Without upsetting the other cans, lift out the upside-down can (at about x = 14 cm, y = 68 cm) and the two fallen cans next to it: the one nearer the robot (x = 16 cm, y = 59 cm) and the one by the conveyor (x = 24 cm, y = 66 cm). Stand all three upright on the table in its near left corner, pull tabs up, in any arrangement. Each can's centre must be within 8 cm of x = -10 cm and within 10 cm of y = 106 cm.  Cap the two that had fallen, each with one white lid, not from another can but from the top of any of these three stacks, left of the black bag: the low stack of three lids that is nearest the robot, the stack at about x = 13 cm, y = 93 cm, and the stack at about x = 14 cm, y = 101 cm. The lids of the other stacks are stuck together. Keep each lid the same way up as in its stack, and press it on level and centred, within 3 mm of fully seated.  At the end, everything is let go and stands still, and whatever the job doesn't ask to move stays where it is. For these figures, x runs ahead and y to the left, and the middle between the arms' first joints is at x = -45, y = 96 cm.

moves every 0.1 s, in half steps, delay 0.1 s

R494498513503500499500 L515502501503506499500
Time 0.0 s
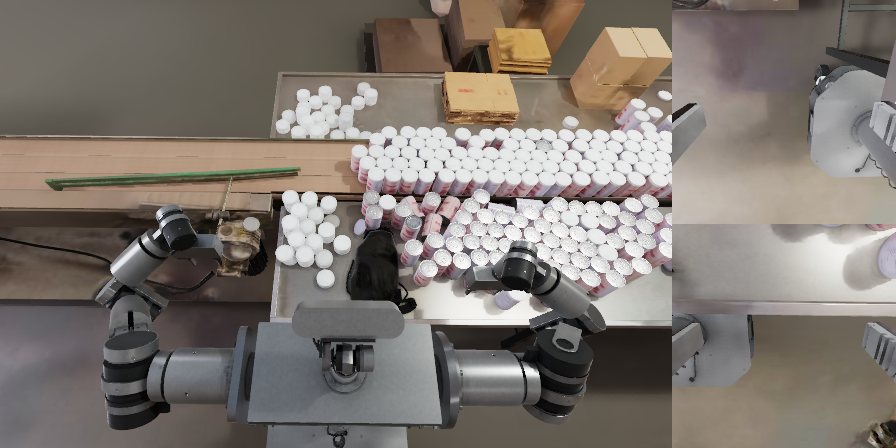C560 R617775345500600497600500501078e662729314 L399773368502600499600498500078e359728328

R490500524505500498500 L530502504505510498500
R476496553512500499500e490478529 L563504504512520495500e502488510
R464492576516500499500e481474542 L589506506517530493500e505488516
R459488591521500499500 L606506508522538491500
R455488598521500499500 L623506510523542489500
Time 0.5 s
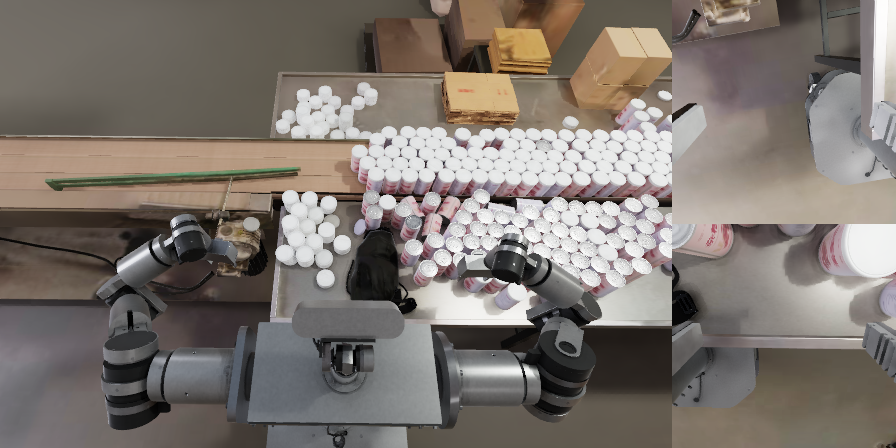C560 R612773356499600506600500501078e660726319 L411775369506600506599496485078e360727329

R453488604522502500500 L628508508523544489500
R448488608524502501500 L628508508523544489500
R447488610523500498500 L626508507523542489500
R447486610523500498500e432508538 L627506510525542490500e580552497
R450486605523500498500e431514530 L614506508522538491500e579554490
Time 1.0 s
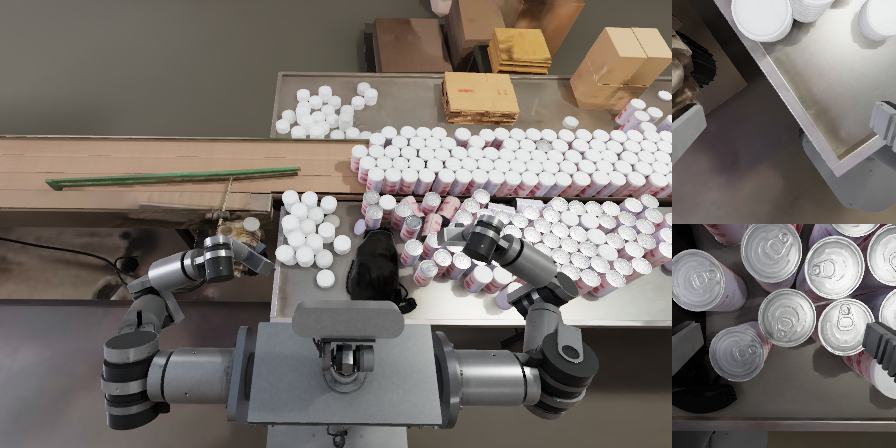C560 R598768388499595530600501500078e646723332 L448777371524594524580495440078e376736333

R451490598522500500500 L603506504518534491500
R454490591521500499500 L571504506513522493500
R459490587519500498500 L545500504509512496500e544532484
R471494559513500500500e450512511 L521500504504506500500e543536477
R482498536507500499500e459522502 L506500501
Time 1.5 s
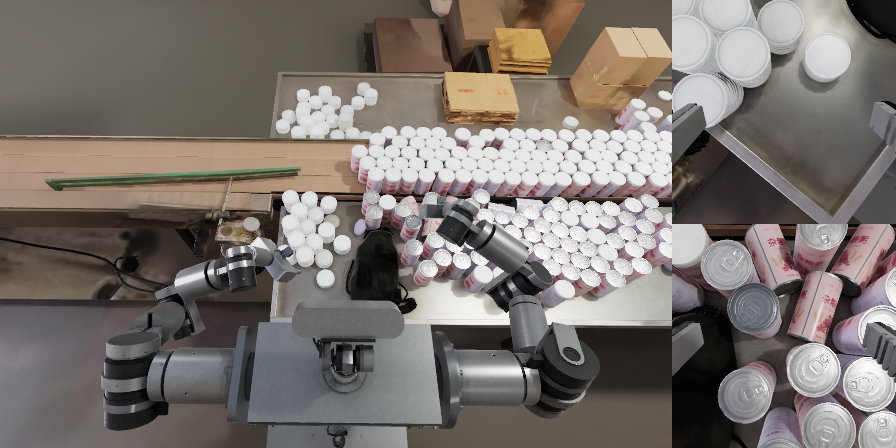C560 R586764414499588548600502500078e632723339 L468778371535589529563500423078e390745331

R491506513
R497506501 Le510508494
R502506496 Le510510494
R502506496
R500506496
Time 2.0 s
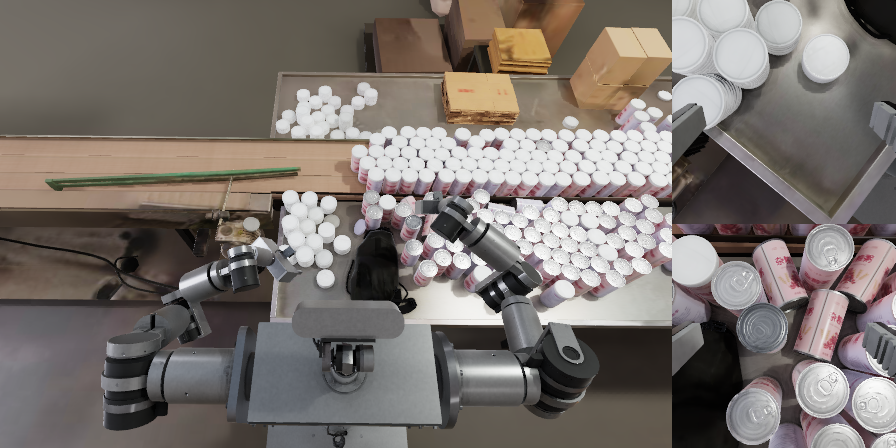C560 R584764417499587550600501500078e627725339 L468778372535589529563501423078e393747329

R502504496
R501502498
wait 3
R496514503
R492528507497500501500
R484560514493500501500
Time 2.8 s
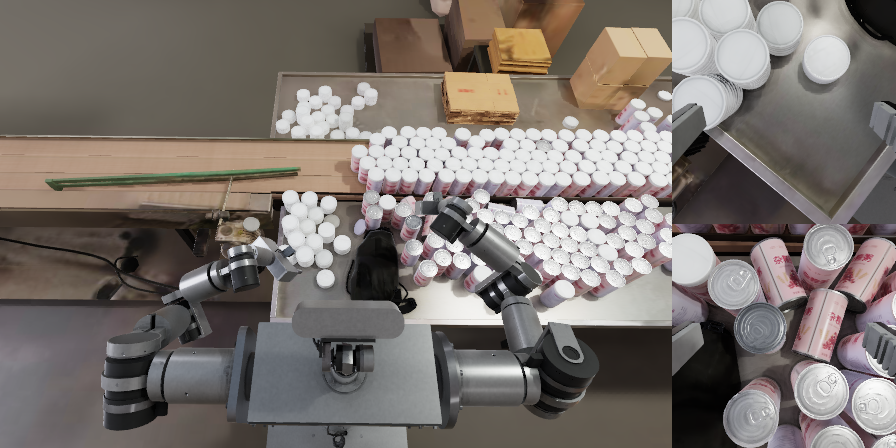C560 R584766417499587550600501500078e626726339 L468778372535589530564501423078e393748329

R479584521493500501500e456528494
R475592519493500501500e448530492
R473592518491500500500
R479566514494500499500
R487540509
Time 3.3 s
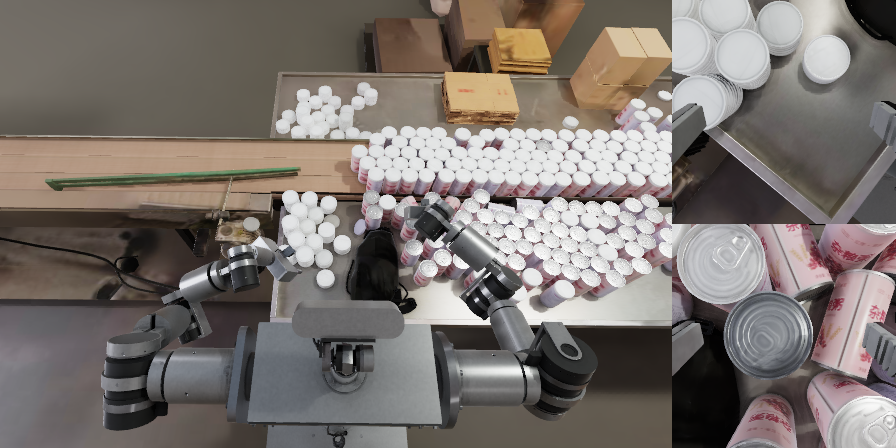C560 R579787422500590544600501499078e617731338 L468778372535589530564501423078e393748329

R494518504
R497506501
hold
hold
hold
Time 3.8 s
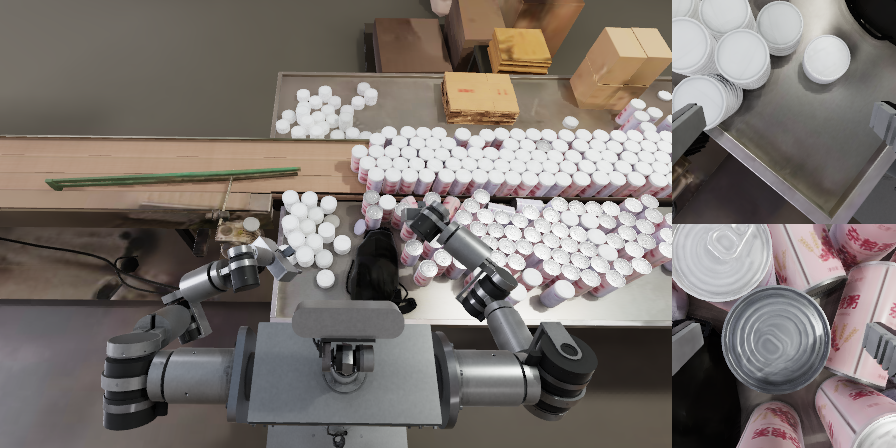C560 R578791423500590543600501499078e614731338 L468778372535589530564501423078e393748329

R497506501497498501500
R495512502
R493532501 Le521520481
R495550502 Le527524478
R497550501
R498542499
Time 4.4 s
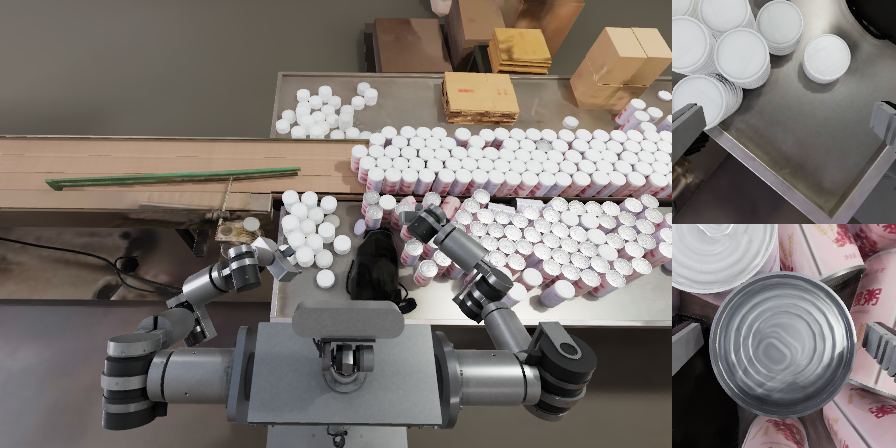C560 R577799424499591542600501500078e611732337 L468778372535589529564501423078e396750327

R498528499
R498516499 Le529520479
R500506500500500500460 Le526520479
R500502500500500500460
R500500500500500500460
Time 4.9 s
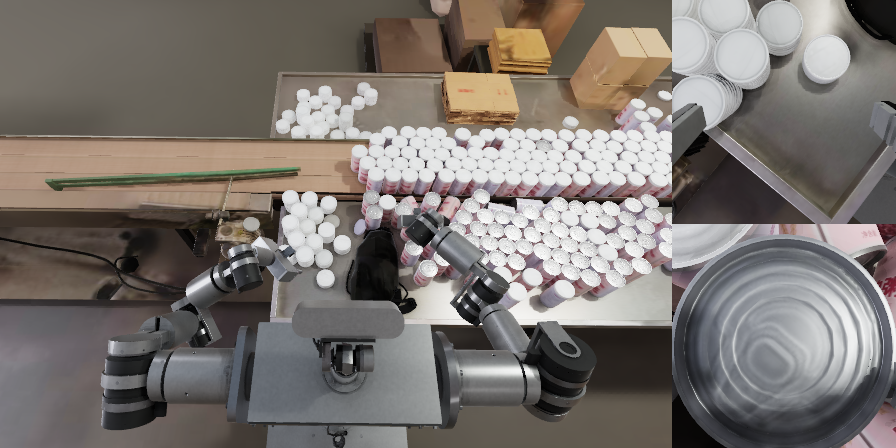C560 R577804424499591542600501500064e609734336 L468778372535589529564500423078e399752325

R500500500500500500460
R500500500500500500460
R500494500 L502498501498500495500
R501490498 L504496504498502490500
R503470499 L511490510500504482500
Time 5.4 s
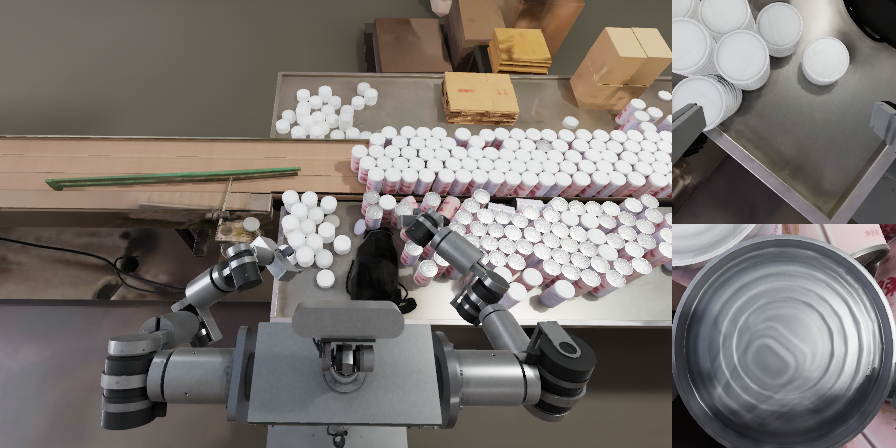C560 R576804423499591542600501500064e610733337 L468778372537588529564499423078e399753324

R504452497 L513486513498504477500
R503426499 L514482516496504471500e486514479
R504406502 L517480520496504467500e485514477
R501398503 L520480519496504464500
R498400499e498472517 L517480520496504464500
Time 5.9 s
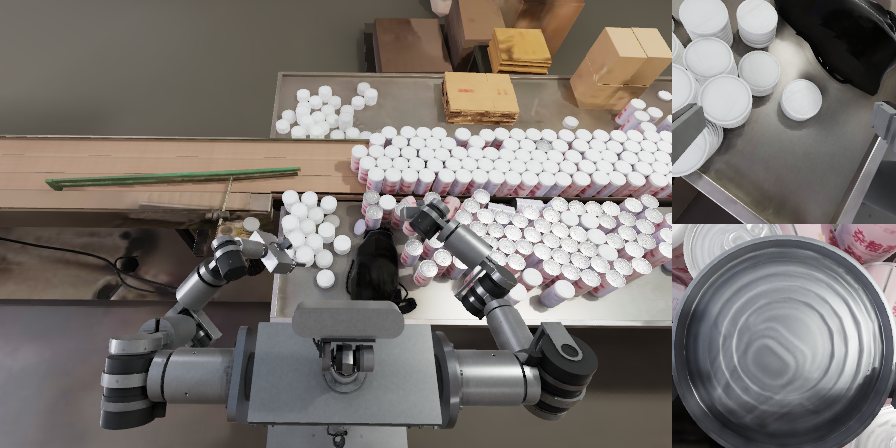C560 R576786422499591541600501501064e613729339 L473773376560576525557481420078e394755320

R483414494500502513490e500486509 L517480520497504465500
R466426487499502524490 L517480520497504465500
R449450477497504537490 L517480520496504464500
R433468469497504550490 L517478520496504464500
R427482463497504555490 L517478520496504467500
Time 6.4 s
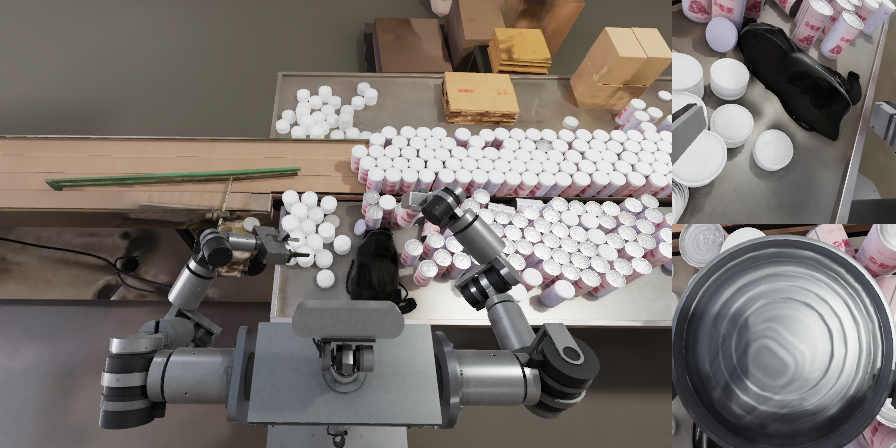C560 R568766419480589541597523498064e616728340 L477767382582553520544462419078e391757316

R426486465497504555490e505562462 L518480518496504469500
R422488463496504556490e496568453 L518480518496504467500
R419486462497506559490 L517478520497504465500
R418486459496506561490 L517476520496504464500
R418486459496504561490 L519476521496504464500
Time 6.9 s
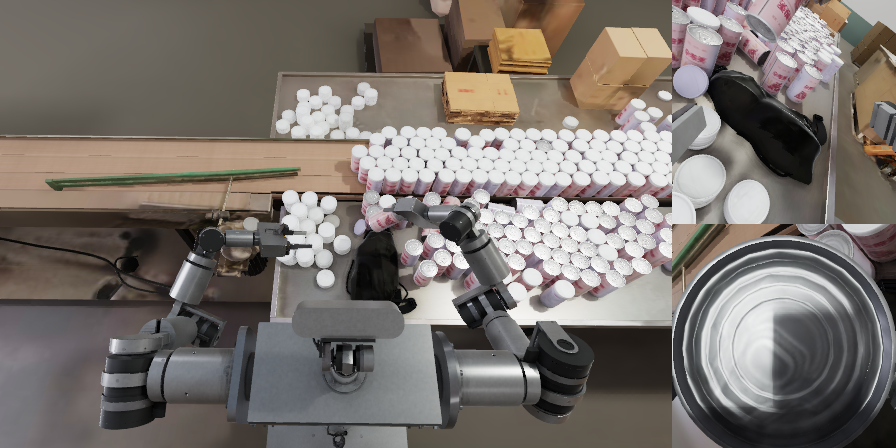C560 R548762409439568541572569494064e617744328 L482762387595526514527448419078e394756316

R420484462496504558490 L519476521496506464500
R426484465496506556490 L519474521496506464500
R422484463496506558490 L516476517496504469500
R419484460496504561490e470542427 L515478514498504472500
R430484465496504554490e478528442 L511484510499504479500
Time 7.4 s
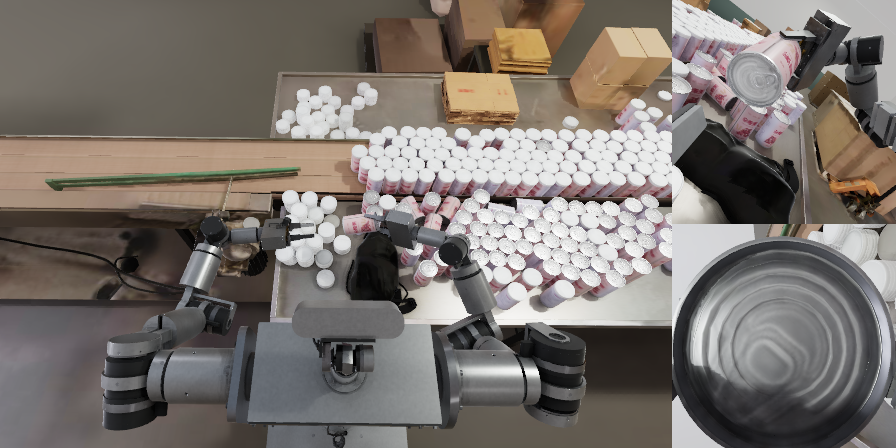C560 R527758400414527543525596489064e609759310 L486756393599497510506441420078e401753322

R445488472496504545490 L508488506497502487500
R459492479497504532490 L504494502
R473494487496502522490
R487496494497500510490e507500499 Le490498502
R496498498e517498506 Le489498504
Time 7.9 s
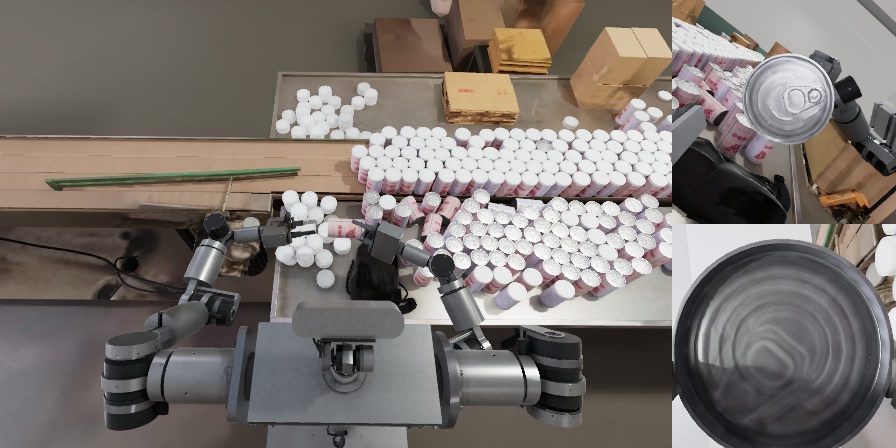C560 R516757394411502545495599487064e602763300 L487754394599489509501439420078e404750326

hold
hold
hold
hold
hold
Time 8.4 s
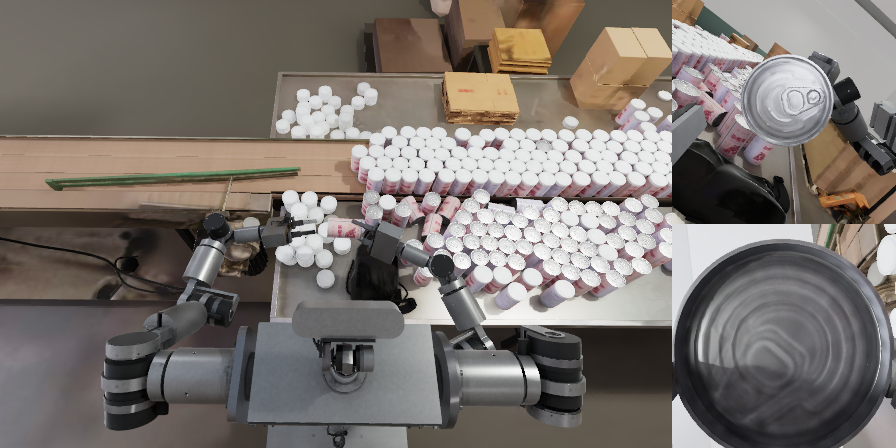C560 R516757394411501545494599487064e605763300 L487754394599489509500440420078e403750326

hold
hold
L513502500
L525500499
L544500497
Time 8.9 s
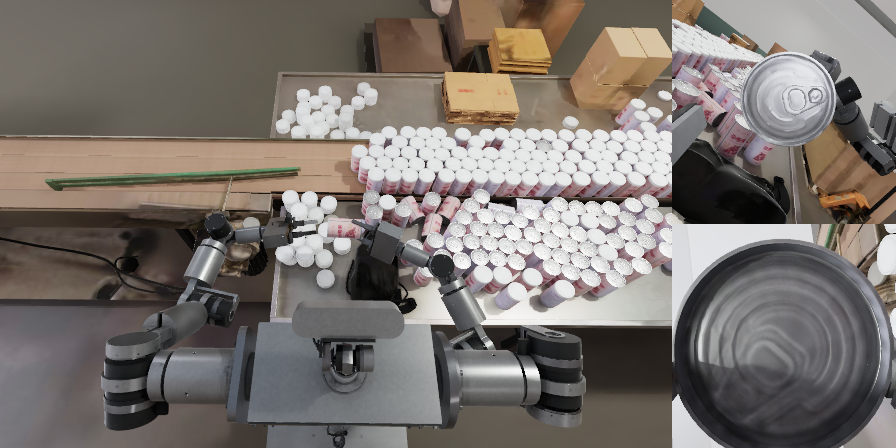C560 R516756394411501545494599486064e605763301 L488754394599489509501440420078e403749326

Re522496509 L559502498
Re528496512 L560502496
L553502497
L539502497e510490512
L530498499e501490512
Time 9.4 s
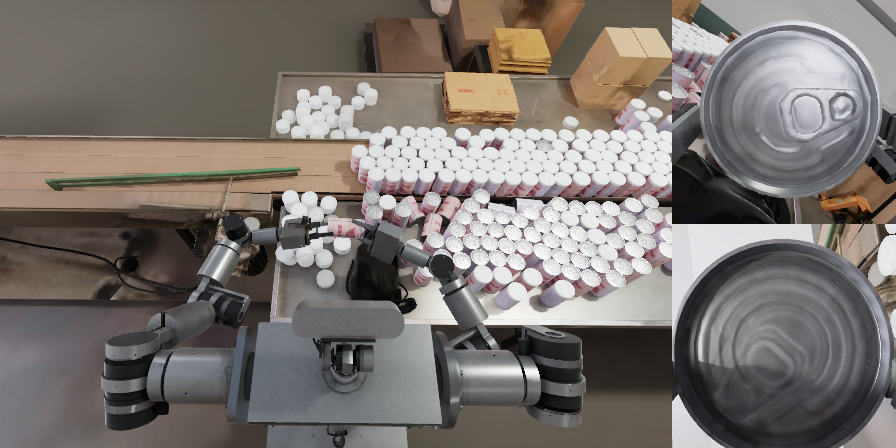C560 R515756394411501545494599487064e607763302 L502755393599489509500440420078e411748327

L513500502500500500460
Re519496507 L503500499500500500460
Re516496508 L500500500500500500460
L500500500500500500460
L500498500501500498460
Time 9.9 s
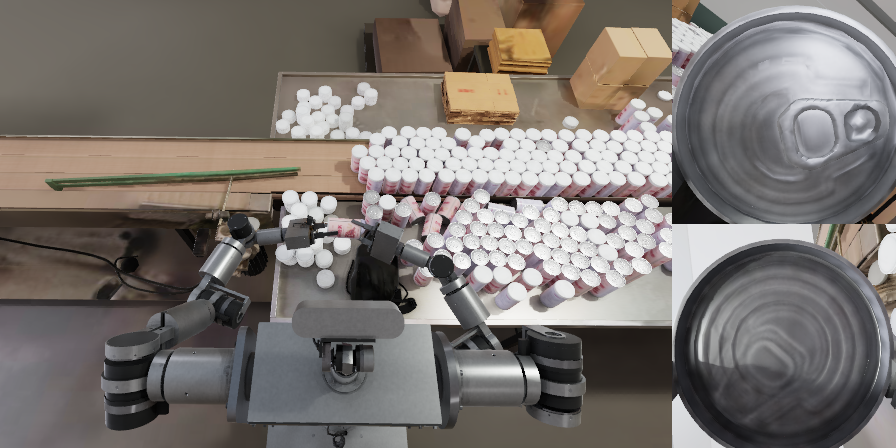C560 R515756393410501545494599486064e609762302 L505755393599489509500440420063e411747328

R500500500500500500515
R500500500500500500515
R500500500500500500510
hold
hold
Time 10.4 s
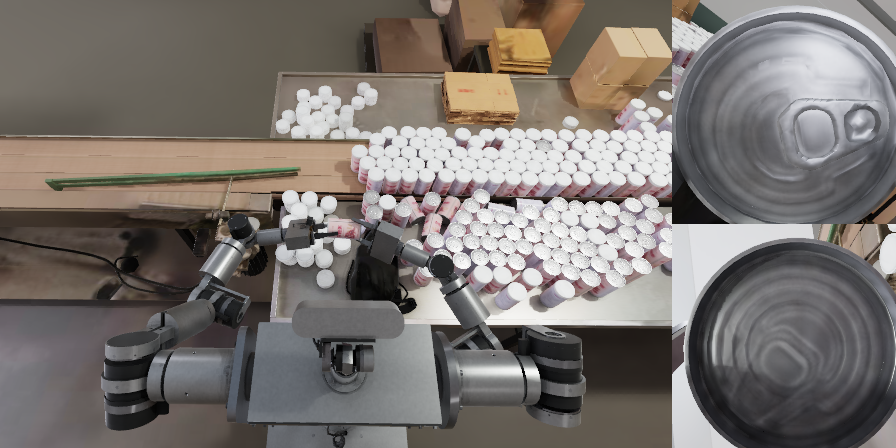C560 R515756393411501545494599486079e610762303 L505756393599489509500440420063e410747328

hold
R509500500 L496500500
R518500500 L491500500
R538504501500500496500 L480504495501502507490
R552508504499500493500 L471510490503502513490
R570520512499502479493 L465524476506504523490
R581530521496504467493 L462534465508506533490e420514485
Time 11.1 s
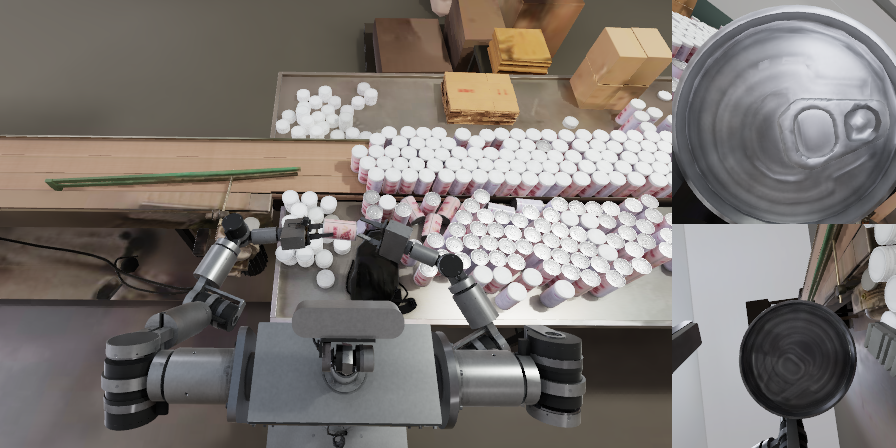C560 R524757394411505545498599486077e616761303 L500756391600495507503441419063e405749327

R589540531497504452500 L456548454511508546490e404502490
R590546538496504440500e564456555 L452556445513510555490
R591544541495504437500e552448562 L449556441513510558490
R593544542495504437500 L449556441513510558490
R589542542496504442500 L448556443515512559490
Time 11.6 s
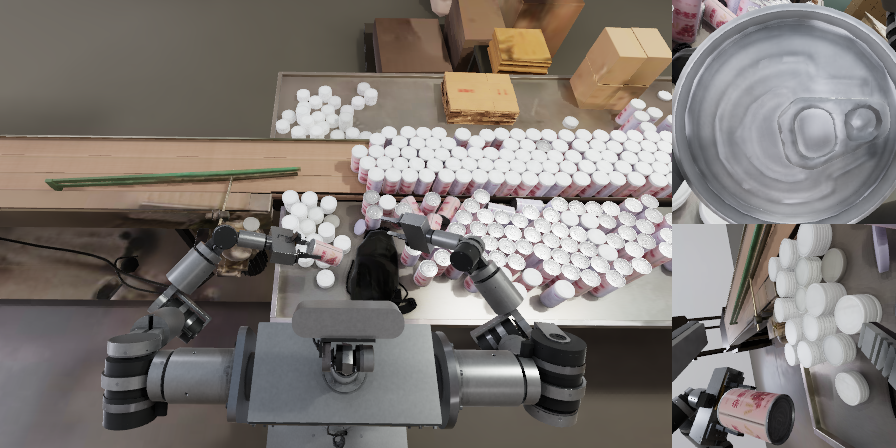C560 R547768403425548546543588480074e631752314 L488769377592540500520454413063e384748325

R585538540496502445500 L449554445515512559490
R588540539495504444500 L449554445516512557490
R591540541494504441500 L448552443516512557490e516496513
R591540541495504439500 L447552445513512558490e538510508
R589540540495504439500 L452550445514512556490
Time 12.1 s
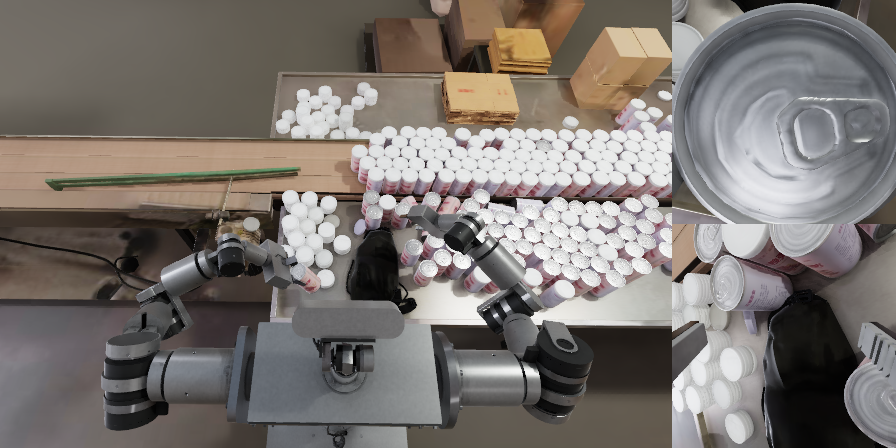C560 R571780413463582544582551473074e632738329 L474784361557582500529480406063e379742329

R590540538493504438500 L460548451512510548490
R589538540495504439500 L466548461511508541490e556530490
R574532535495502448500 L477548475508506529490e555550467
R564526528495502457500 L487548478503504517490
R544518520496502471500e446494509 L494536490500502509490
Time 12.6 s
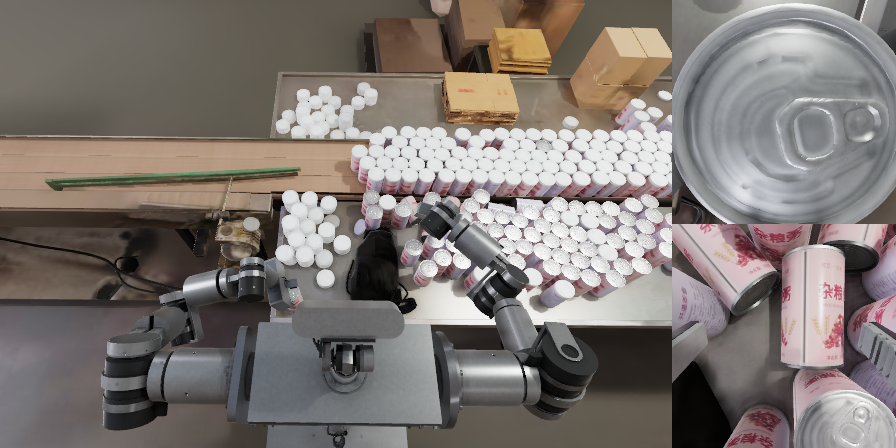C560 R593791423512591539595501469074e620728339 L465798350523597505526499403063e391748328

R527512513498502481500e456502503 L499524497e521530468
R509506504500500491500 L500510500e517526470
L500504496
hold
hold
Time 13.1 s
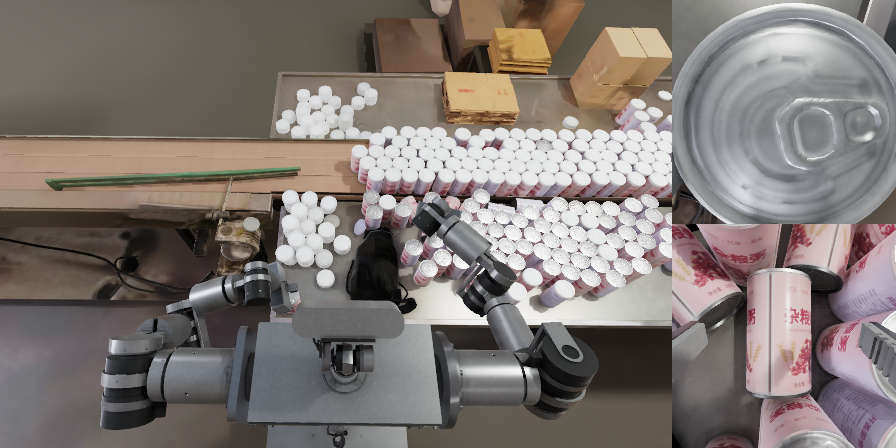C560 R598793425522590539594490468074e612727340 L465802349520598504524499403063e395753323

hold
R504510500 L502502501
R506518501499500497500 L502504501
R504536500 L499506502e518522473
R503550499 L500510500e525530463
R503562499 L502512496
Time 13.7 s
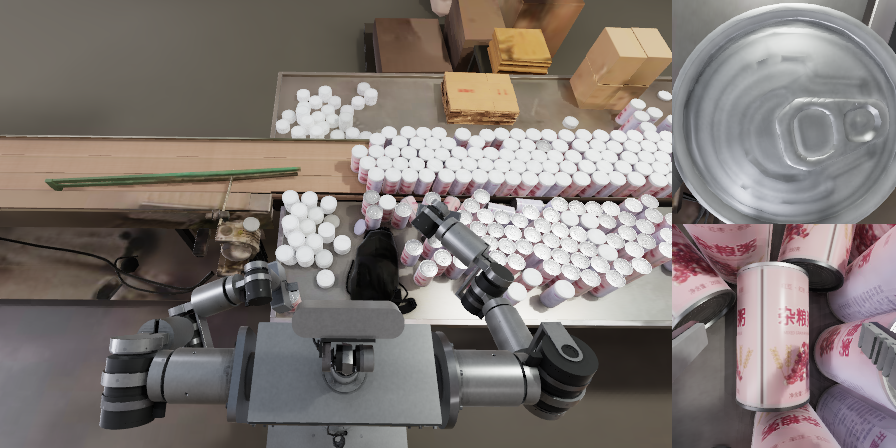C560 R600798425524589538594489468074e610729339 L465803349520598505524500403063e397755320

R500566500 L500510500
R496554498 L500508500e518518473
R496542498 L500506500e525522468
R497528501 L502504496
R496518500 L500500500
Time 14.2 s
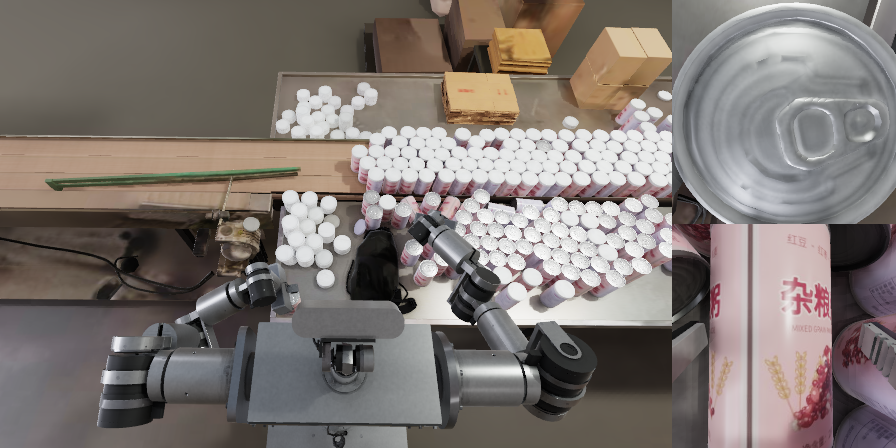C560 R600812426524589538594488468073e602731337 L465805349520598505525500403063e401760314

R498508499500500500460
R498502499500500500460 Le510506489
R500500500500500500460 Le508506488
R500500500500500500460
R500500500500500500460
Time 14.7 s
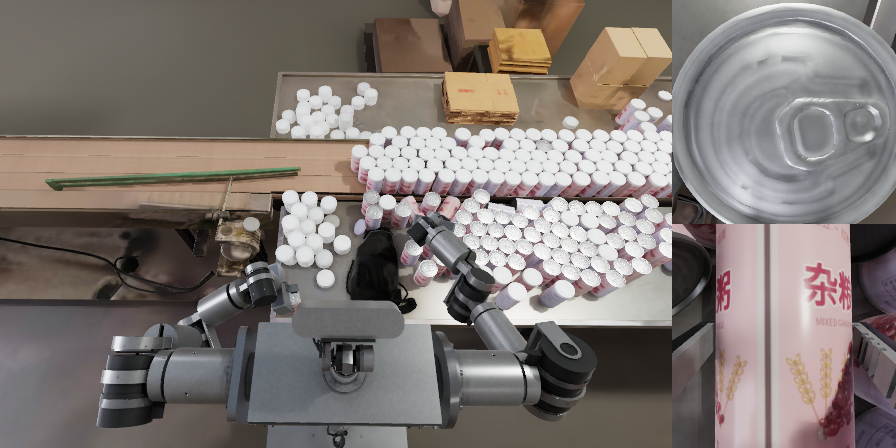C560 R600814425524589538594488468063e599731337 L465805349520598505525499403063e402760313

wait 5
L500502500
L500504500
L500506500
L500506500e511510483
L500500500
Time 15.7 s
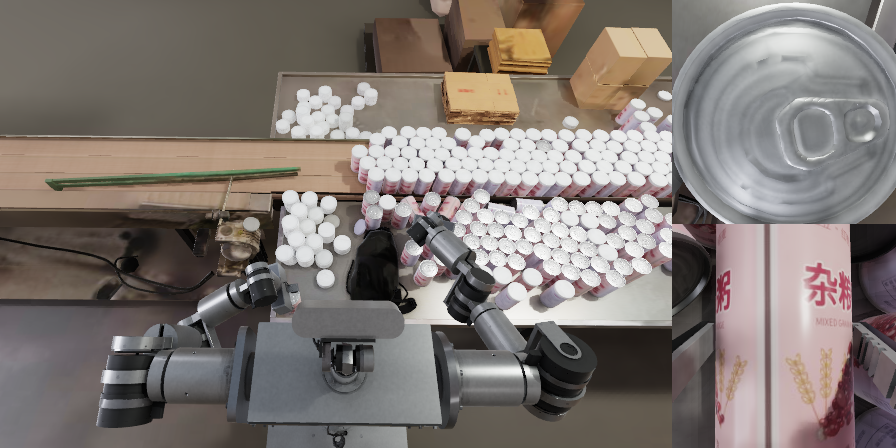C560 R600814425524589538594488468063e599731337 L465805350521598505525500403063e402761313

L500500500
hold
L500498500
hold
hold
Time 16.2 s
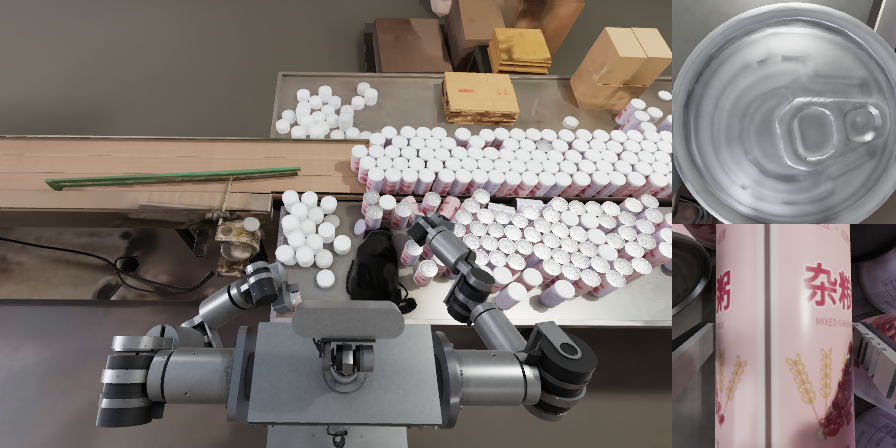C560 R600814425524589538594488468063e599731337 L465805350521598505525500403063e404761312

R500494500 L500500500500500500515
R498488499 L500500500500500500515
R501466498 L500500500500500500510
R504446497
R505420498 L500494500
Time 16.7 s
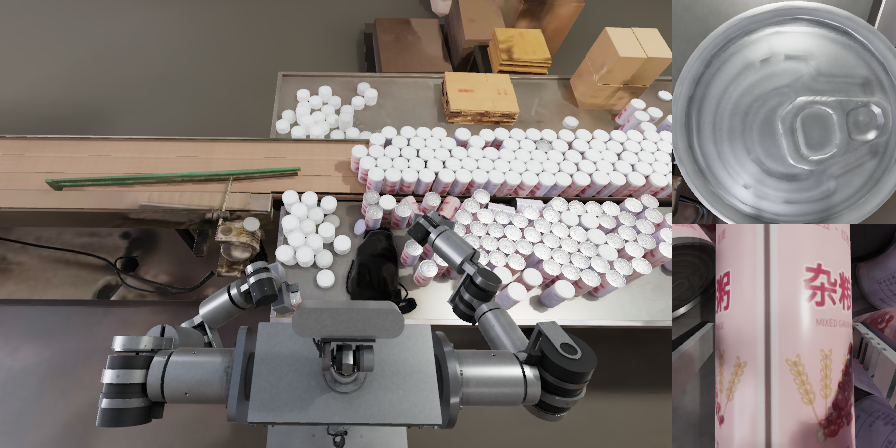C560 R598809424523590538594489468063e604731338 L465805350521598505525500403079e404761312

R504402500 L500488500
R502400501 L500466500
R498404499501498498490 L502444501
R475416492507488499490 L507428513497496496500
R454428484513482497490 L513422520493490492500
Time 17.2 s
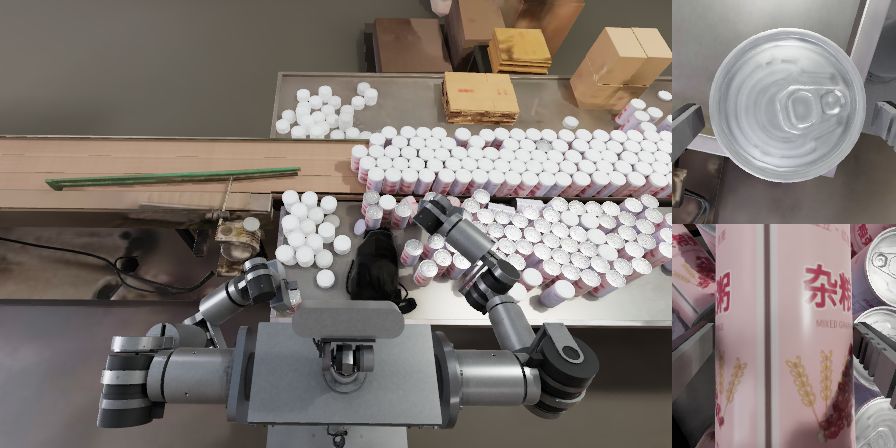C560 R597785424523589540595488471063e614727340 L465797350521598504525499403079e406759315

R426452470520472496490 L521430535486482484500e504460555
R403470461526462497490e508556466 L528440547482474478500e488456559
R393482455527458496490e500562460 L529446555482472478500
R387484453530458495490 L531452554479472479500
R384484451530456495490 L533450555479470476500e493460541
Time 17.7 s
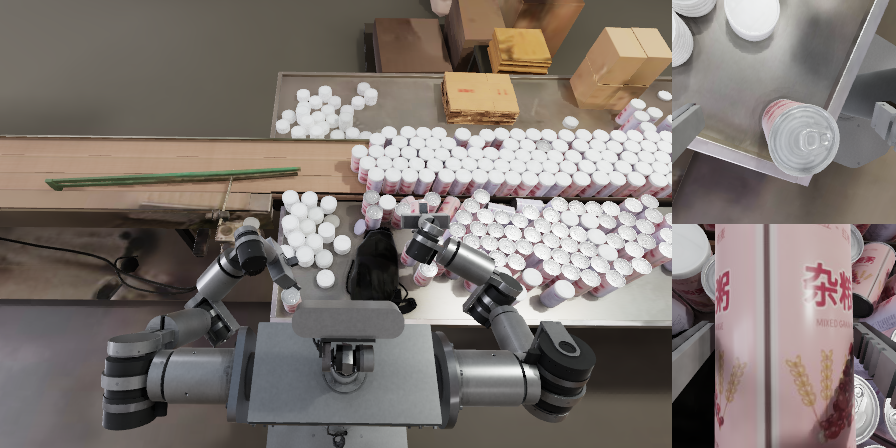C560 R574774414510577563599488499063e618736334 L471780361536593496543480412079e409750327

R385482454529456496490 L536448558478470473500e479456543
R385484454529456496490 L532450561477470475500
R385484454530454495490 L533448559477468475500
R389482454527456496490 L535448560477468475500e495464529
R393482455526460497490 L535448560477468475500e488462528
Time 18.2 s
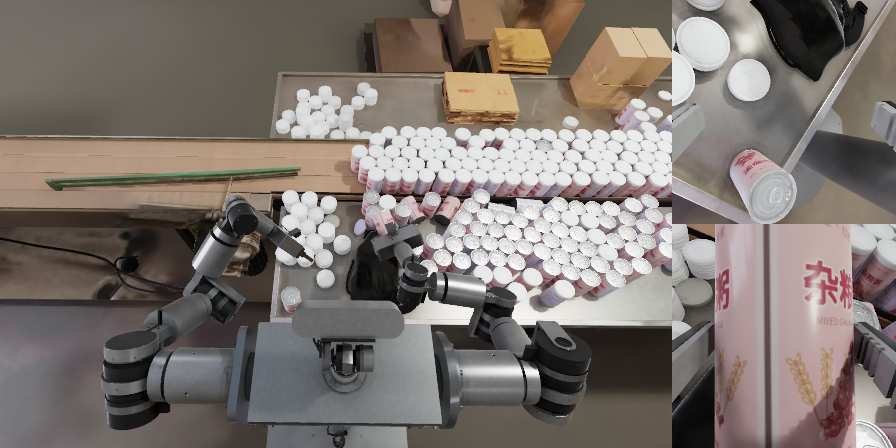C560 R543770401483558580591479535063e617743328 L480767376559580491558450435079e409740335

R389482454529458496490 L532448561479468476500
R385482452530456495490 L534448562479468474500
R394484456527460496490 L531452554480472477500
R406484460524464496490 L528456547481476479500e492474516
R436488472517476497490 L521468535487482485500e481480515
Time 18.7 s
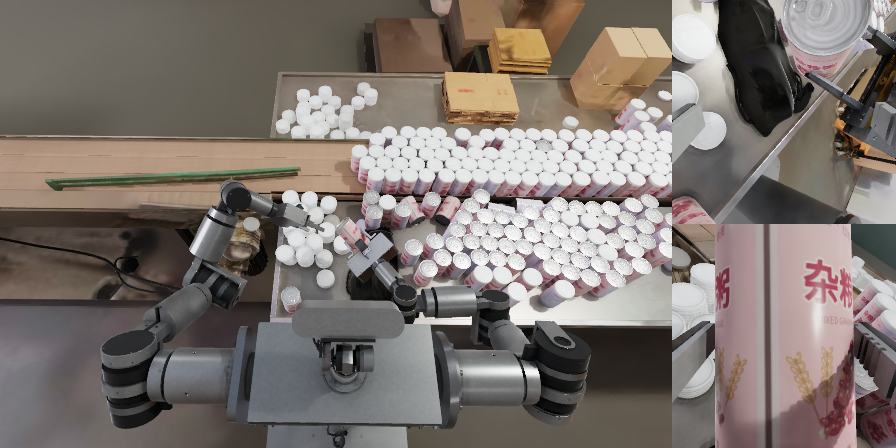C560 R515766390454539580572464559063e613745327 L488754392577563496558427465079e410733340

R459492484510484498490 L509482522493488492500
R481496493504492500490 L504494509496496496500
R495498497
hold
hold
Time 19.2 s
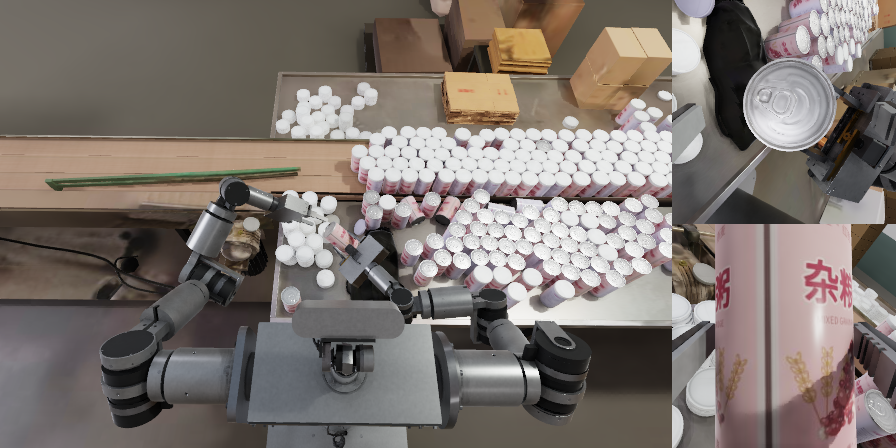C560 R507765386446534577565459564063e612744327 L490751396581559498556422473079e408731342

hold
L509506500
L517510497
L531522491
L545534487e503512495
L545536482e498512495
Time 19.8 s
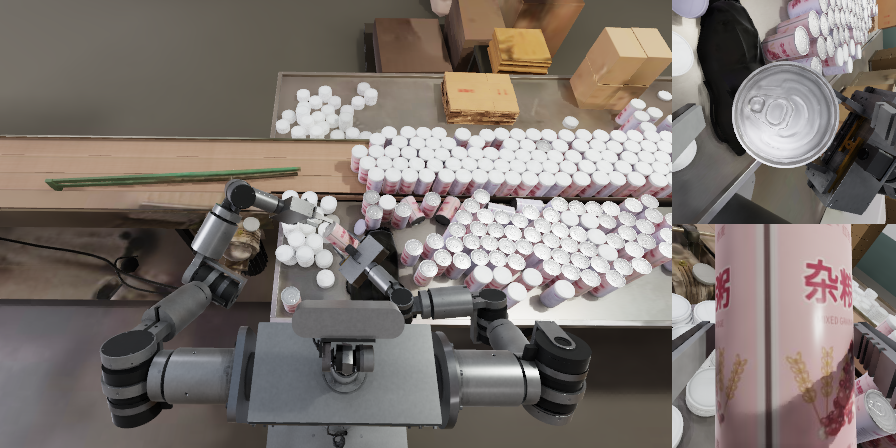C560 R507765387446534577565459564063e612744327 L496753395581558498556421473079e410732341

L538536481
L529526487
L518516491
L509506496500500500460e487498503
L503502499500500500460e484496505
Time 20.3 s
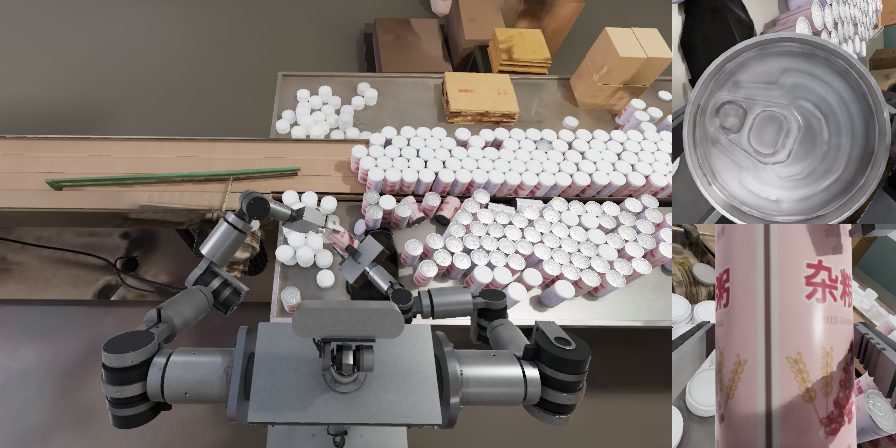C560 R507765387446534577565459564063e612744327 L503760392581558498556422473071e412734339

L500500500500500500460
L500500500500500500460
L500500500500500500460
R500500500500500500516
R500500500500500500516
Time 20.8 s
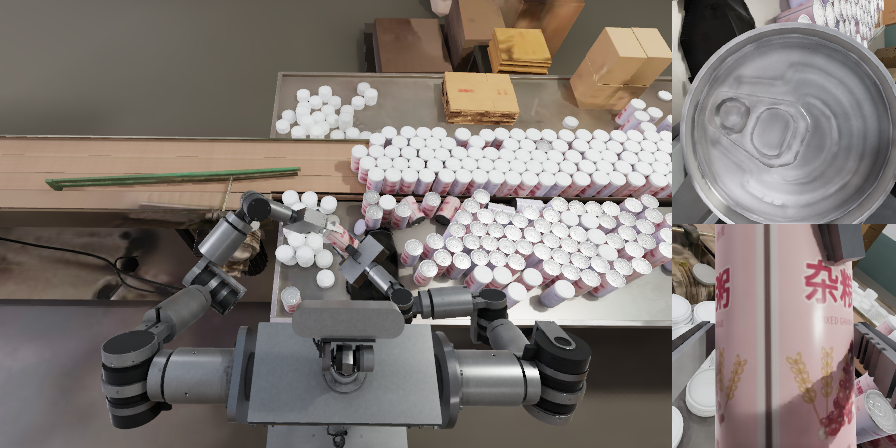C560 R507765387446534577565459564066e612744327 L503761391581559498556422473064e410734340

R502500501500500500510
hold
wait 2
R504496493 L497496501
R510494485 L494494504
R523494480498502499500 L482498500502500505490
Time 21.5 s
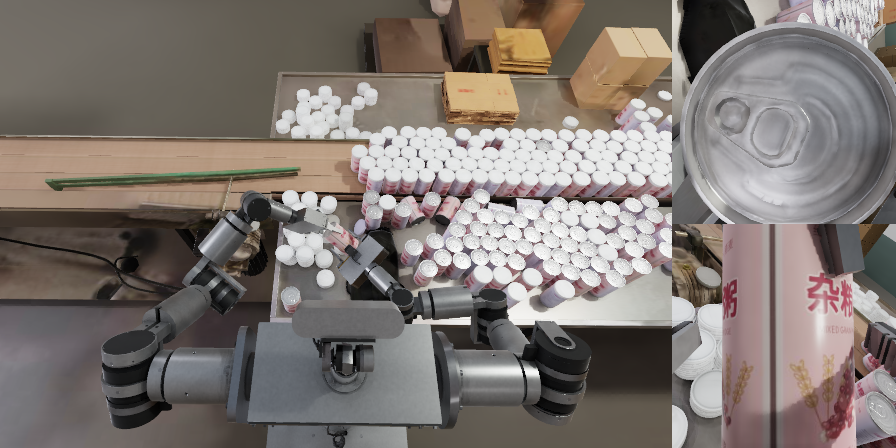C560 R507763385445534577565459564079e613744327 L503761391581559498556422473064e410734340

R536494478 L470504496506502510490e465494507
R555506496492508498493 L452526485513504522490e452500503
R572520513487512500493 L436546475519506534490
R585536540482516500500 L428568462525508544490
R593550560479518498500 L420578454530510548490
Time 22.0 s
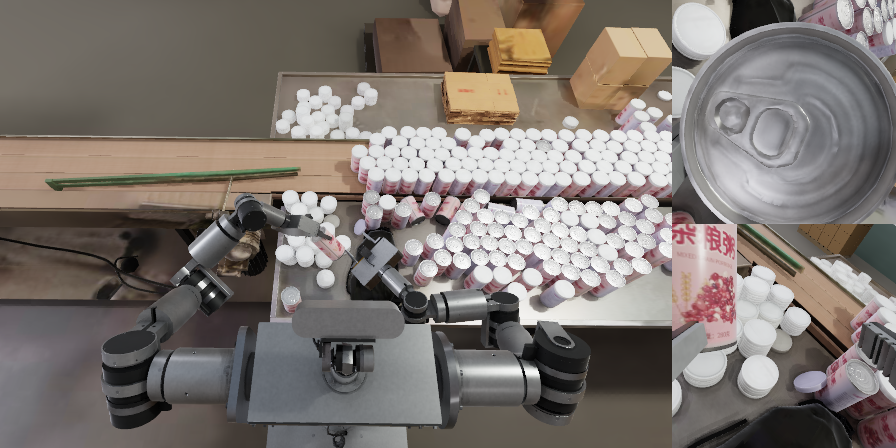C560 R521765385451539578569463562074e621745326 L492767387567574503569438462064e401735340

R591550563479518498500 L416586449530512553490
R588548562479516498500 L411588449530512555490
R590550565479518498500 L422582454530510548490e498552459
R594552567479520498500 L432578462526508542490e510562449
R591550563479518498500 L459570471515506528490
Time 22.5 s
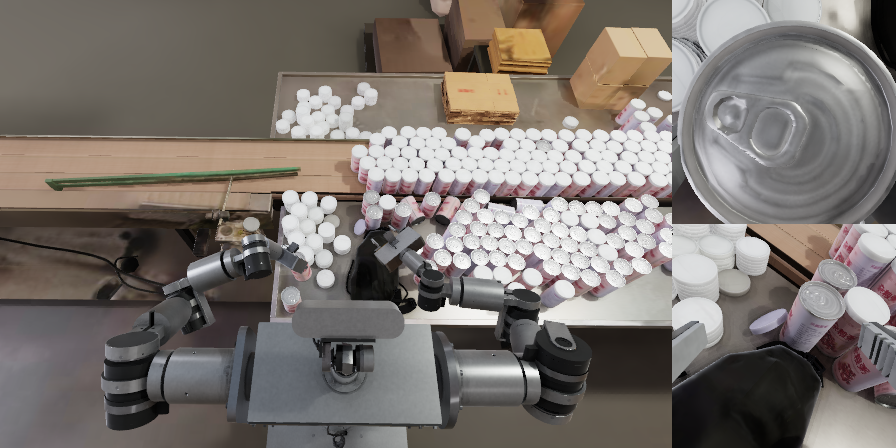C560 R545779402464556575579475556073e633740327 L470789375528593522582488445064e395743333

R588546562479516498500 L475560483510504516490
R589546563479518498500 L486540493505500507490e513536462
R592548566479520498500 L495526497e521538462
R594550567478518500500 L502512496
R592550566478518500500
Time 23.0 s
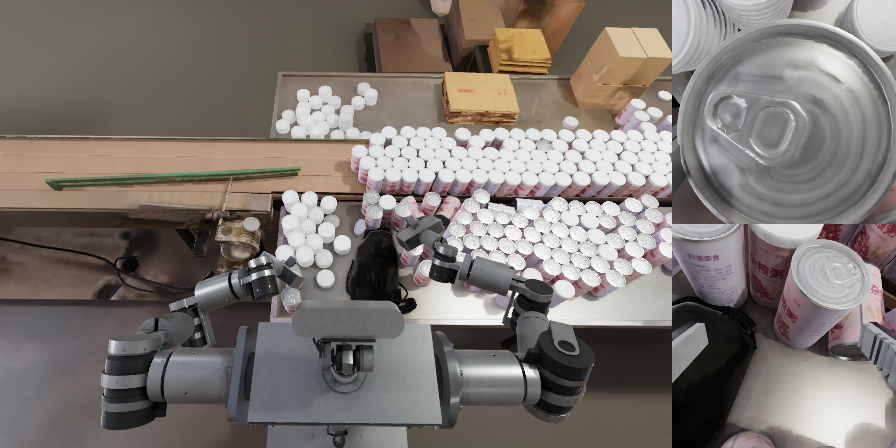C560 R567791417476569568586483547073e637733330 L465801371519594527582501442064e397753324

R579542557480516499500 Le522518478
R564534547482514500500e469492518 Le529524470
R544524533488510501500e470502510
R524518519492508503500
R513508511 Le522516478
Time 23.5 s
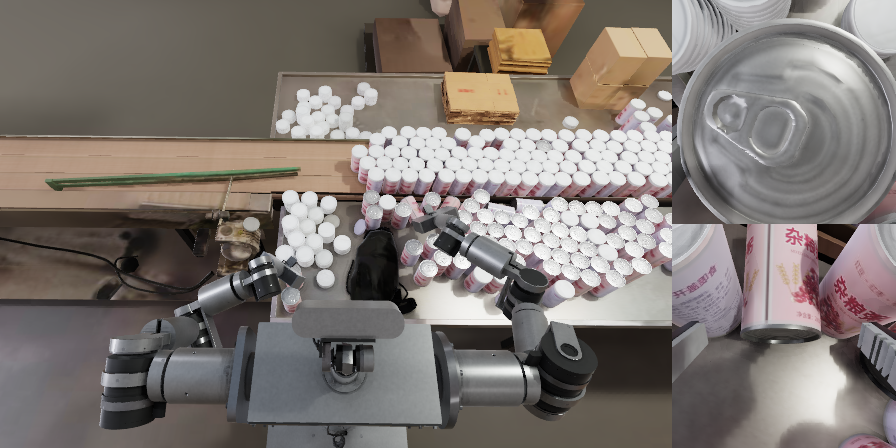C560 R587801432485580558592489538073e632728336 L466801371519594527582500443064e400755321

Le525516477
hold
hold
hold
hold
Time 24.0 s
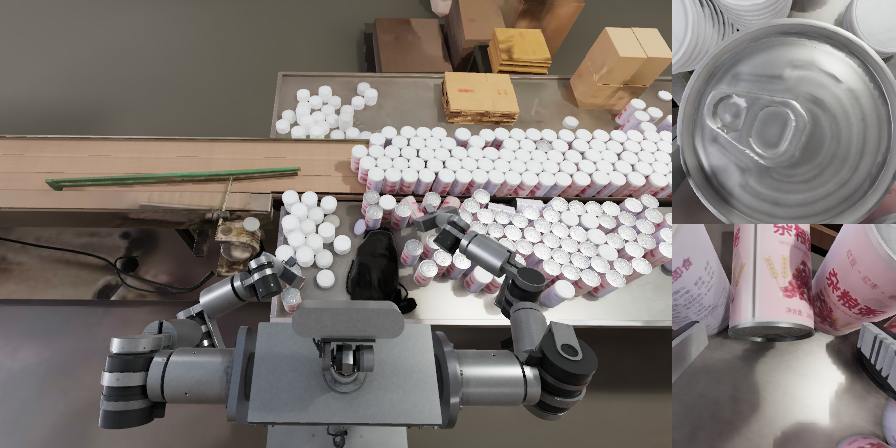C560 R589803433486581557593490536073e631728336 L466801371519594527582501443064e402757319

hold
hold
hold
hold
R498510499 L500502500
R496520498 L500506500
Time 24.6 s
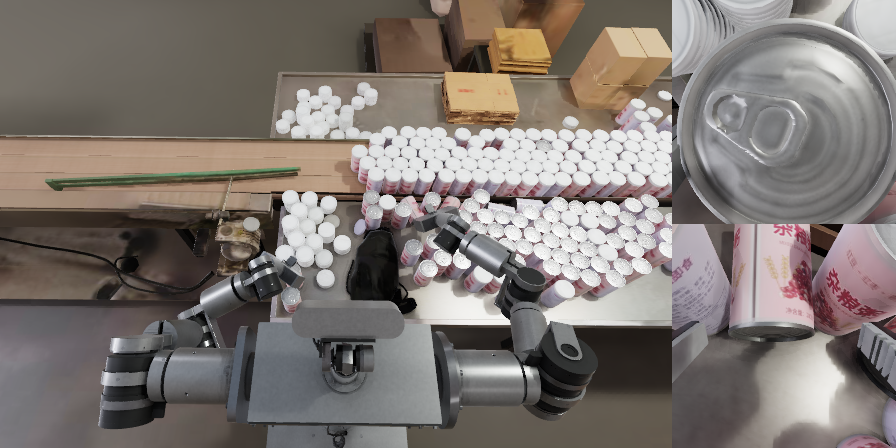C560 R588803433486581557593490536073e630728336 L466801371519594528582501442064e403757318

R493536501503498499500 L500510500
R492552503 L500512500e518514478
R492546507 L500512500e522516473
R491534513 L501514498
R492522512 L500510500
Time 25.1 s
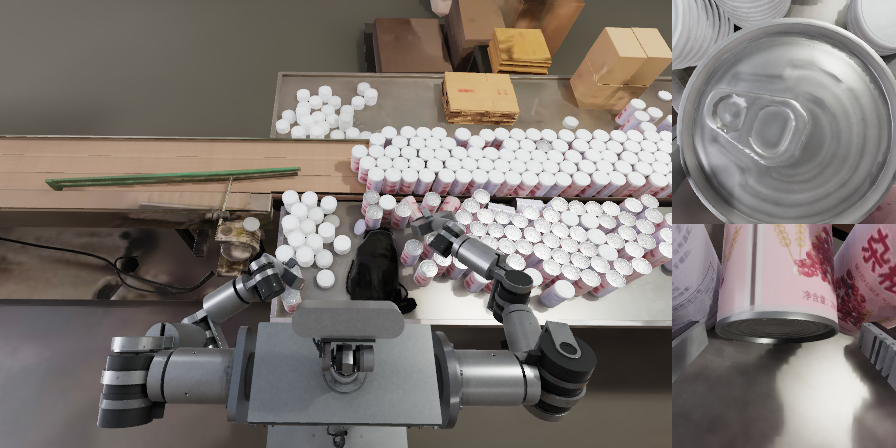C560 R587812434486580558592489537073e624731336 L465804371519594527582501442064e405760315

R492512507 L500506500
R496506503499500502460
R498502499499500502460e502492505 Le508504493
R500500500500500500460e504492504 Le510504494
R502498501501500498460
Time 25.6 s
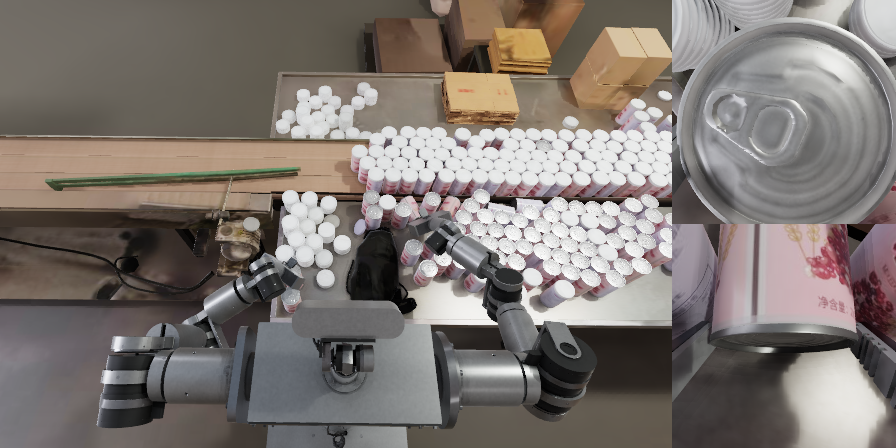C560 R586815436485580558592490538063e619731337 L466804372519594528582501442064e406760314

R500500500500500500460
hold
hold
hold
hold
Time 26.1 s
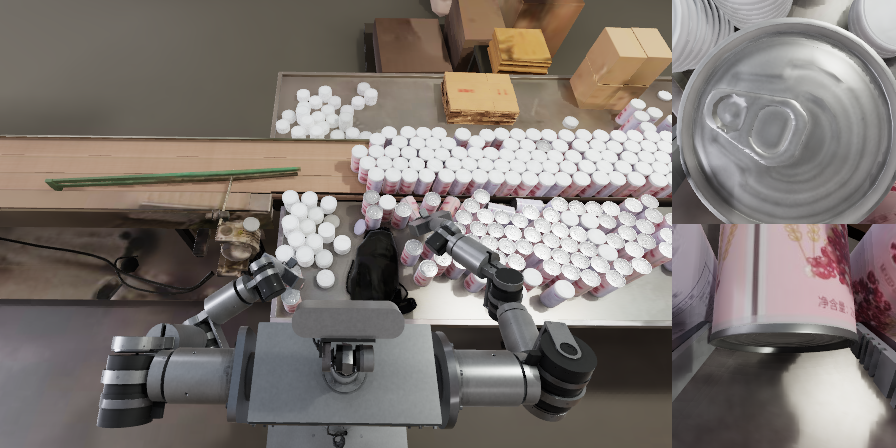C560 R586815436485580558592490538063e619731337 L466804372519594528582501442064e406760313

R504500493495500497490
R506500487489500495490
R508500479481502493490
R509498473476504490490
R507498477479504492490
R504500484485502495490
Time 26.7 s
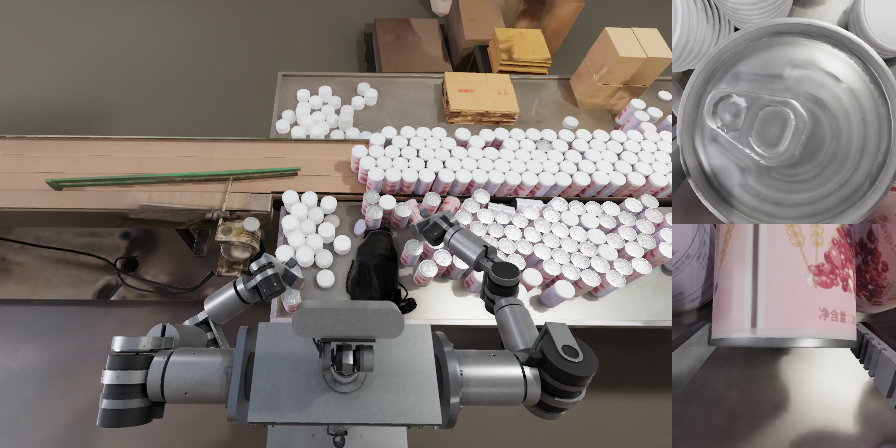C560 R588815431492588546592489537063e615726340 L466804372519594528582501442064e406760313

R503498495492500498514
R500498500497498501510
R502500501497498501505
Re500510496
Re499516493
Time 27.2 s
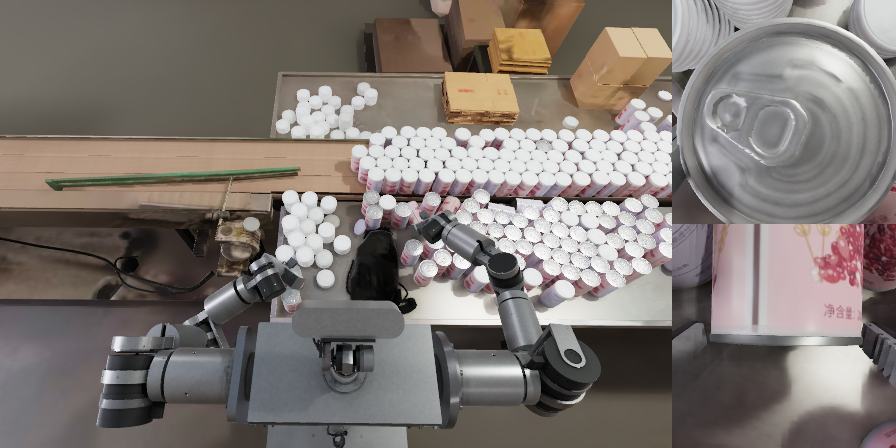C560 R588815429493591541592490537074e614721343 L466804372519594528582501442064e406760313

Re500518491
Re499516493
R496502507504500502500e502518492
R496500512507498504500e510520489
R491504518517496506500
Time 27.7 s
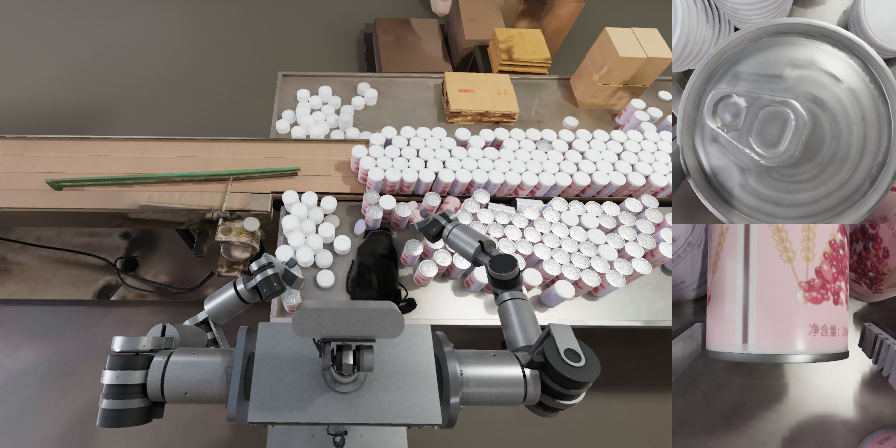C560 R588815430492590544592490537074e615722343 L466804372519594528582501442064e406760313

R487500530528498512500
R494502521521496508500
R498502513513496504500
R497500505505500503460
R499500502502500501460
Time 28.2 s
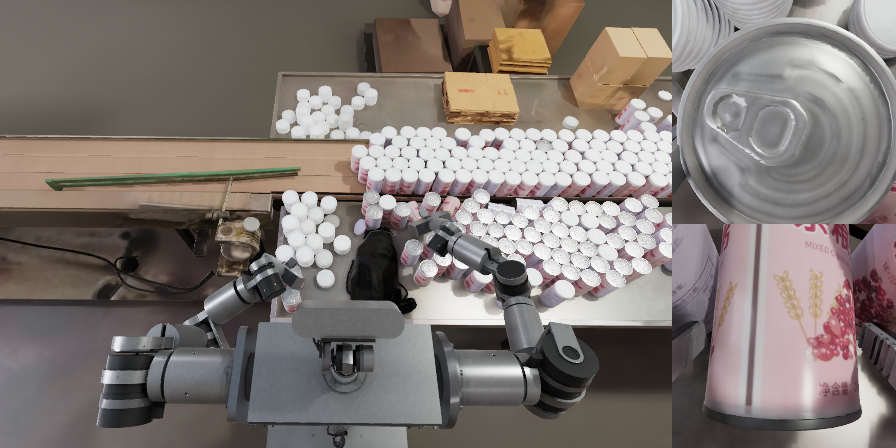C560 R586815435485580557592490538069e620726340 L466804372519594528582501442064e406760313

R498502499500500500460
R500500500500500500460
R500500500500500500460
hold
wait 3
R501494498 L500500500500500500515
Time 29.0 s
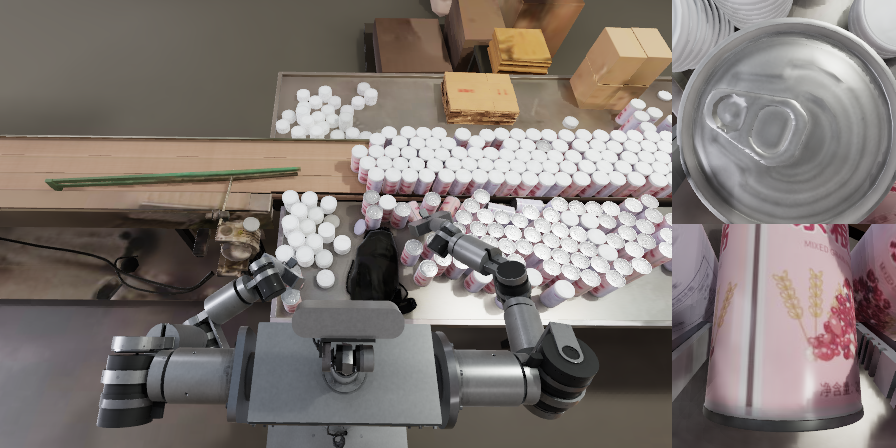C560 R586815436485580558592490537063e621726340 L466804372519594528582501442064e406760313

R502488496 L500500500500500500515
R504466497 L500500500500500500510
R504446497
R504418502 L500494500
R504400502e547478496 L500488500
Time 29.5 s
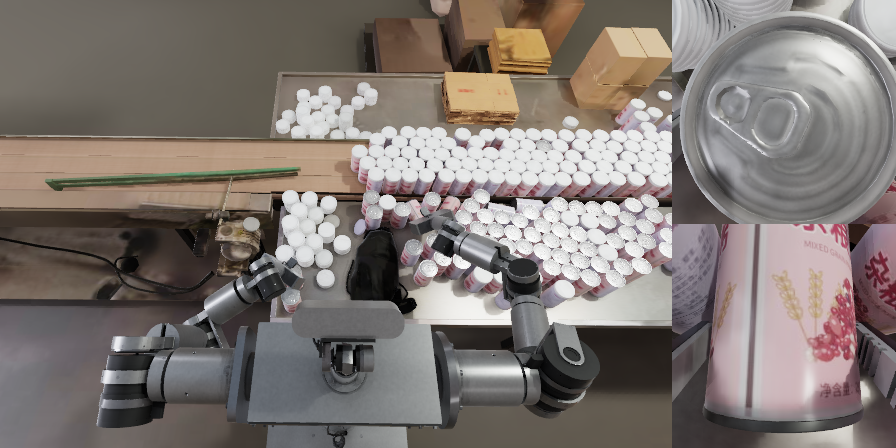C560 R586807433485581557592490538063e628722340 L466804371519594528582501442079e407760314

R499392502e542484492 L502462501e516494508
R495396497502498501490 L501438503498502499500e519486521
R472414484506492505490 L509426509498506490500
R453430472512488508490 L517422515499508484500
R428456455517482511490e525548468 L526430524496512476500
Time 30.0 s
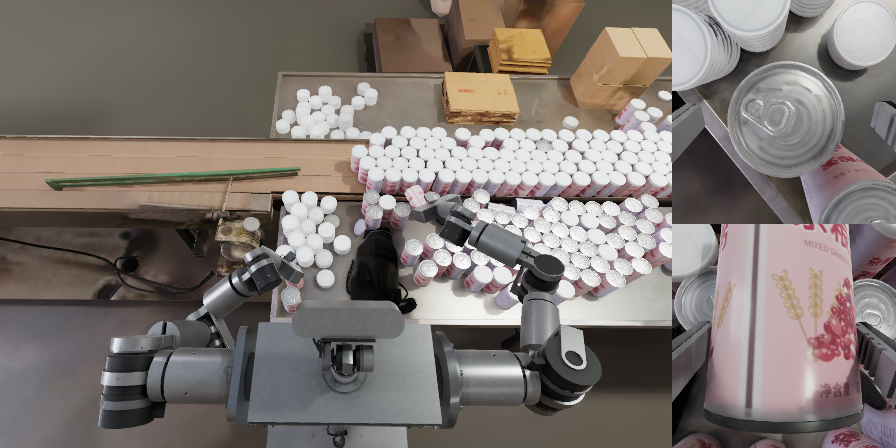C560 R581781431481578559591491541063e638717339 L467791372524594526580496440079e409757318

R410472444520476514490e514576458 L531438531496518469500e469466545
R394484429521472515490 L535440533493518465500e462466544
R386482428523470516490 L533442537493518465500
R387484430523472516490 L538442537494520463500
R394484431523474516490e482564460 L537444534494520463500
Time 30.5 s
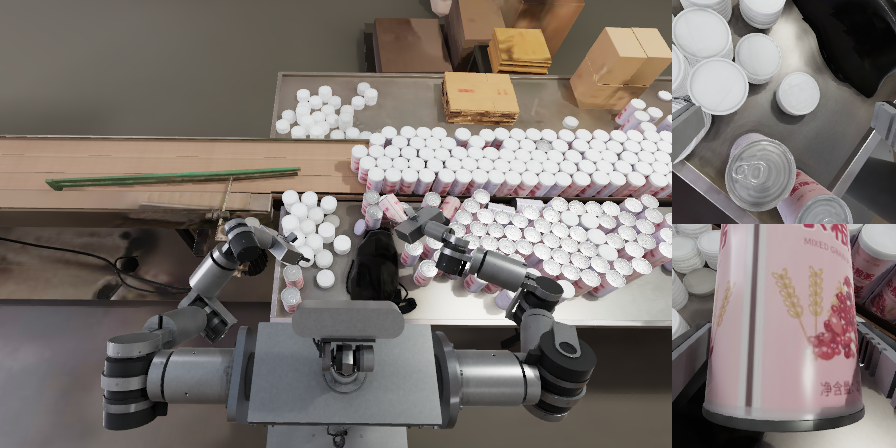C560 R556774415457562566580492560063e641731330 L476775380554583514564471429079e404749328

R392484430521472515490 L538440535492518462500
R392482430521472517490 L539436538493520461500e486452542
R392482430521472517490 L539436538493520461500e489446544
R394484431521472515490 L533440537494518463500
R403484438520476514490 L531446531494516468500
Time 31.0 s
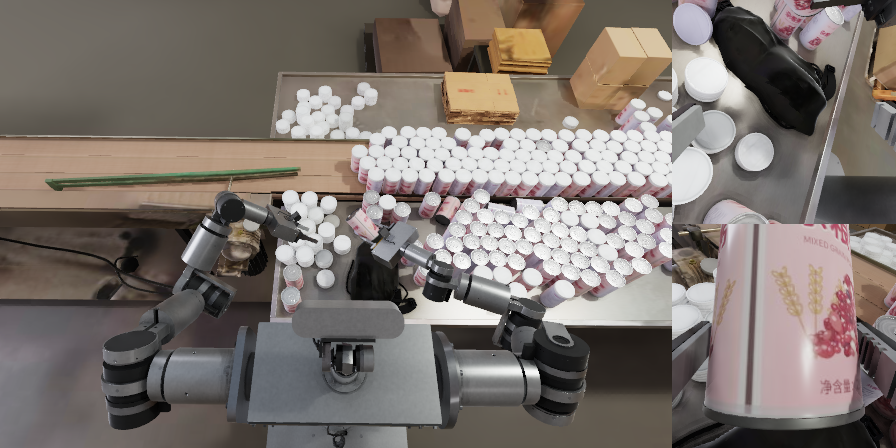C560 R527770396433541562564489576063e634745320 L485760390580560496535448422079e403738337

R412486443518478513490 L530450529493514470500
R439490461513484509490 L521462520495510479500
R462492474508490506490 L514474512497506487500
R483496489503496504490 L506488505501504494500
R495498497 L501496503e492490507
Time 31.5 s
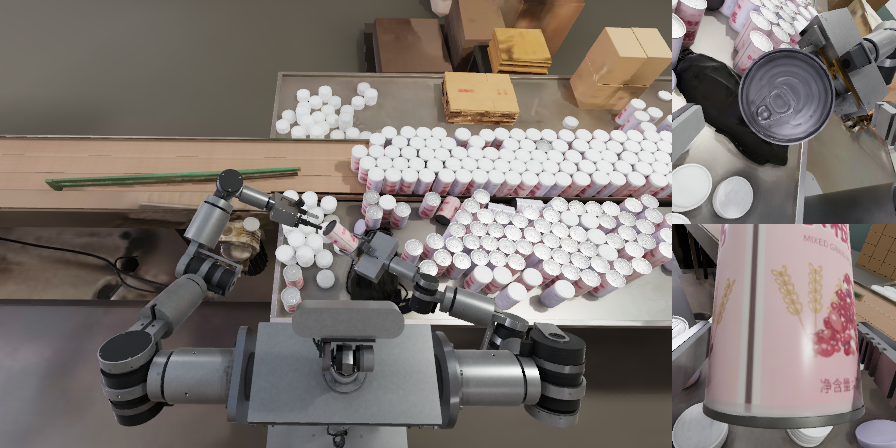C560 R511768386421528555553485583063e626753314 L491751395589543486516440421079e407725345

Le489494504
hold
hold
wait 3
L510504498
L518510496
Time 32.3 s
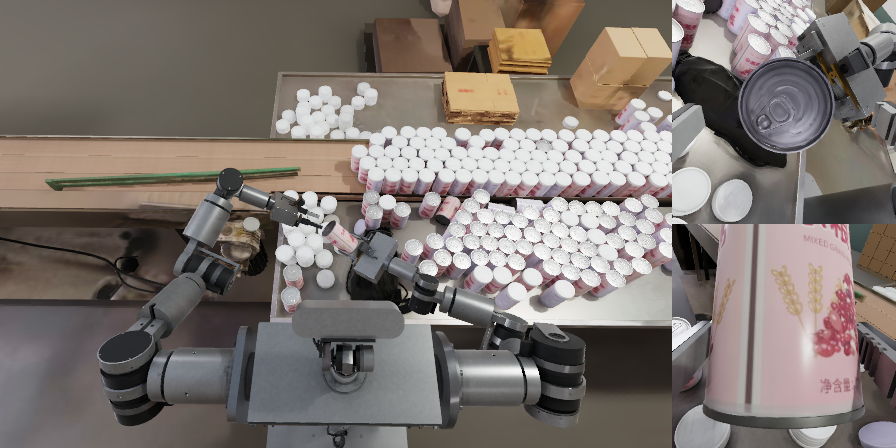C560 R511768386421527555553485584064e626753314 L491750396590542486515440421079e407724345

L531522491
L543532486
L545534482
L541534480e508516493
L530524486e497508496
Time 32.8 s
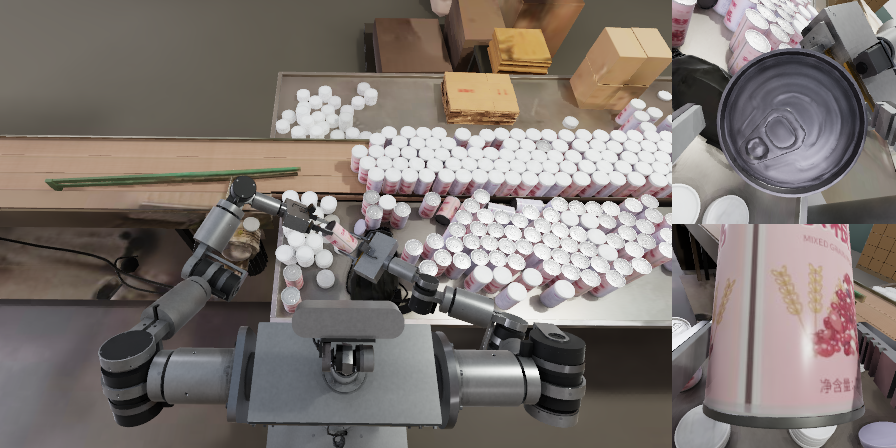C560 R511768386421527555553485584064e626753314 L500757393590542486515440421079e411727344

L517516493
L506508496500500500460
L501502498499500502460
L500500500499500502460
L500500500500500500460
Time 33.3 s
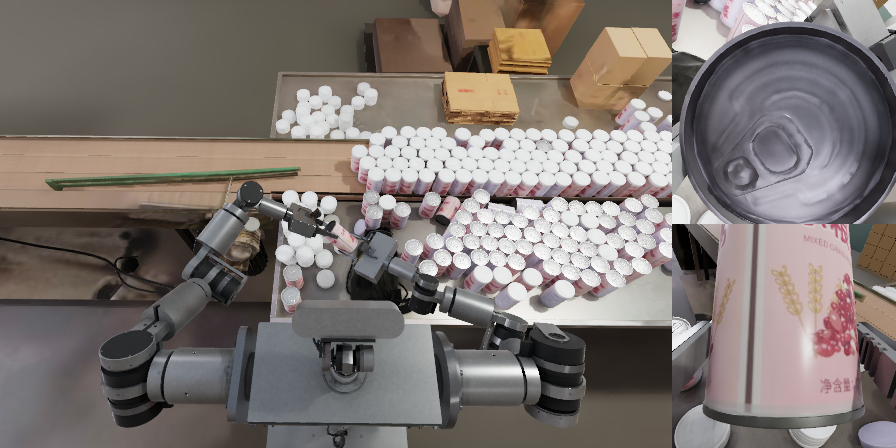C560 R511768386421527555553485584064e626753314 L503760391590542486515440421064e411728343

L500500500500500500460
R500500500500500500516
R500500500500500500516
R500500500500500500510
hold
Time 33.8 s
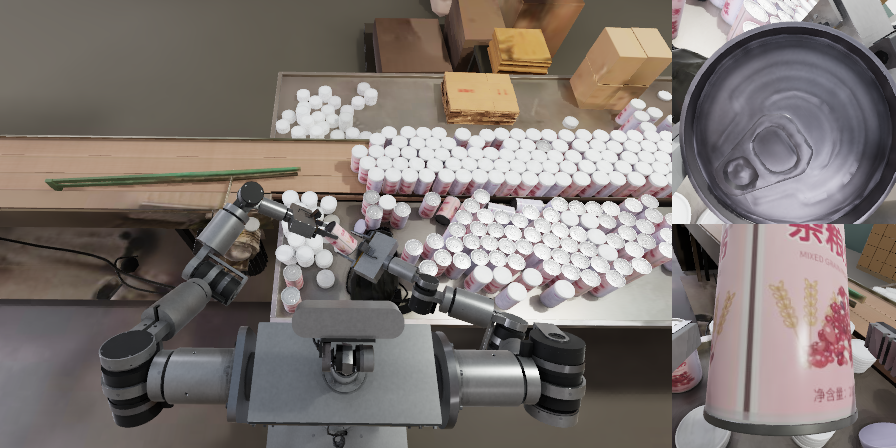C560 R510768385421527555553485584080e626753314 L503760391589543485516440421064e411728343

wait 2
R504498496 L497498501
R512496490 L494494504
R530492484 L487498496503500504490
R546486480499500497500 L481502488504500509490
R558486487496500491500 L471532459513504524490e446530487
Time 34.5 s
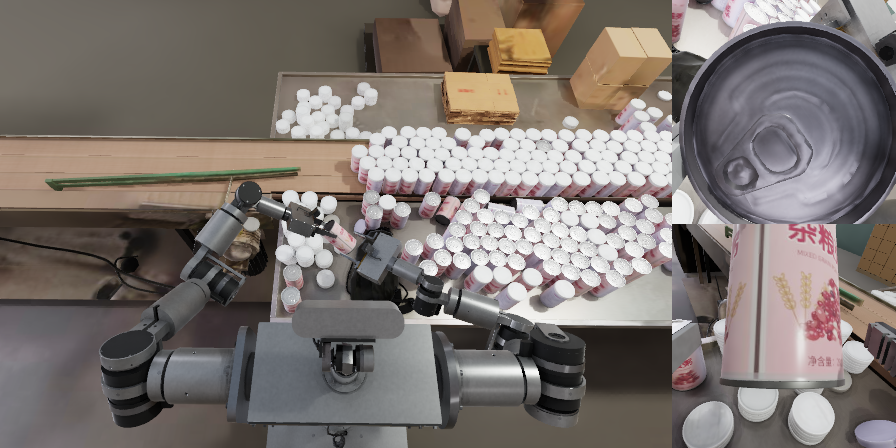C560 R514765383420527554552485584079e631751314 L502759391589544486517442421064e409729343

R565484495493500487500 L466554434522508536490e436538481
R573482510490500484500 L464574415525510544490
R580480520487502480500 L467578410528510547490
R580480524487502478500 L469580406530510548490
R576482522486500479500 L466580407530510548490
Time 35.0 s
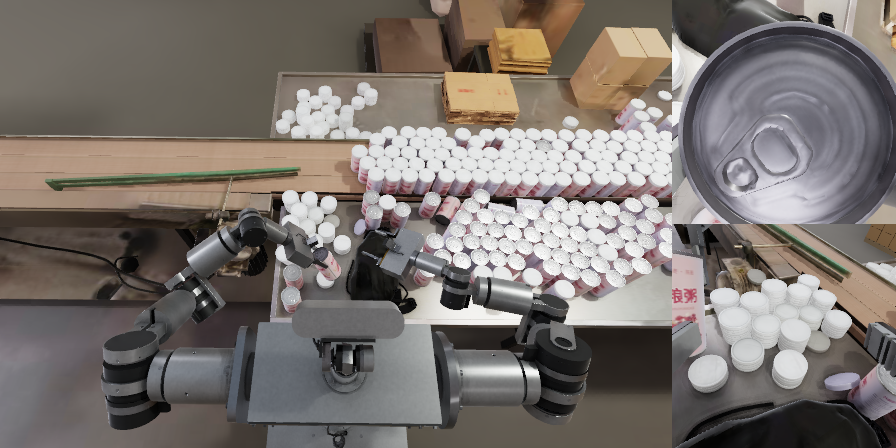C560 R532760383425542551550486585079e648735322 L494775370565576493528468409064e398739337

R568480521488500483500 L468578412527510545490e529550463
R562482520490502484500e530434513 L470576420524510541490e549562451
R542488514493502487500e516468504 L483568440517508529490
R523494507494502495500 L487564458513504520490
R510498503 L495554479506502510490e537554431
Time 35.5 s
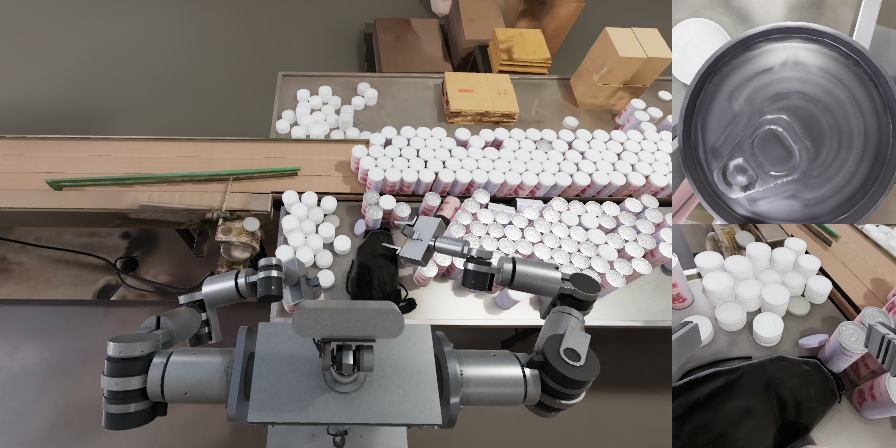C560 R547756387432557547548486586079e656716328 L486795350534594507526498404064e404750327

R504498502 L501544489e523536449
L501526498
Re496518494 L501516498
Re496520494 L501508503e521516472
R499504497 L500504500e529518465
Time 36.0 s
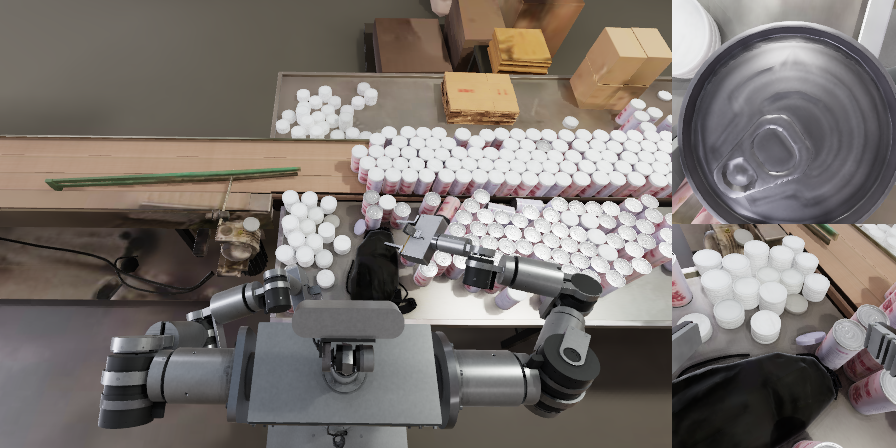C560 R548755388433557547548486586079e657716327 L486804349532594509525500403064e409758317

L502502496
hold
hold
hold
hold
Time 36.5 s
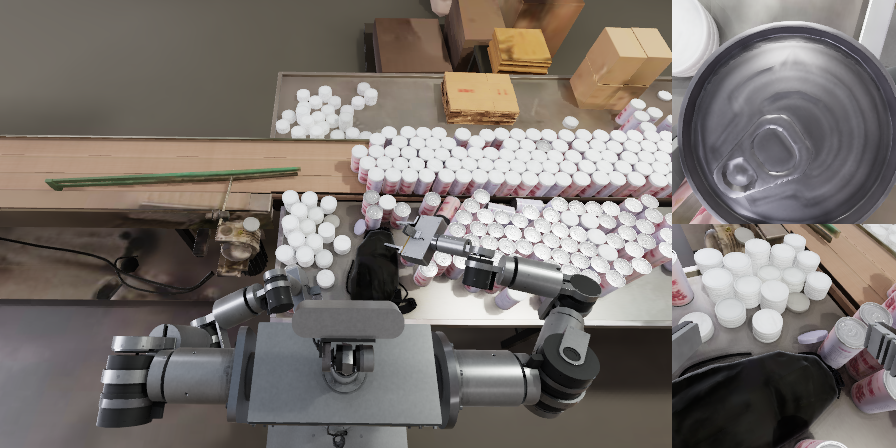C560 R548756388433557547549487586079e657717327 L486804348532594508526500403064e411760313

hold
hold
L500500500502500501515
L500500500500500500515
L500500500500500500510
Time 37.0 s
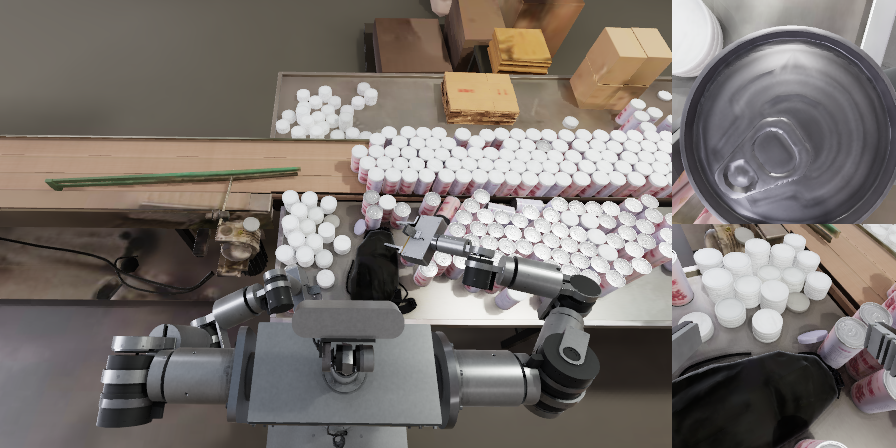C560 R548756388433557547549486586079e657718327 L486804348532594509526500403074e411760313

hold
hold
hold
L500488500
L500478500
L500454500
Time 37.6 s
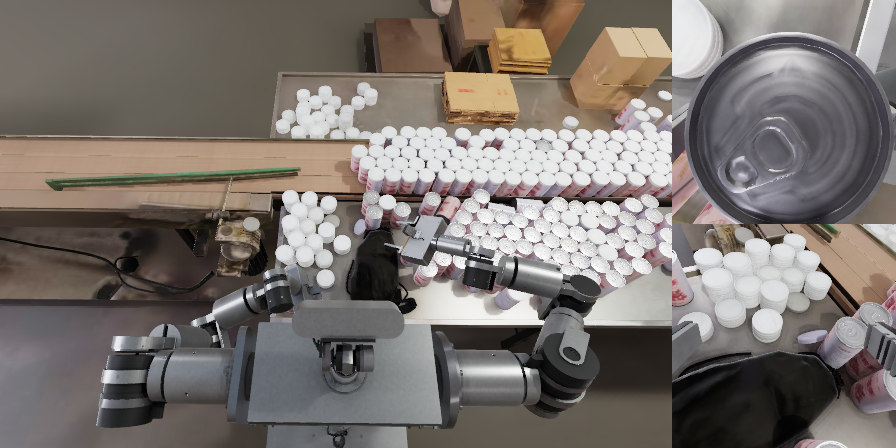C560 R548756388433557547549486586079e657718327 L486803348532594509526500403079e412760313

L500434500e532488512
L504438513499494502500e538482517
L510448525499488502500
L519482547499478502500
L524516568498468504500
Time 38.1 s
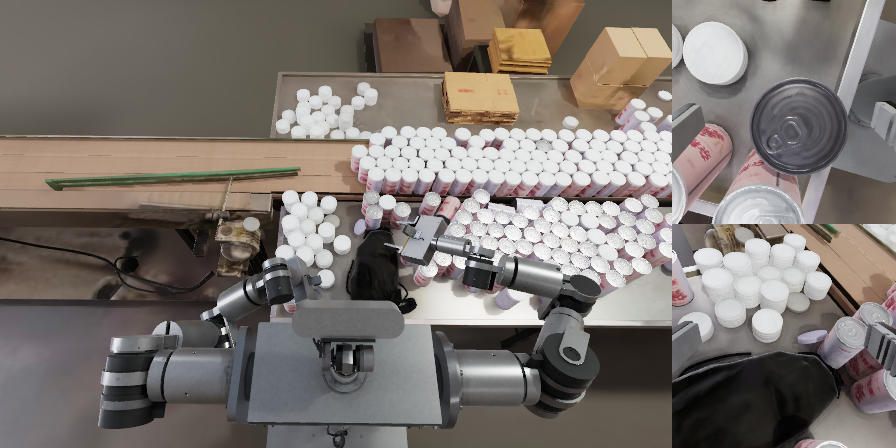C560 R548756388433557547549486586079e657718327 L487789352530595510532500405079e420755318

L529542581498462504500e523472530
L531556589500460504500e524466532
L524564572500468504500
L519564552499476502500
L509560527499486502500
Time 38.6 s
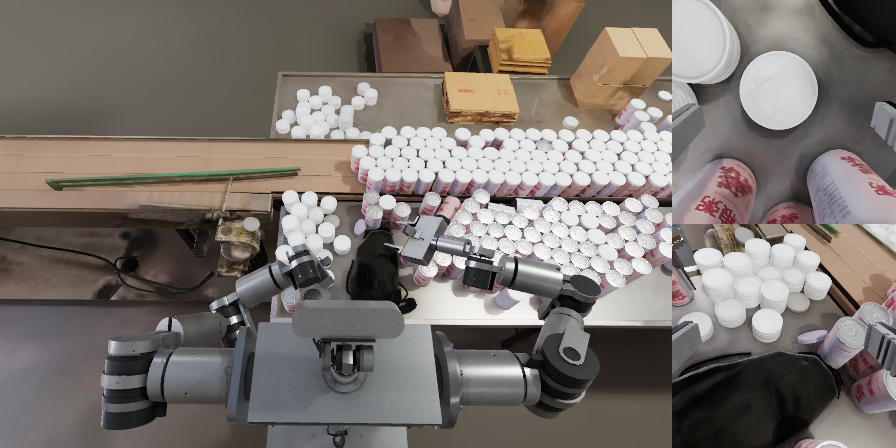C560 R548756388433557547549486586079e657718327 L494803372522596517561501421079e427749323

L505552512
L503536504e493498505
L500524500e489498508
L499510502
hold
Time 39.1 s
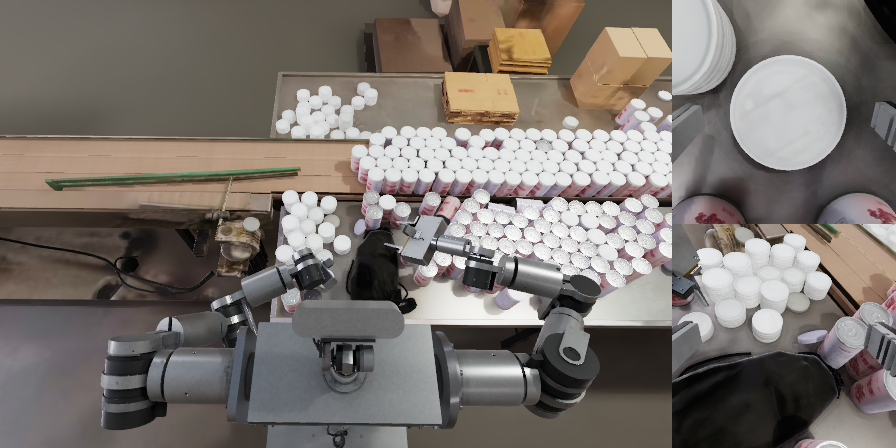C560 R548756388433557547549486586079e657718327 L495813375521596518564500423079e428749324

hold
hold
L500506500
L500510500
L500518500500500500493
L500526500500500500493
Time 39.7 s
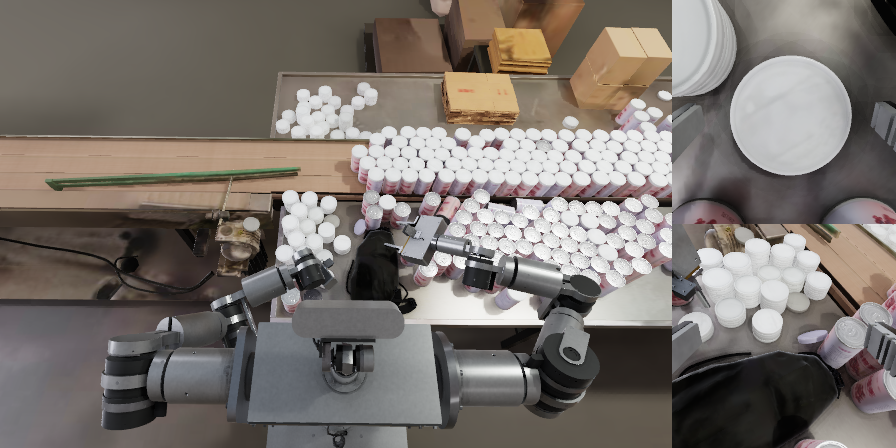C560 R548756388433557547549486586079e657718327 L495815375521596518564501423077e427749324

L501522498
L501514498
L500506500
hold
hold
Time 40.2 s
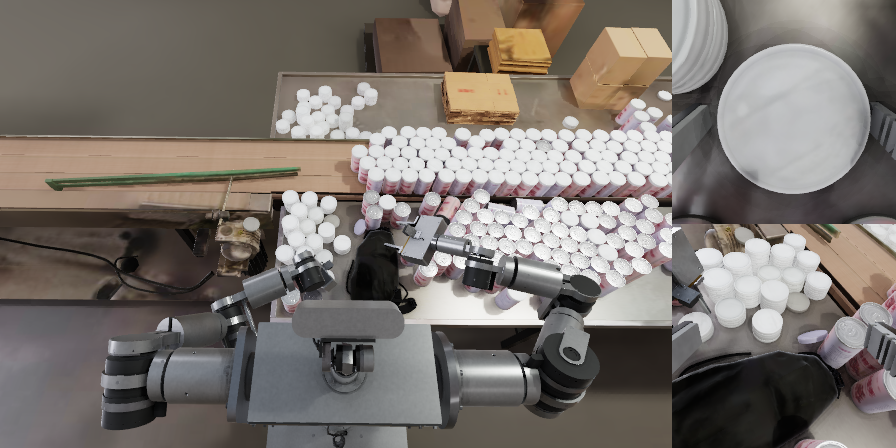C560 R548756388433557547549486586079e657718327 L495819375521596518565501424073e427749323

hold
L500500500500500500495
L500500500500500500495
L500500500500500500495
L500500500500500500495
L500500500500500500495
L500500500500500500495
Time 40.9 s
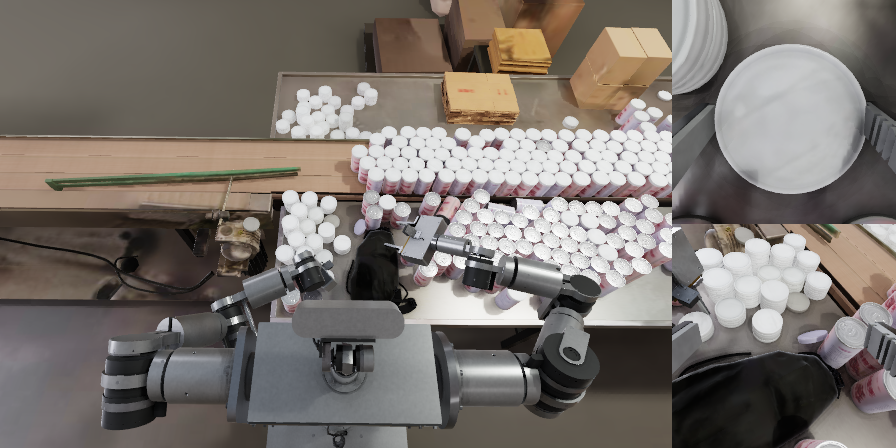C560 R548756388433557547549486586079e657718327 L495819375521596518564501424066e428749323

L500500500500500500495
L500500500500500500495
L500500500500500500495
L500494500500500500508
L498490499
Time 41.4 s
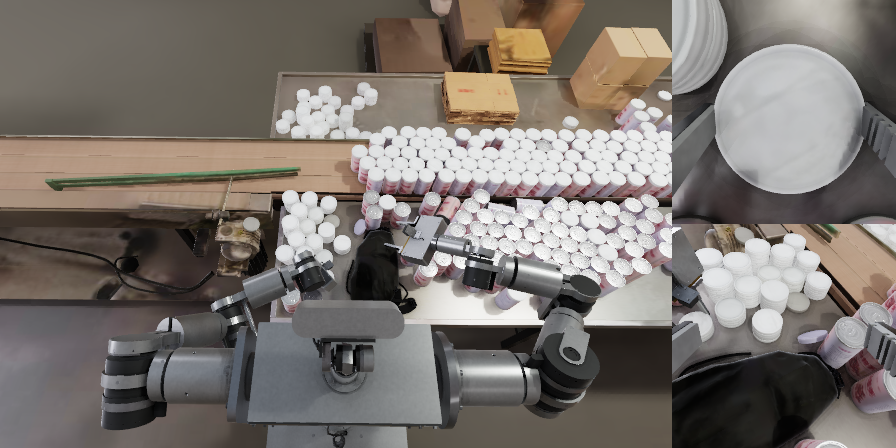C560 R548756388433557547549486586079e657718327 L495818375521596518564501424063e427749323

L496468494
L496446489
L495424484
L492406480
L487416467500510500500
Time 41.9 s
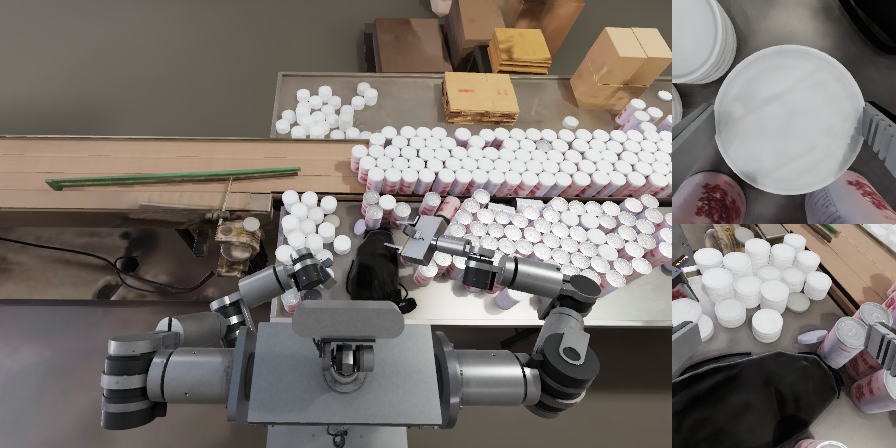C560 R548756388433557547549486586079e657718327 L495807372521596518564500423063e427749324

L482430455500520500500
L477458444500528500500
L477480439500534500500
L481494453499526502500
L487500469499516502500
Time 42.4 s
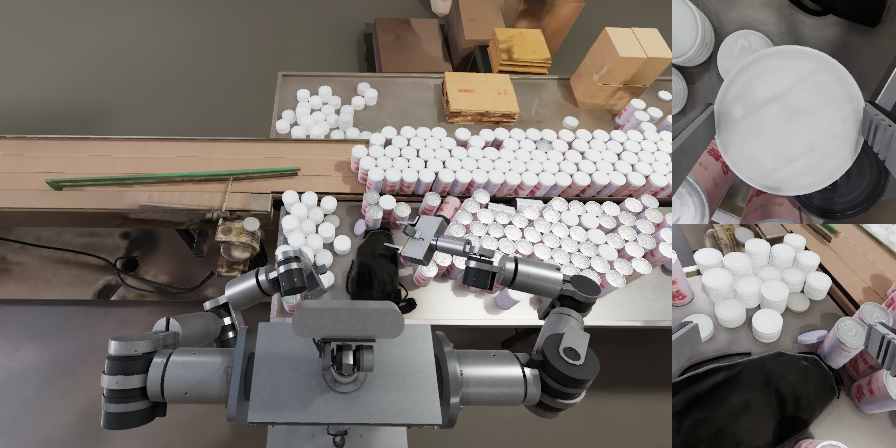C560 R548756388433557547549486586079e657718327 L490791359525596513546501411063e421751324

L494502486500508500500
L497502496
hold
hold
hold
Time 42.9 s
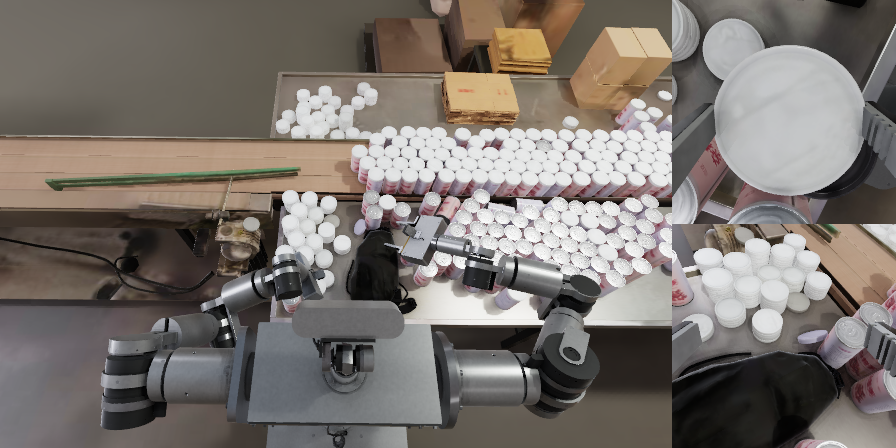C560 R548756388433557547549486586079e657718327 L488791356525596512541501409063e419752323

hold
L497500492
L496502487
L490504475
L488506465
L489512472
L492516480
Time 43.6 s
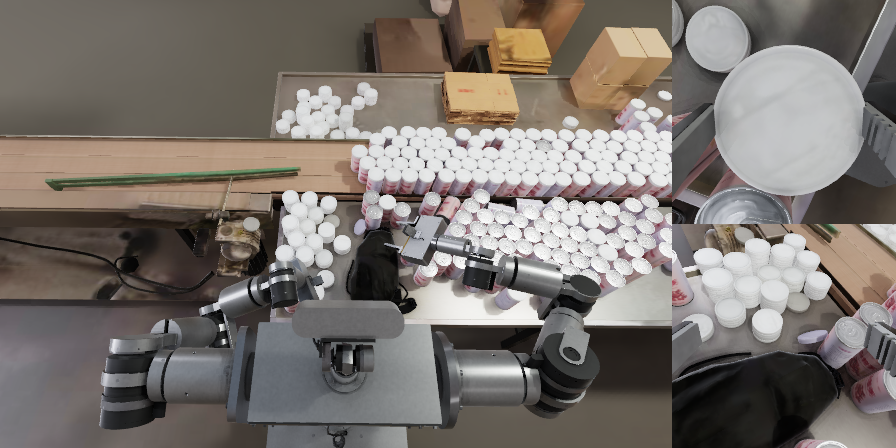C560 R548756388433557547549486586079e657718327 L487792351525596512540501408063e418755320

L496518489
L499520497e504514478
L500518500e510514476
L501516498
L500510500
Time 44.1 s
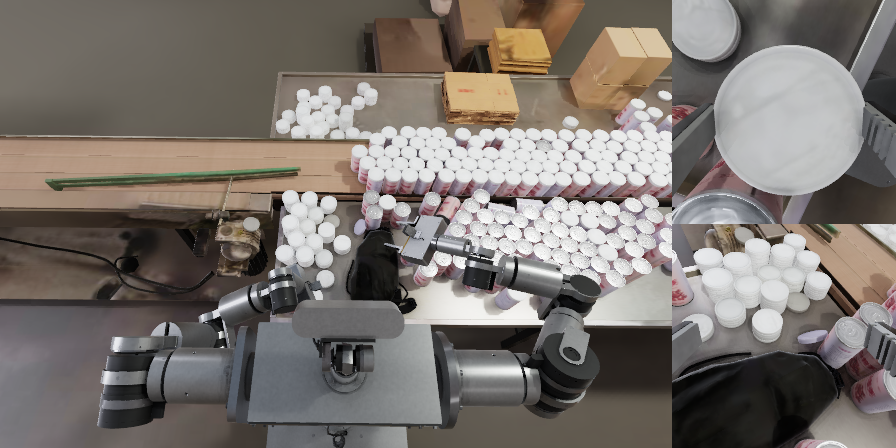C560 R548756388433557547549486586079e657718327 L486797349525596512540501409063e417758316

L500506500
hold
Le507504490
Le508504493
hold
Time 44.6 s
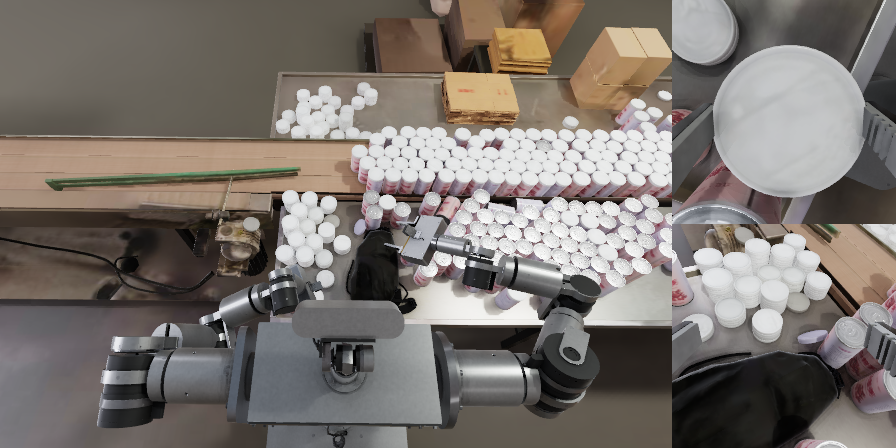C560 R548756388433557547549486586079e657718327 L486798349526596512540501408064e418758314

hold
hold
L500500500500500500514
L500500500500500500514
hold
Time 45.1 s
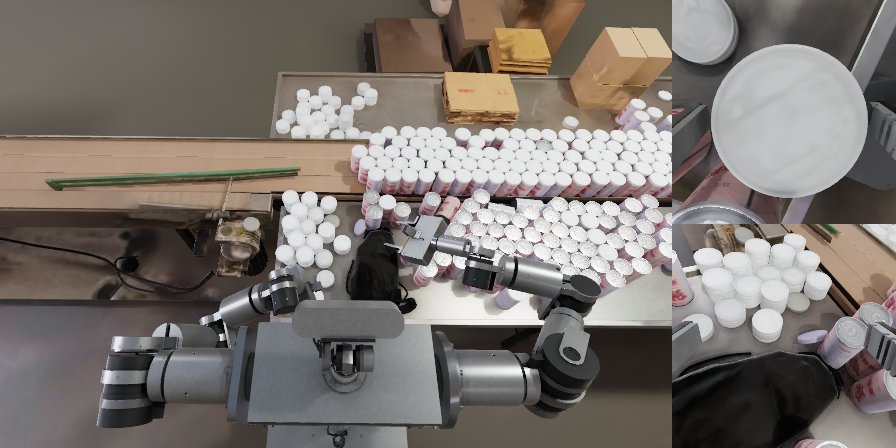C560 R548756388433557547549486586079e657718327 L486798349526596512540501408075e418759314

hold
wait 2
L507496504
L516492508
L529492523500496500500
L536496536500492500500
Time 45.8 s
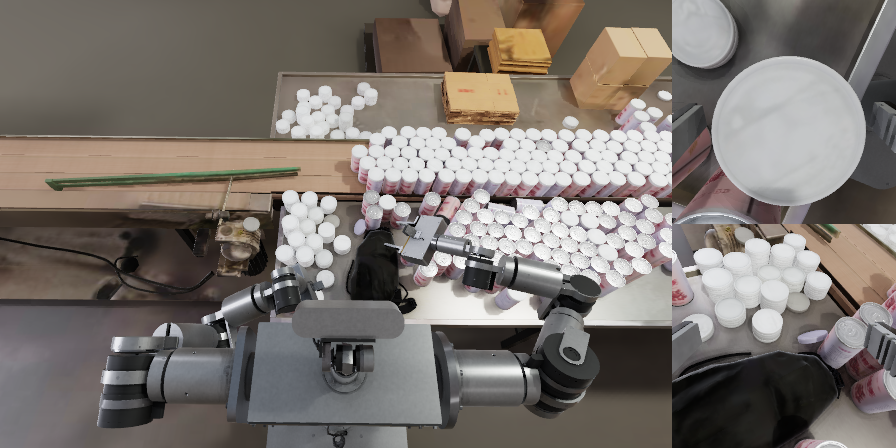C560 R548756388433557547549486586079e657718327 L487798349525596512540501408077e419758315

L533512555500486500500
L528528570500480500500
L519546579501474498500
L513560582501470498500
L507558562500478500500
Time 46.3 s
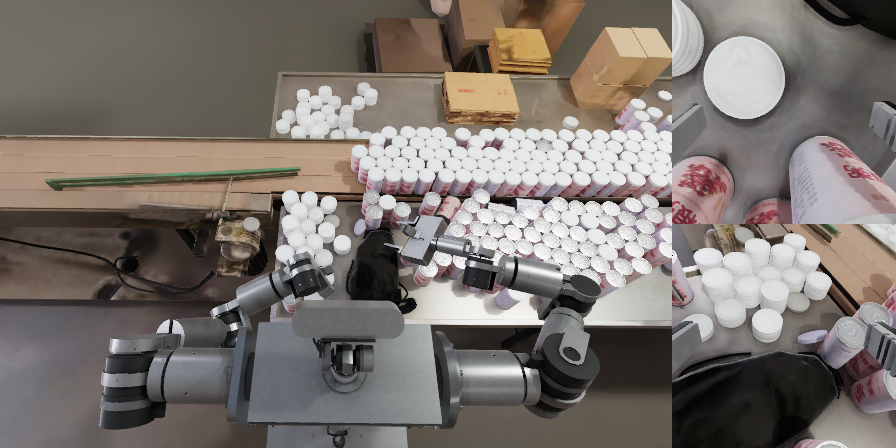C560 R548756388433557547549486586079e657718327 L495806367522596516557501418077e427752320

L506548541501486498500e504482520
L503532521501494498500e495490515
L498518508
L500506500
hold
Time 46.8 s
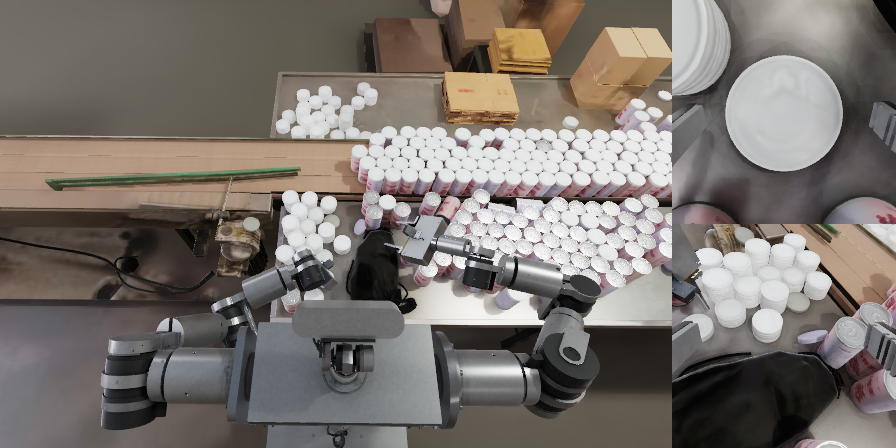C560 R548756388433557547549486586079e657718327 L495815375521596518564500423077e428749323

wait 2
L499506502
L499512502
L499518502500500500495
L499524502500500500495
L497520501
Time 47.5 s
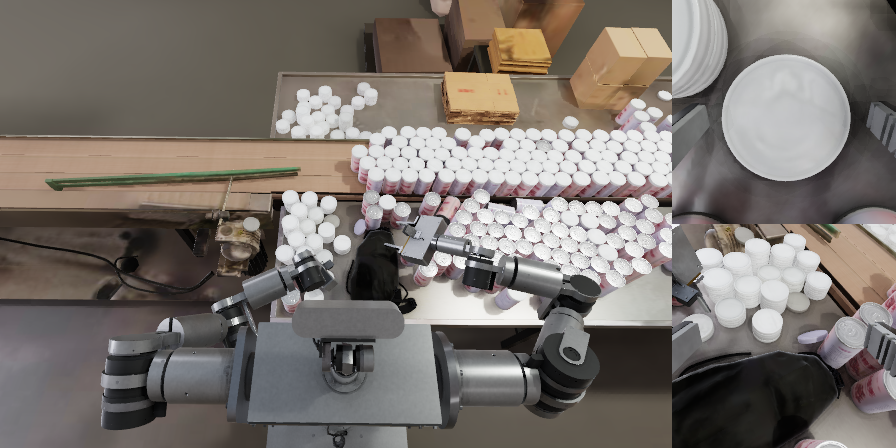C560 R548756388433557547549486586079e657718327 L495818375521596518564500423074e428750322

L498514499
L500506500
hold
hold
hold
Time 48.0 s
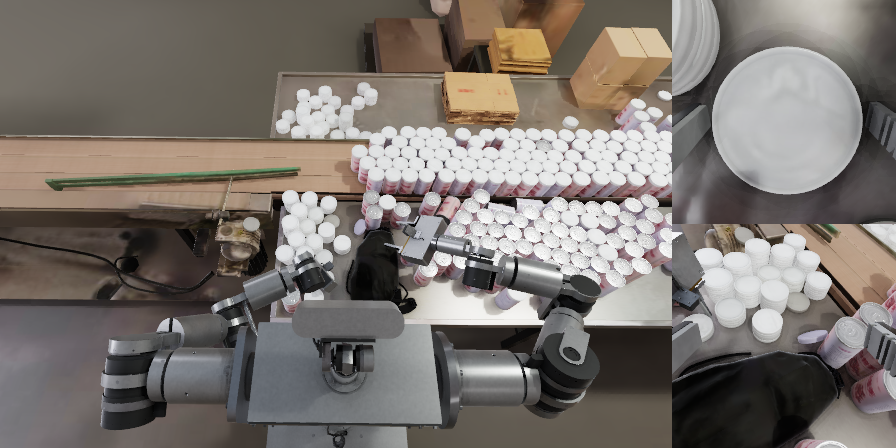C560 R548756388433557547549486586079e657718327 L495820375521596518564500423074e428750322

L500500500500500500495
L500500500500500500495
L500500500500500500495
L500500500500500500495
L500500500500500500495
L500500500500500500495
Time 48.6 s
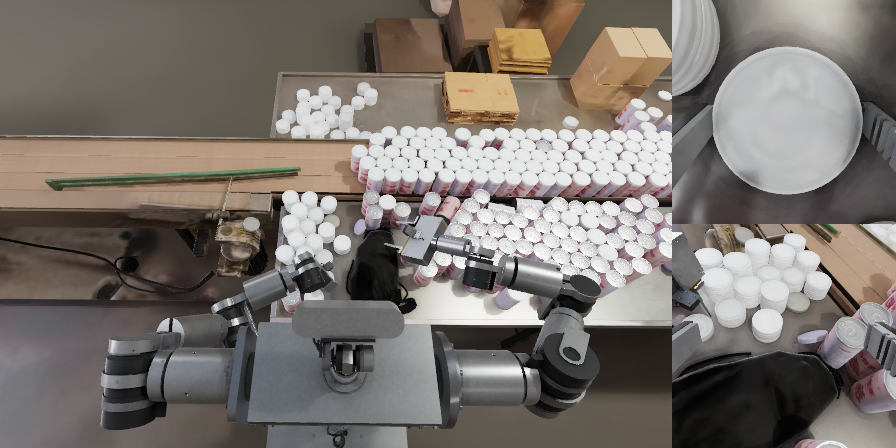C560 R548756388433557547549486586079e657718327 L495820375521596518564500423065e428750322

L500500500500500500495
L500500500500500500495
L500500500500500500495
L500494500500500500508
L500490500
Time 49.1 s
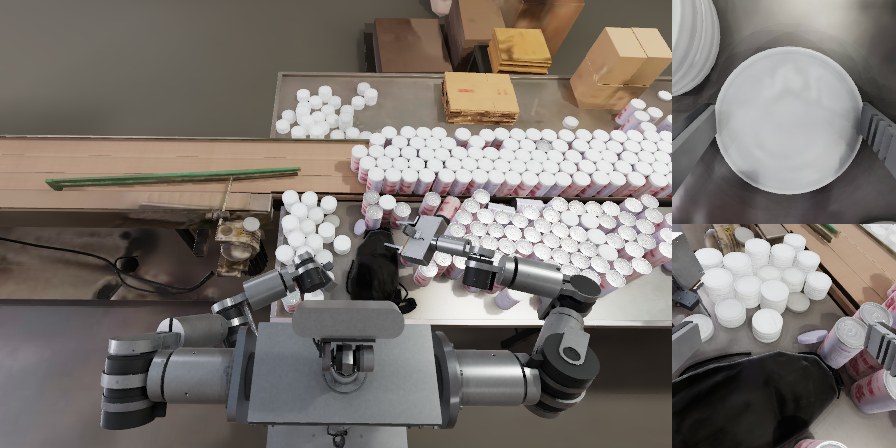C560 R548756388433557547549486586079e657718327 L495820375521596518564500423063e428750322

L494464499
L487440498
L481414497
L475394496
L462408496e470486530
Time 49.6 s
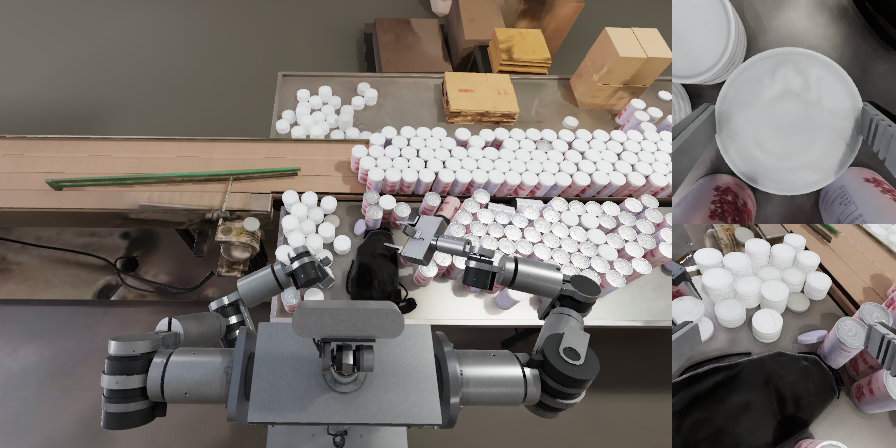C560 R548756388433557547549486586079e657718327 L492805374522596518563500423063e425749324

L451428496e460488527
L436458493
L430480492
L444496492
L461500494
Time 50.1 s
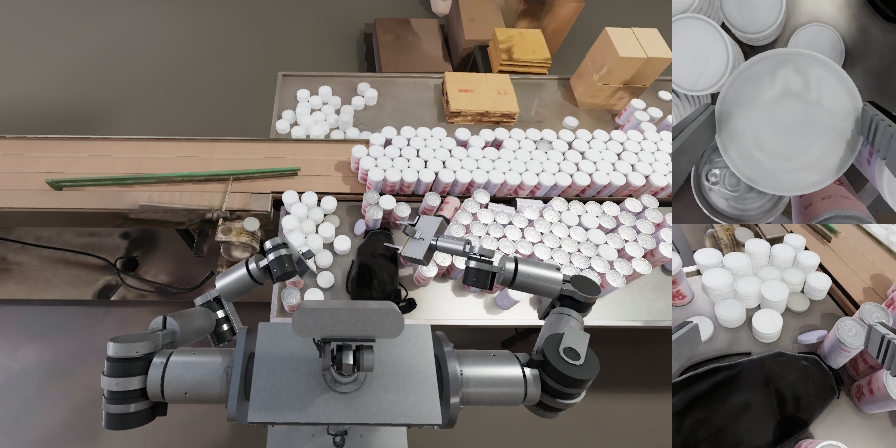C560 R548756388433557547549486586079e657718327 L478791373522596518564500423063e415749327

L481500497
L494500499
L500500500
hold
L492502498
L485502499
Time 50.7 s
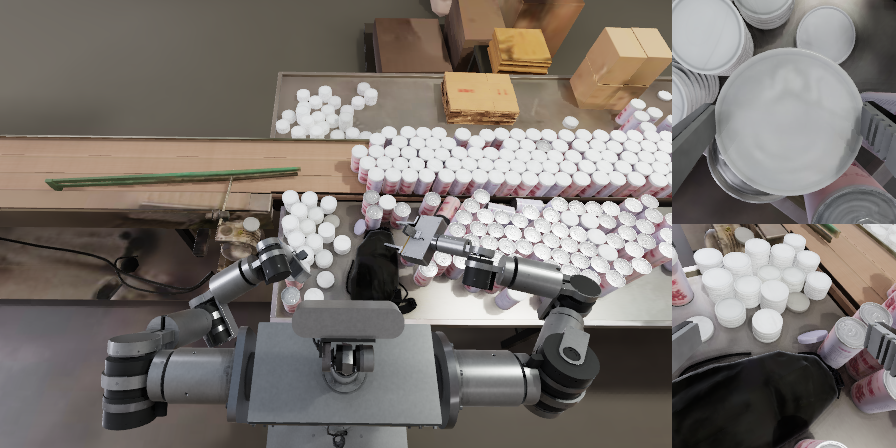C560 R548756388433557547549486586079e657718327 L474791372522596518564500423063e411750326

L472506497
L463506497
L470512498
L479516498
L489518499
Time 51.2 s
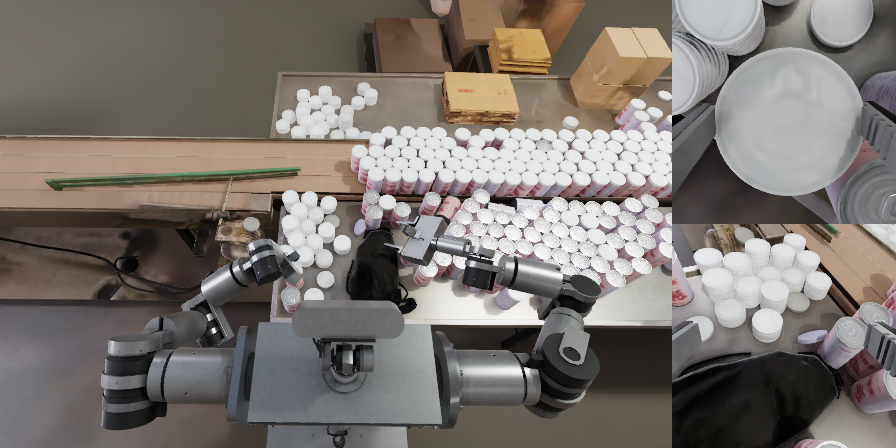C560 R548756388433557547549486586079e657718327 L467793371521596518564500423063e406752325

L497520501
L500518500
L499516497
L500510500
L500506500e512506490
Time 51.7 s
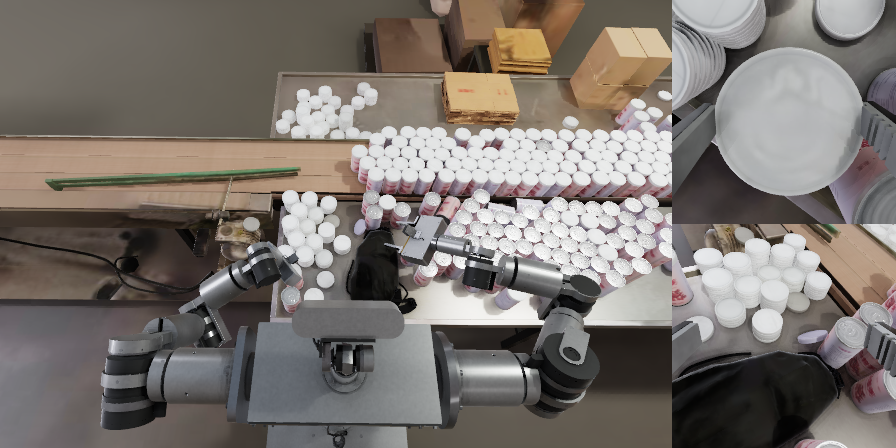C560 R548756388433557547549486586079e657718327 L466797371522596518564500423063e404754323

Le511506492
hold
hold
hold
L500502500498500499514
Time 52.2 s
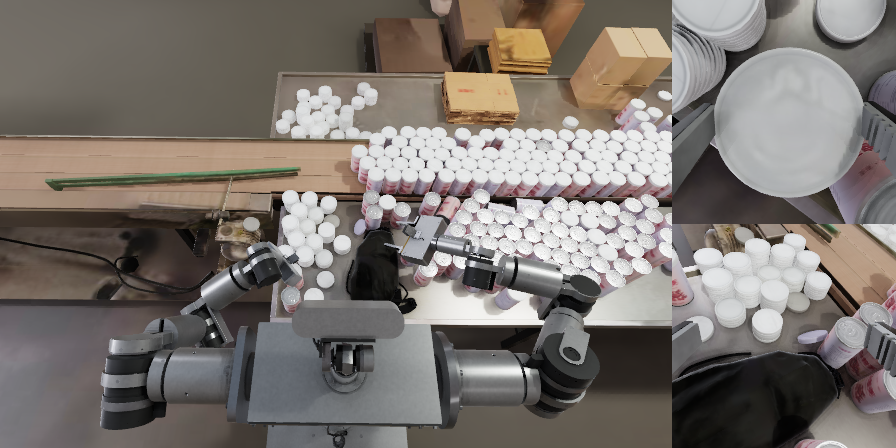C560 R548756388433557547549486586079e657718327 L467797372522596519564500423064e405755322

L500502500498500499514
L500500500500500500505
hold
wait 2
L500494500
L500486500
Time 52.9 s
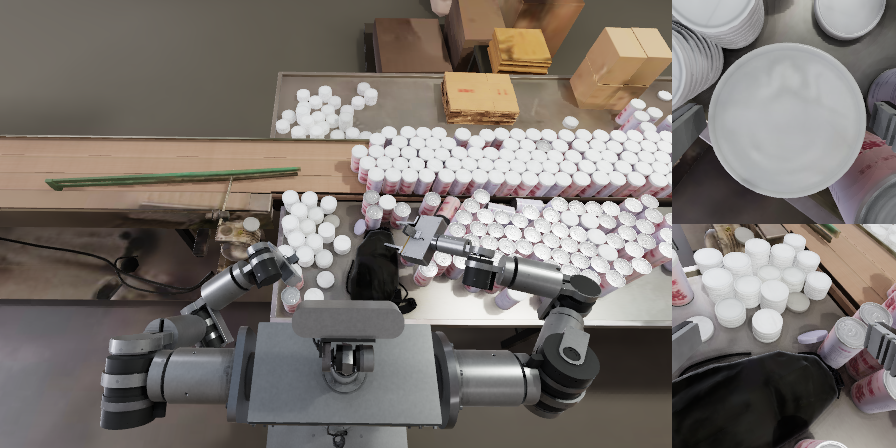C560 R548756388433557547549486586079e657718327 L466798371522596518564500423077e405754322

L500468500
L500450500
L500446500
L499446502
L502462501
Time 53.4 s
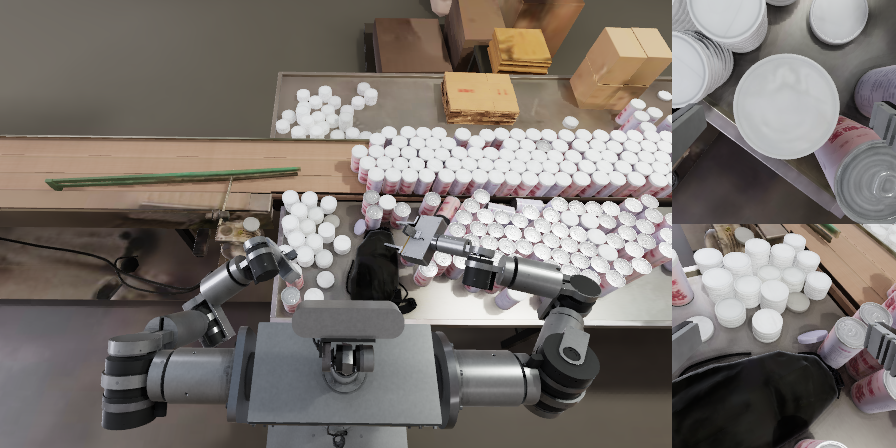C560 R548756388433557547549486586079e657718327 L466788371521596518563500423077e407752325

L502476501e488478523
L500490500e484484519
hold
hold
hold
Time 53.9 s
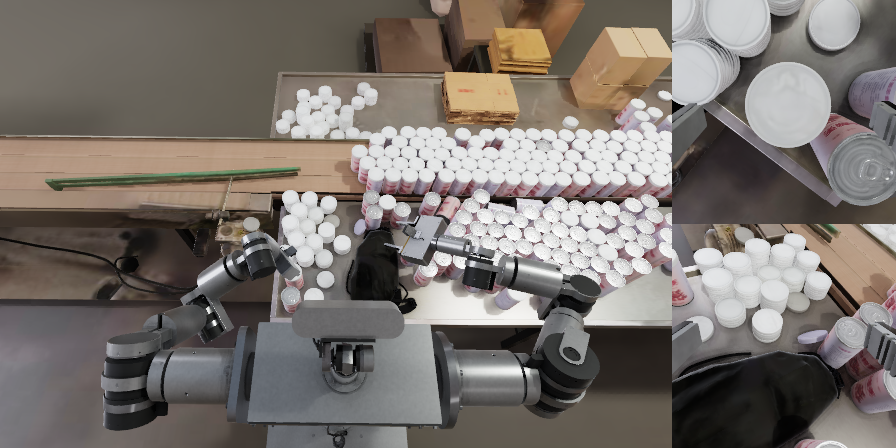C560 R548756388433557547549486586079e657718327 L466783372522596518564500423077e406748329

hold
hold
hold
hold
hold
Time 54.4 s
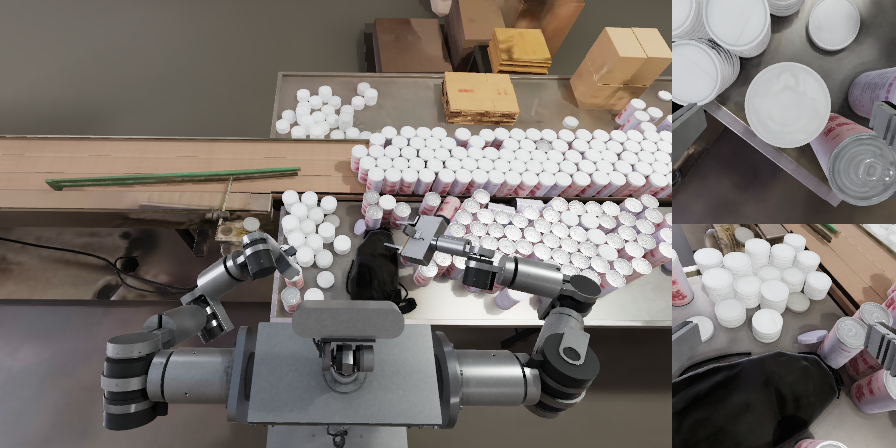C560 R548756388433557547549486586079e657718327 L466783372522596518564500423077e406748329

hold
hold
hold
hold
hold
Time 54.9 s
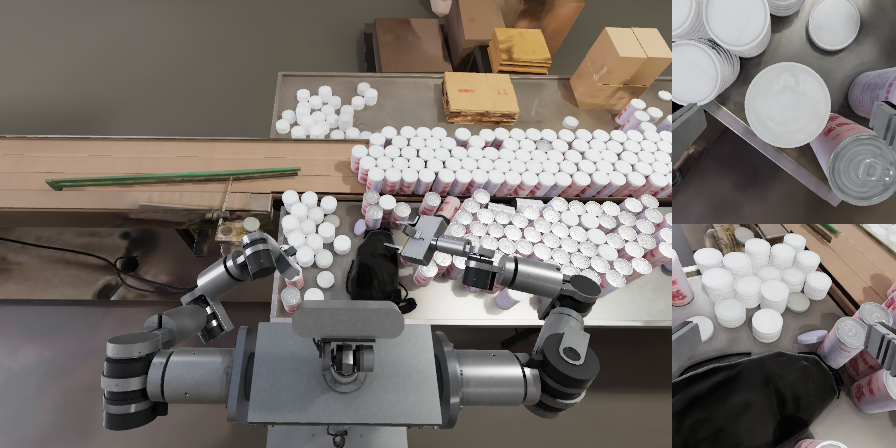C560 R548756388433557547549486586079e657718327 L466783372522596518564500423077e406748329

done
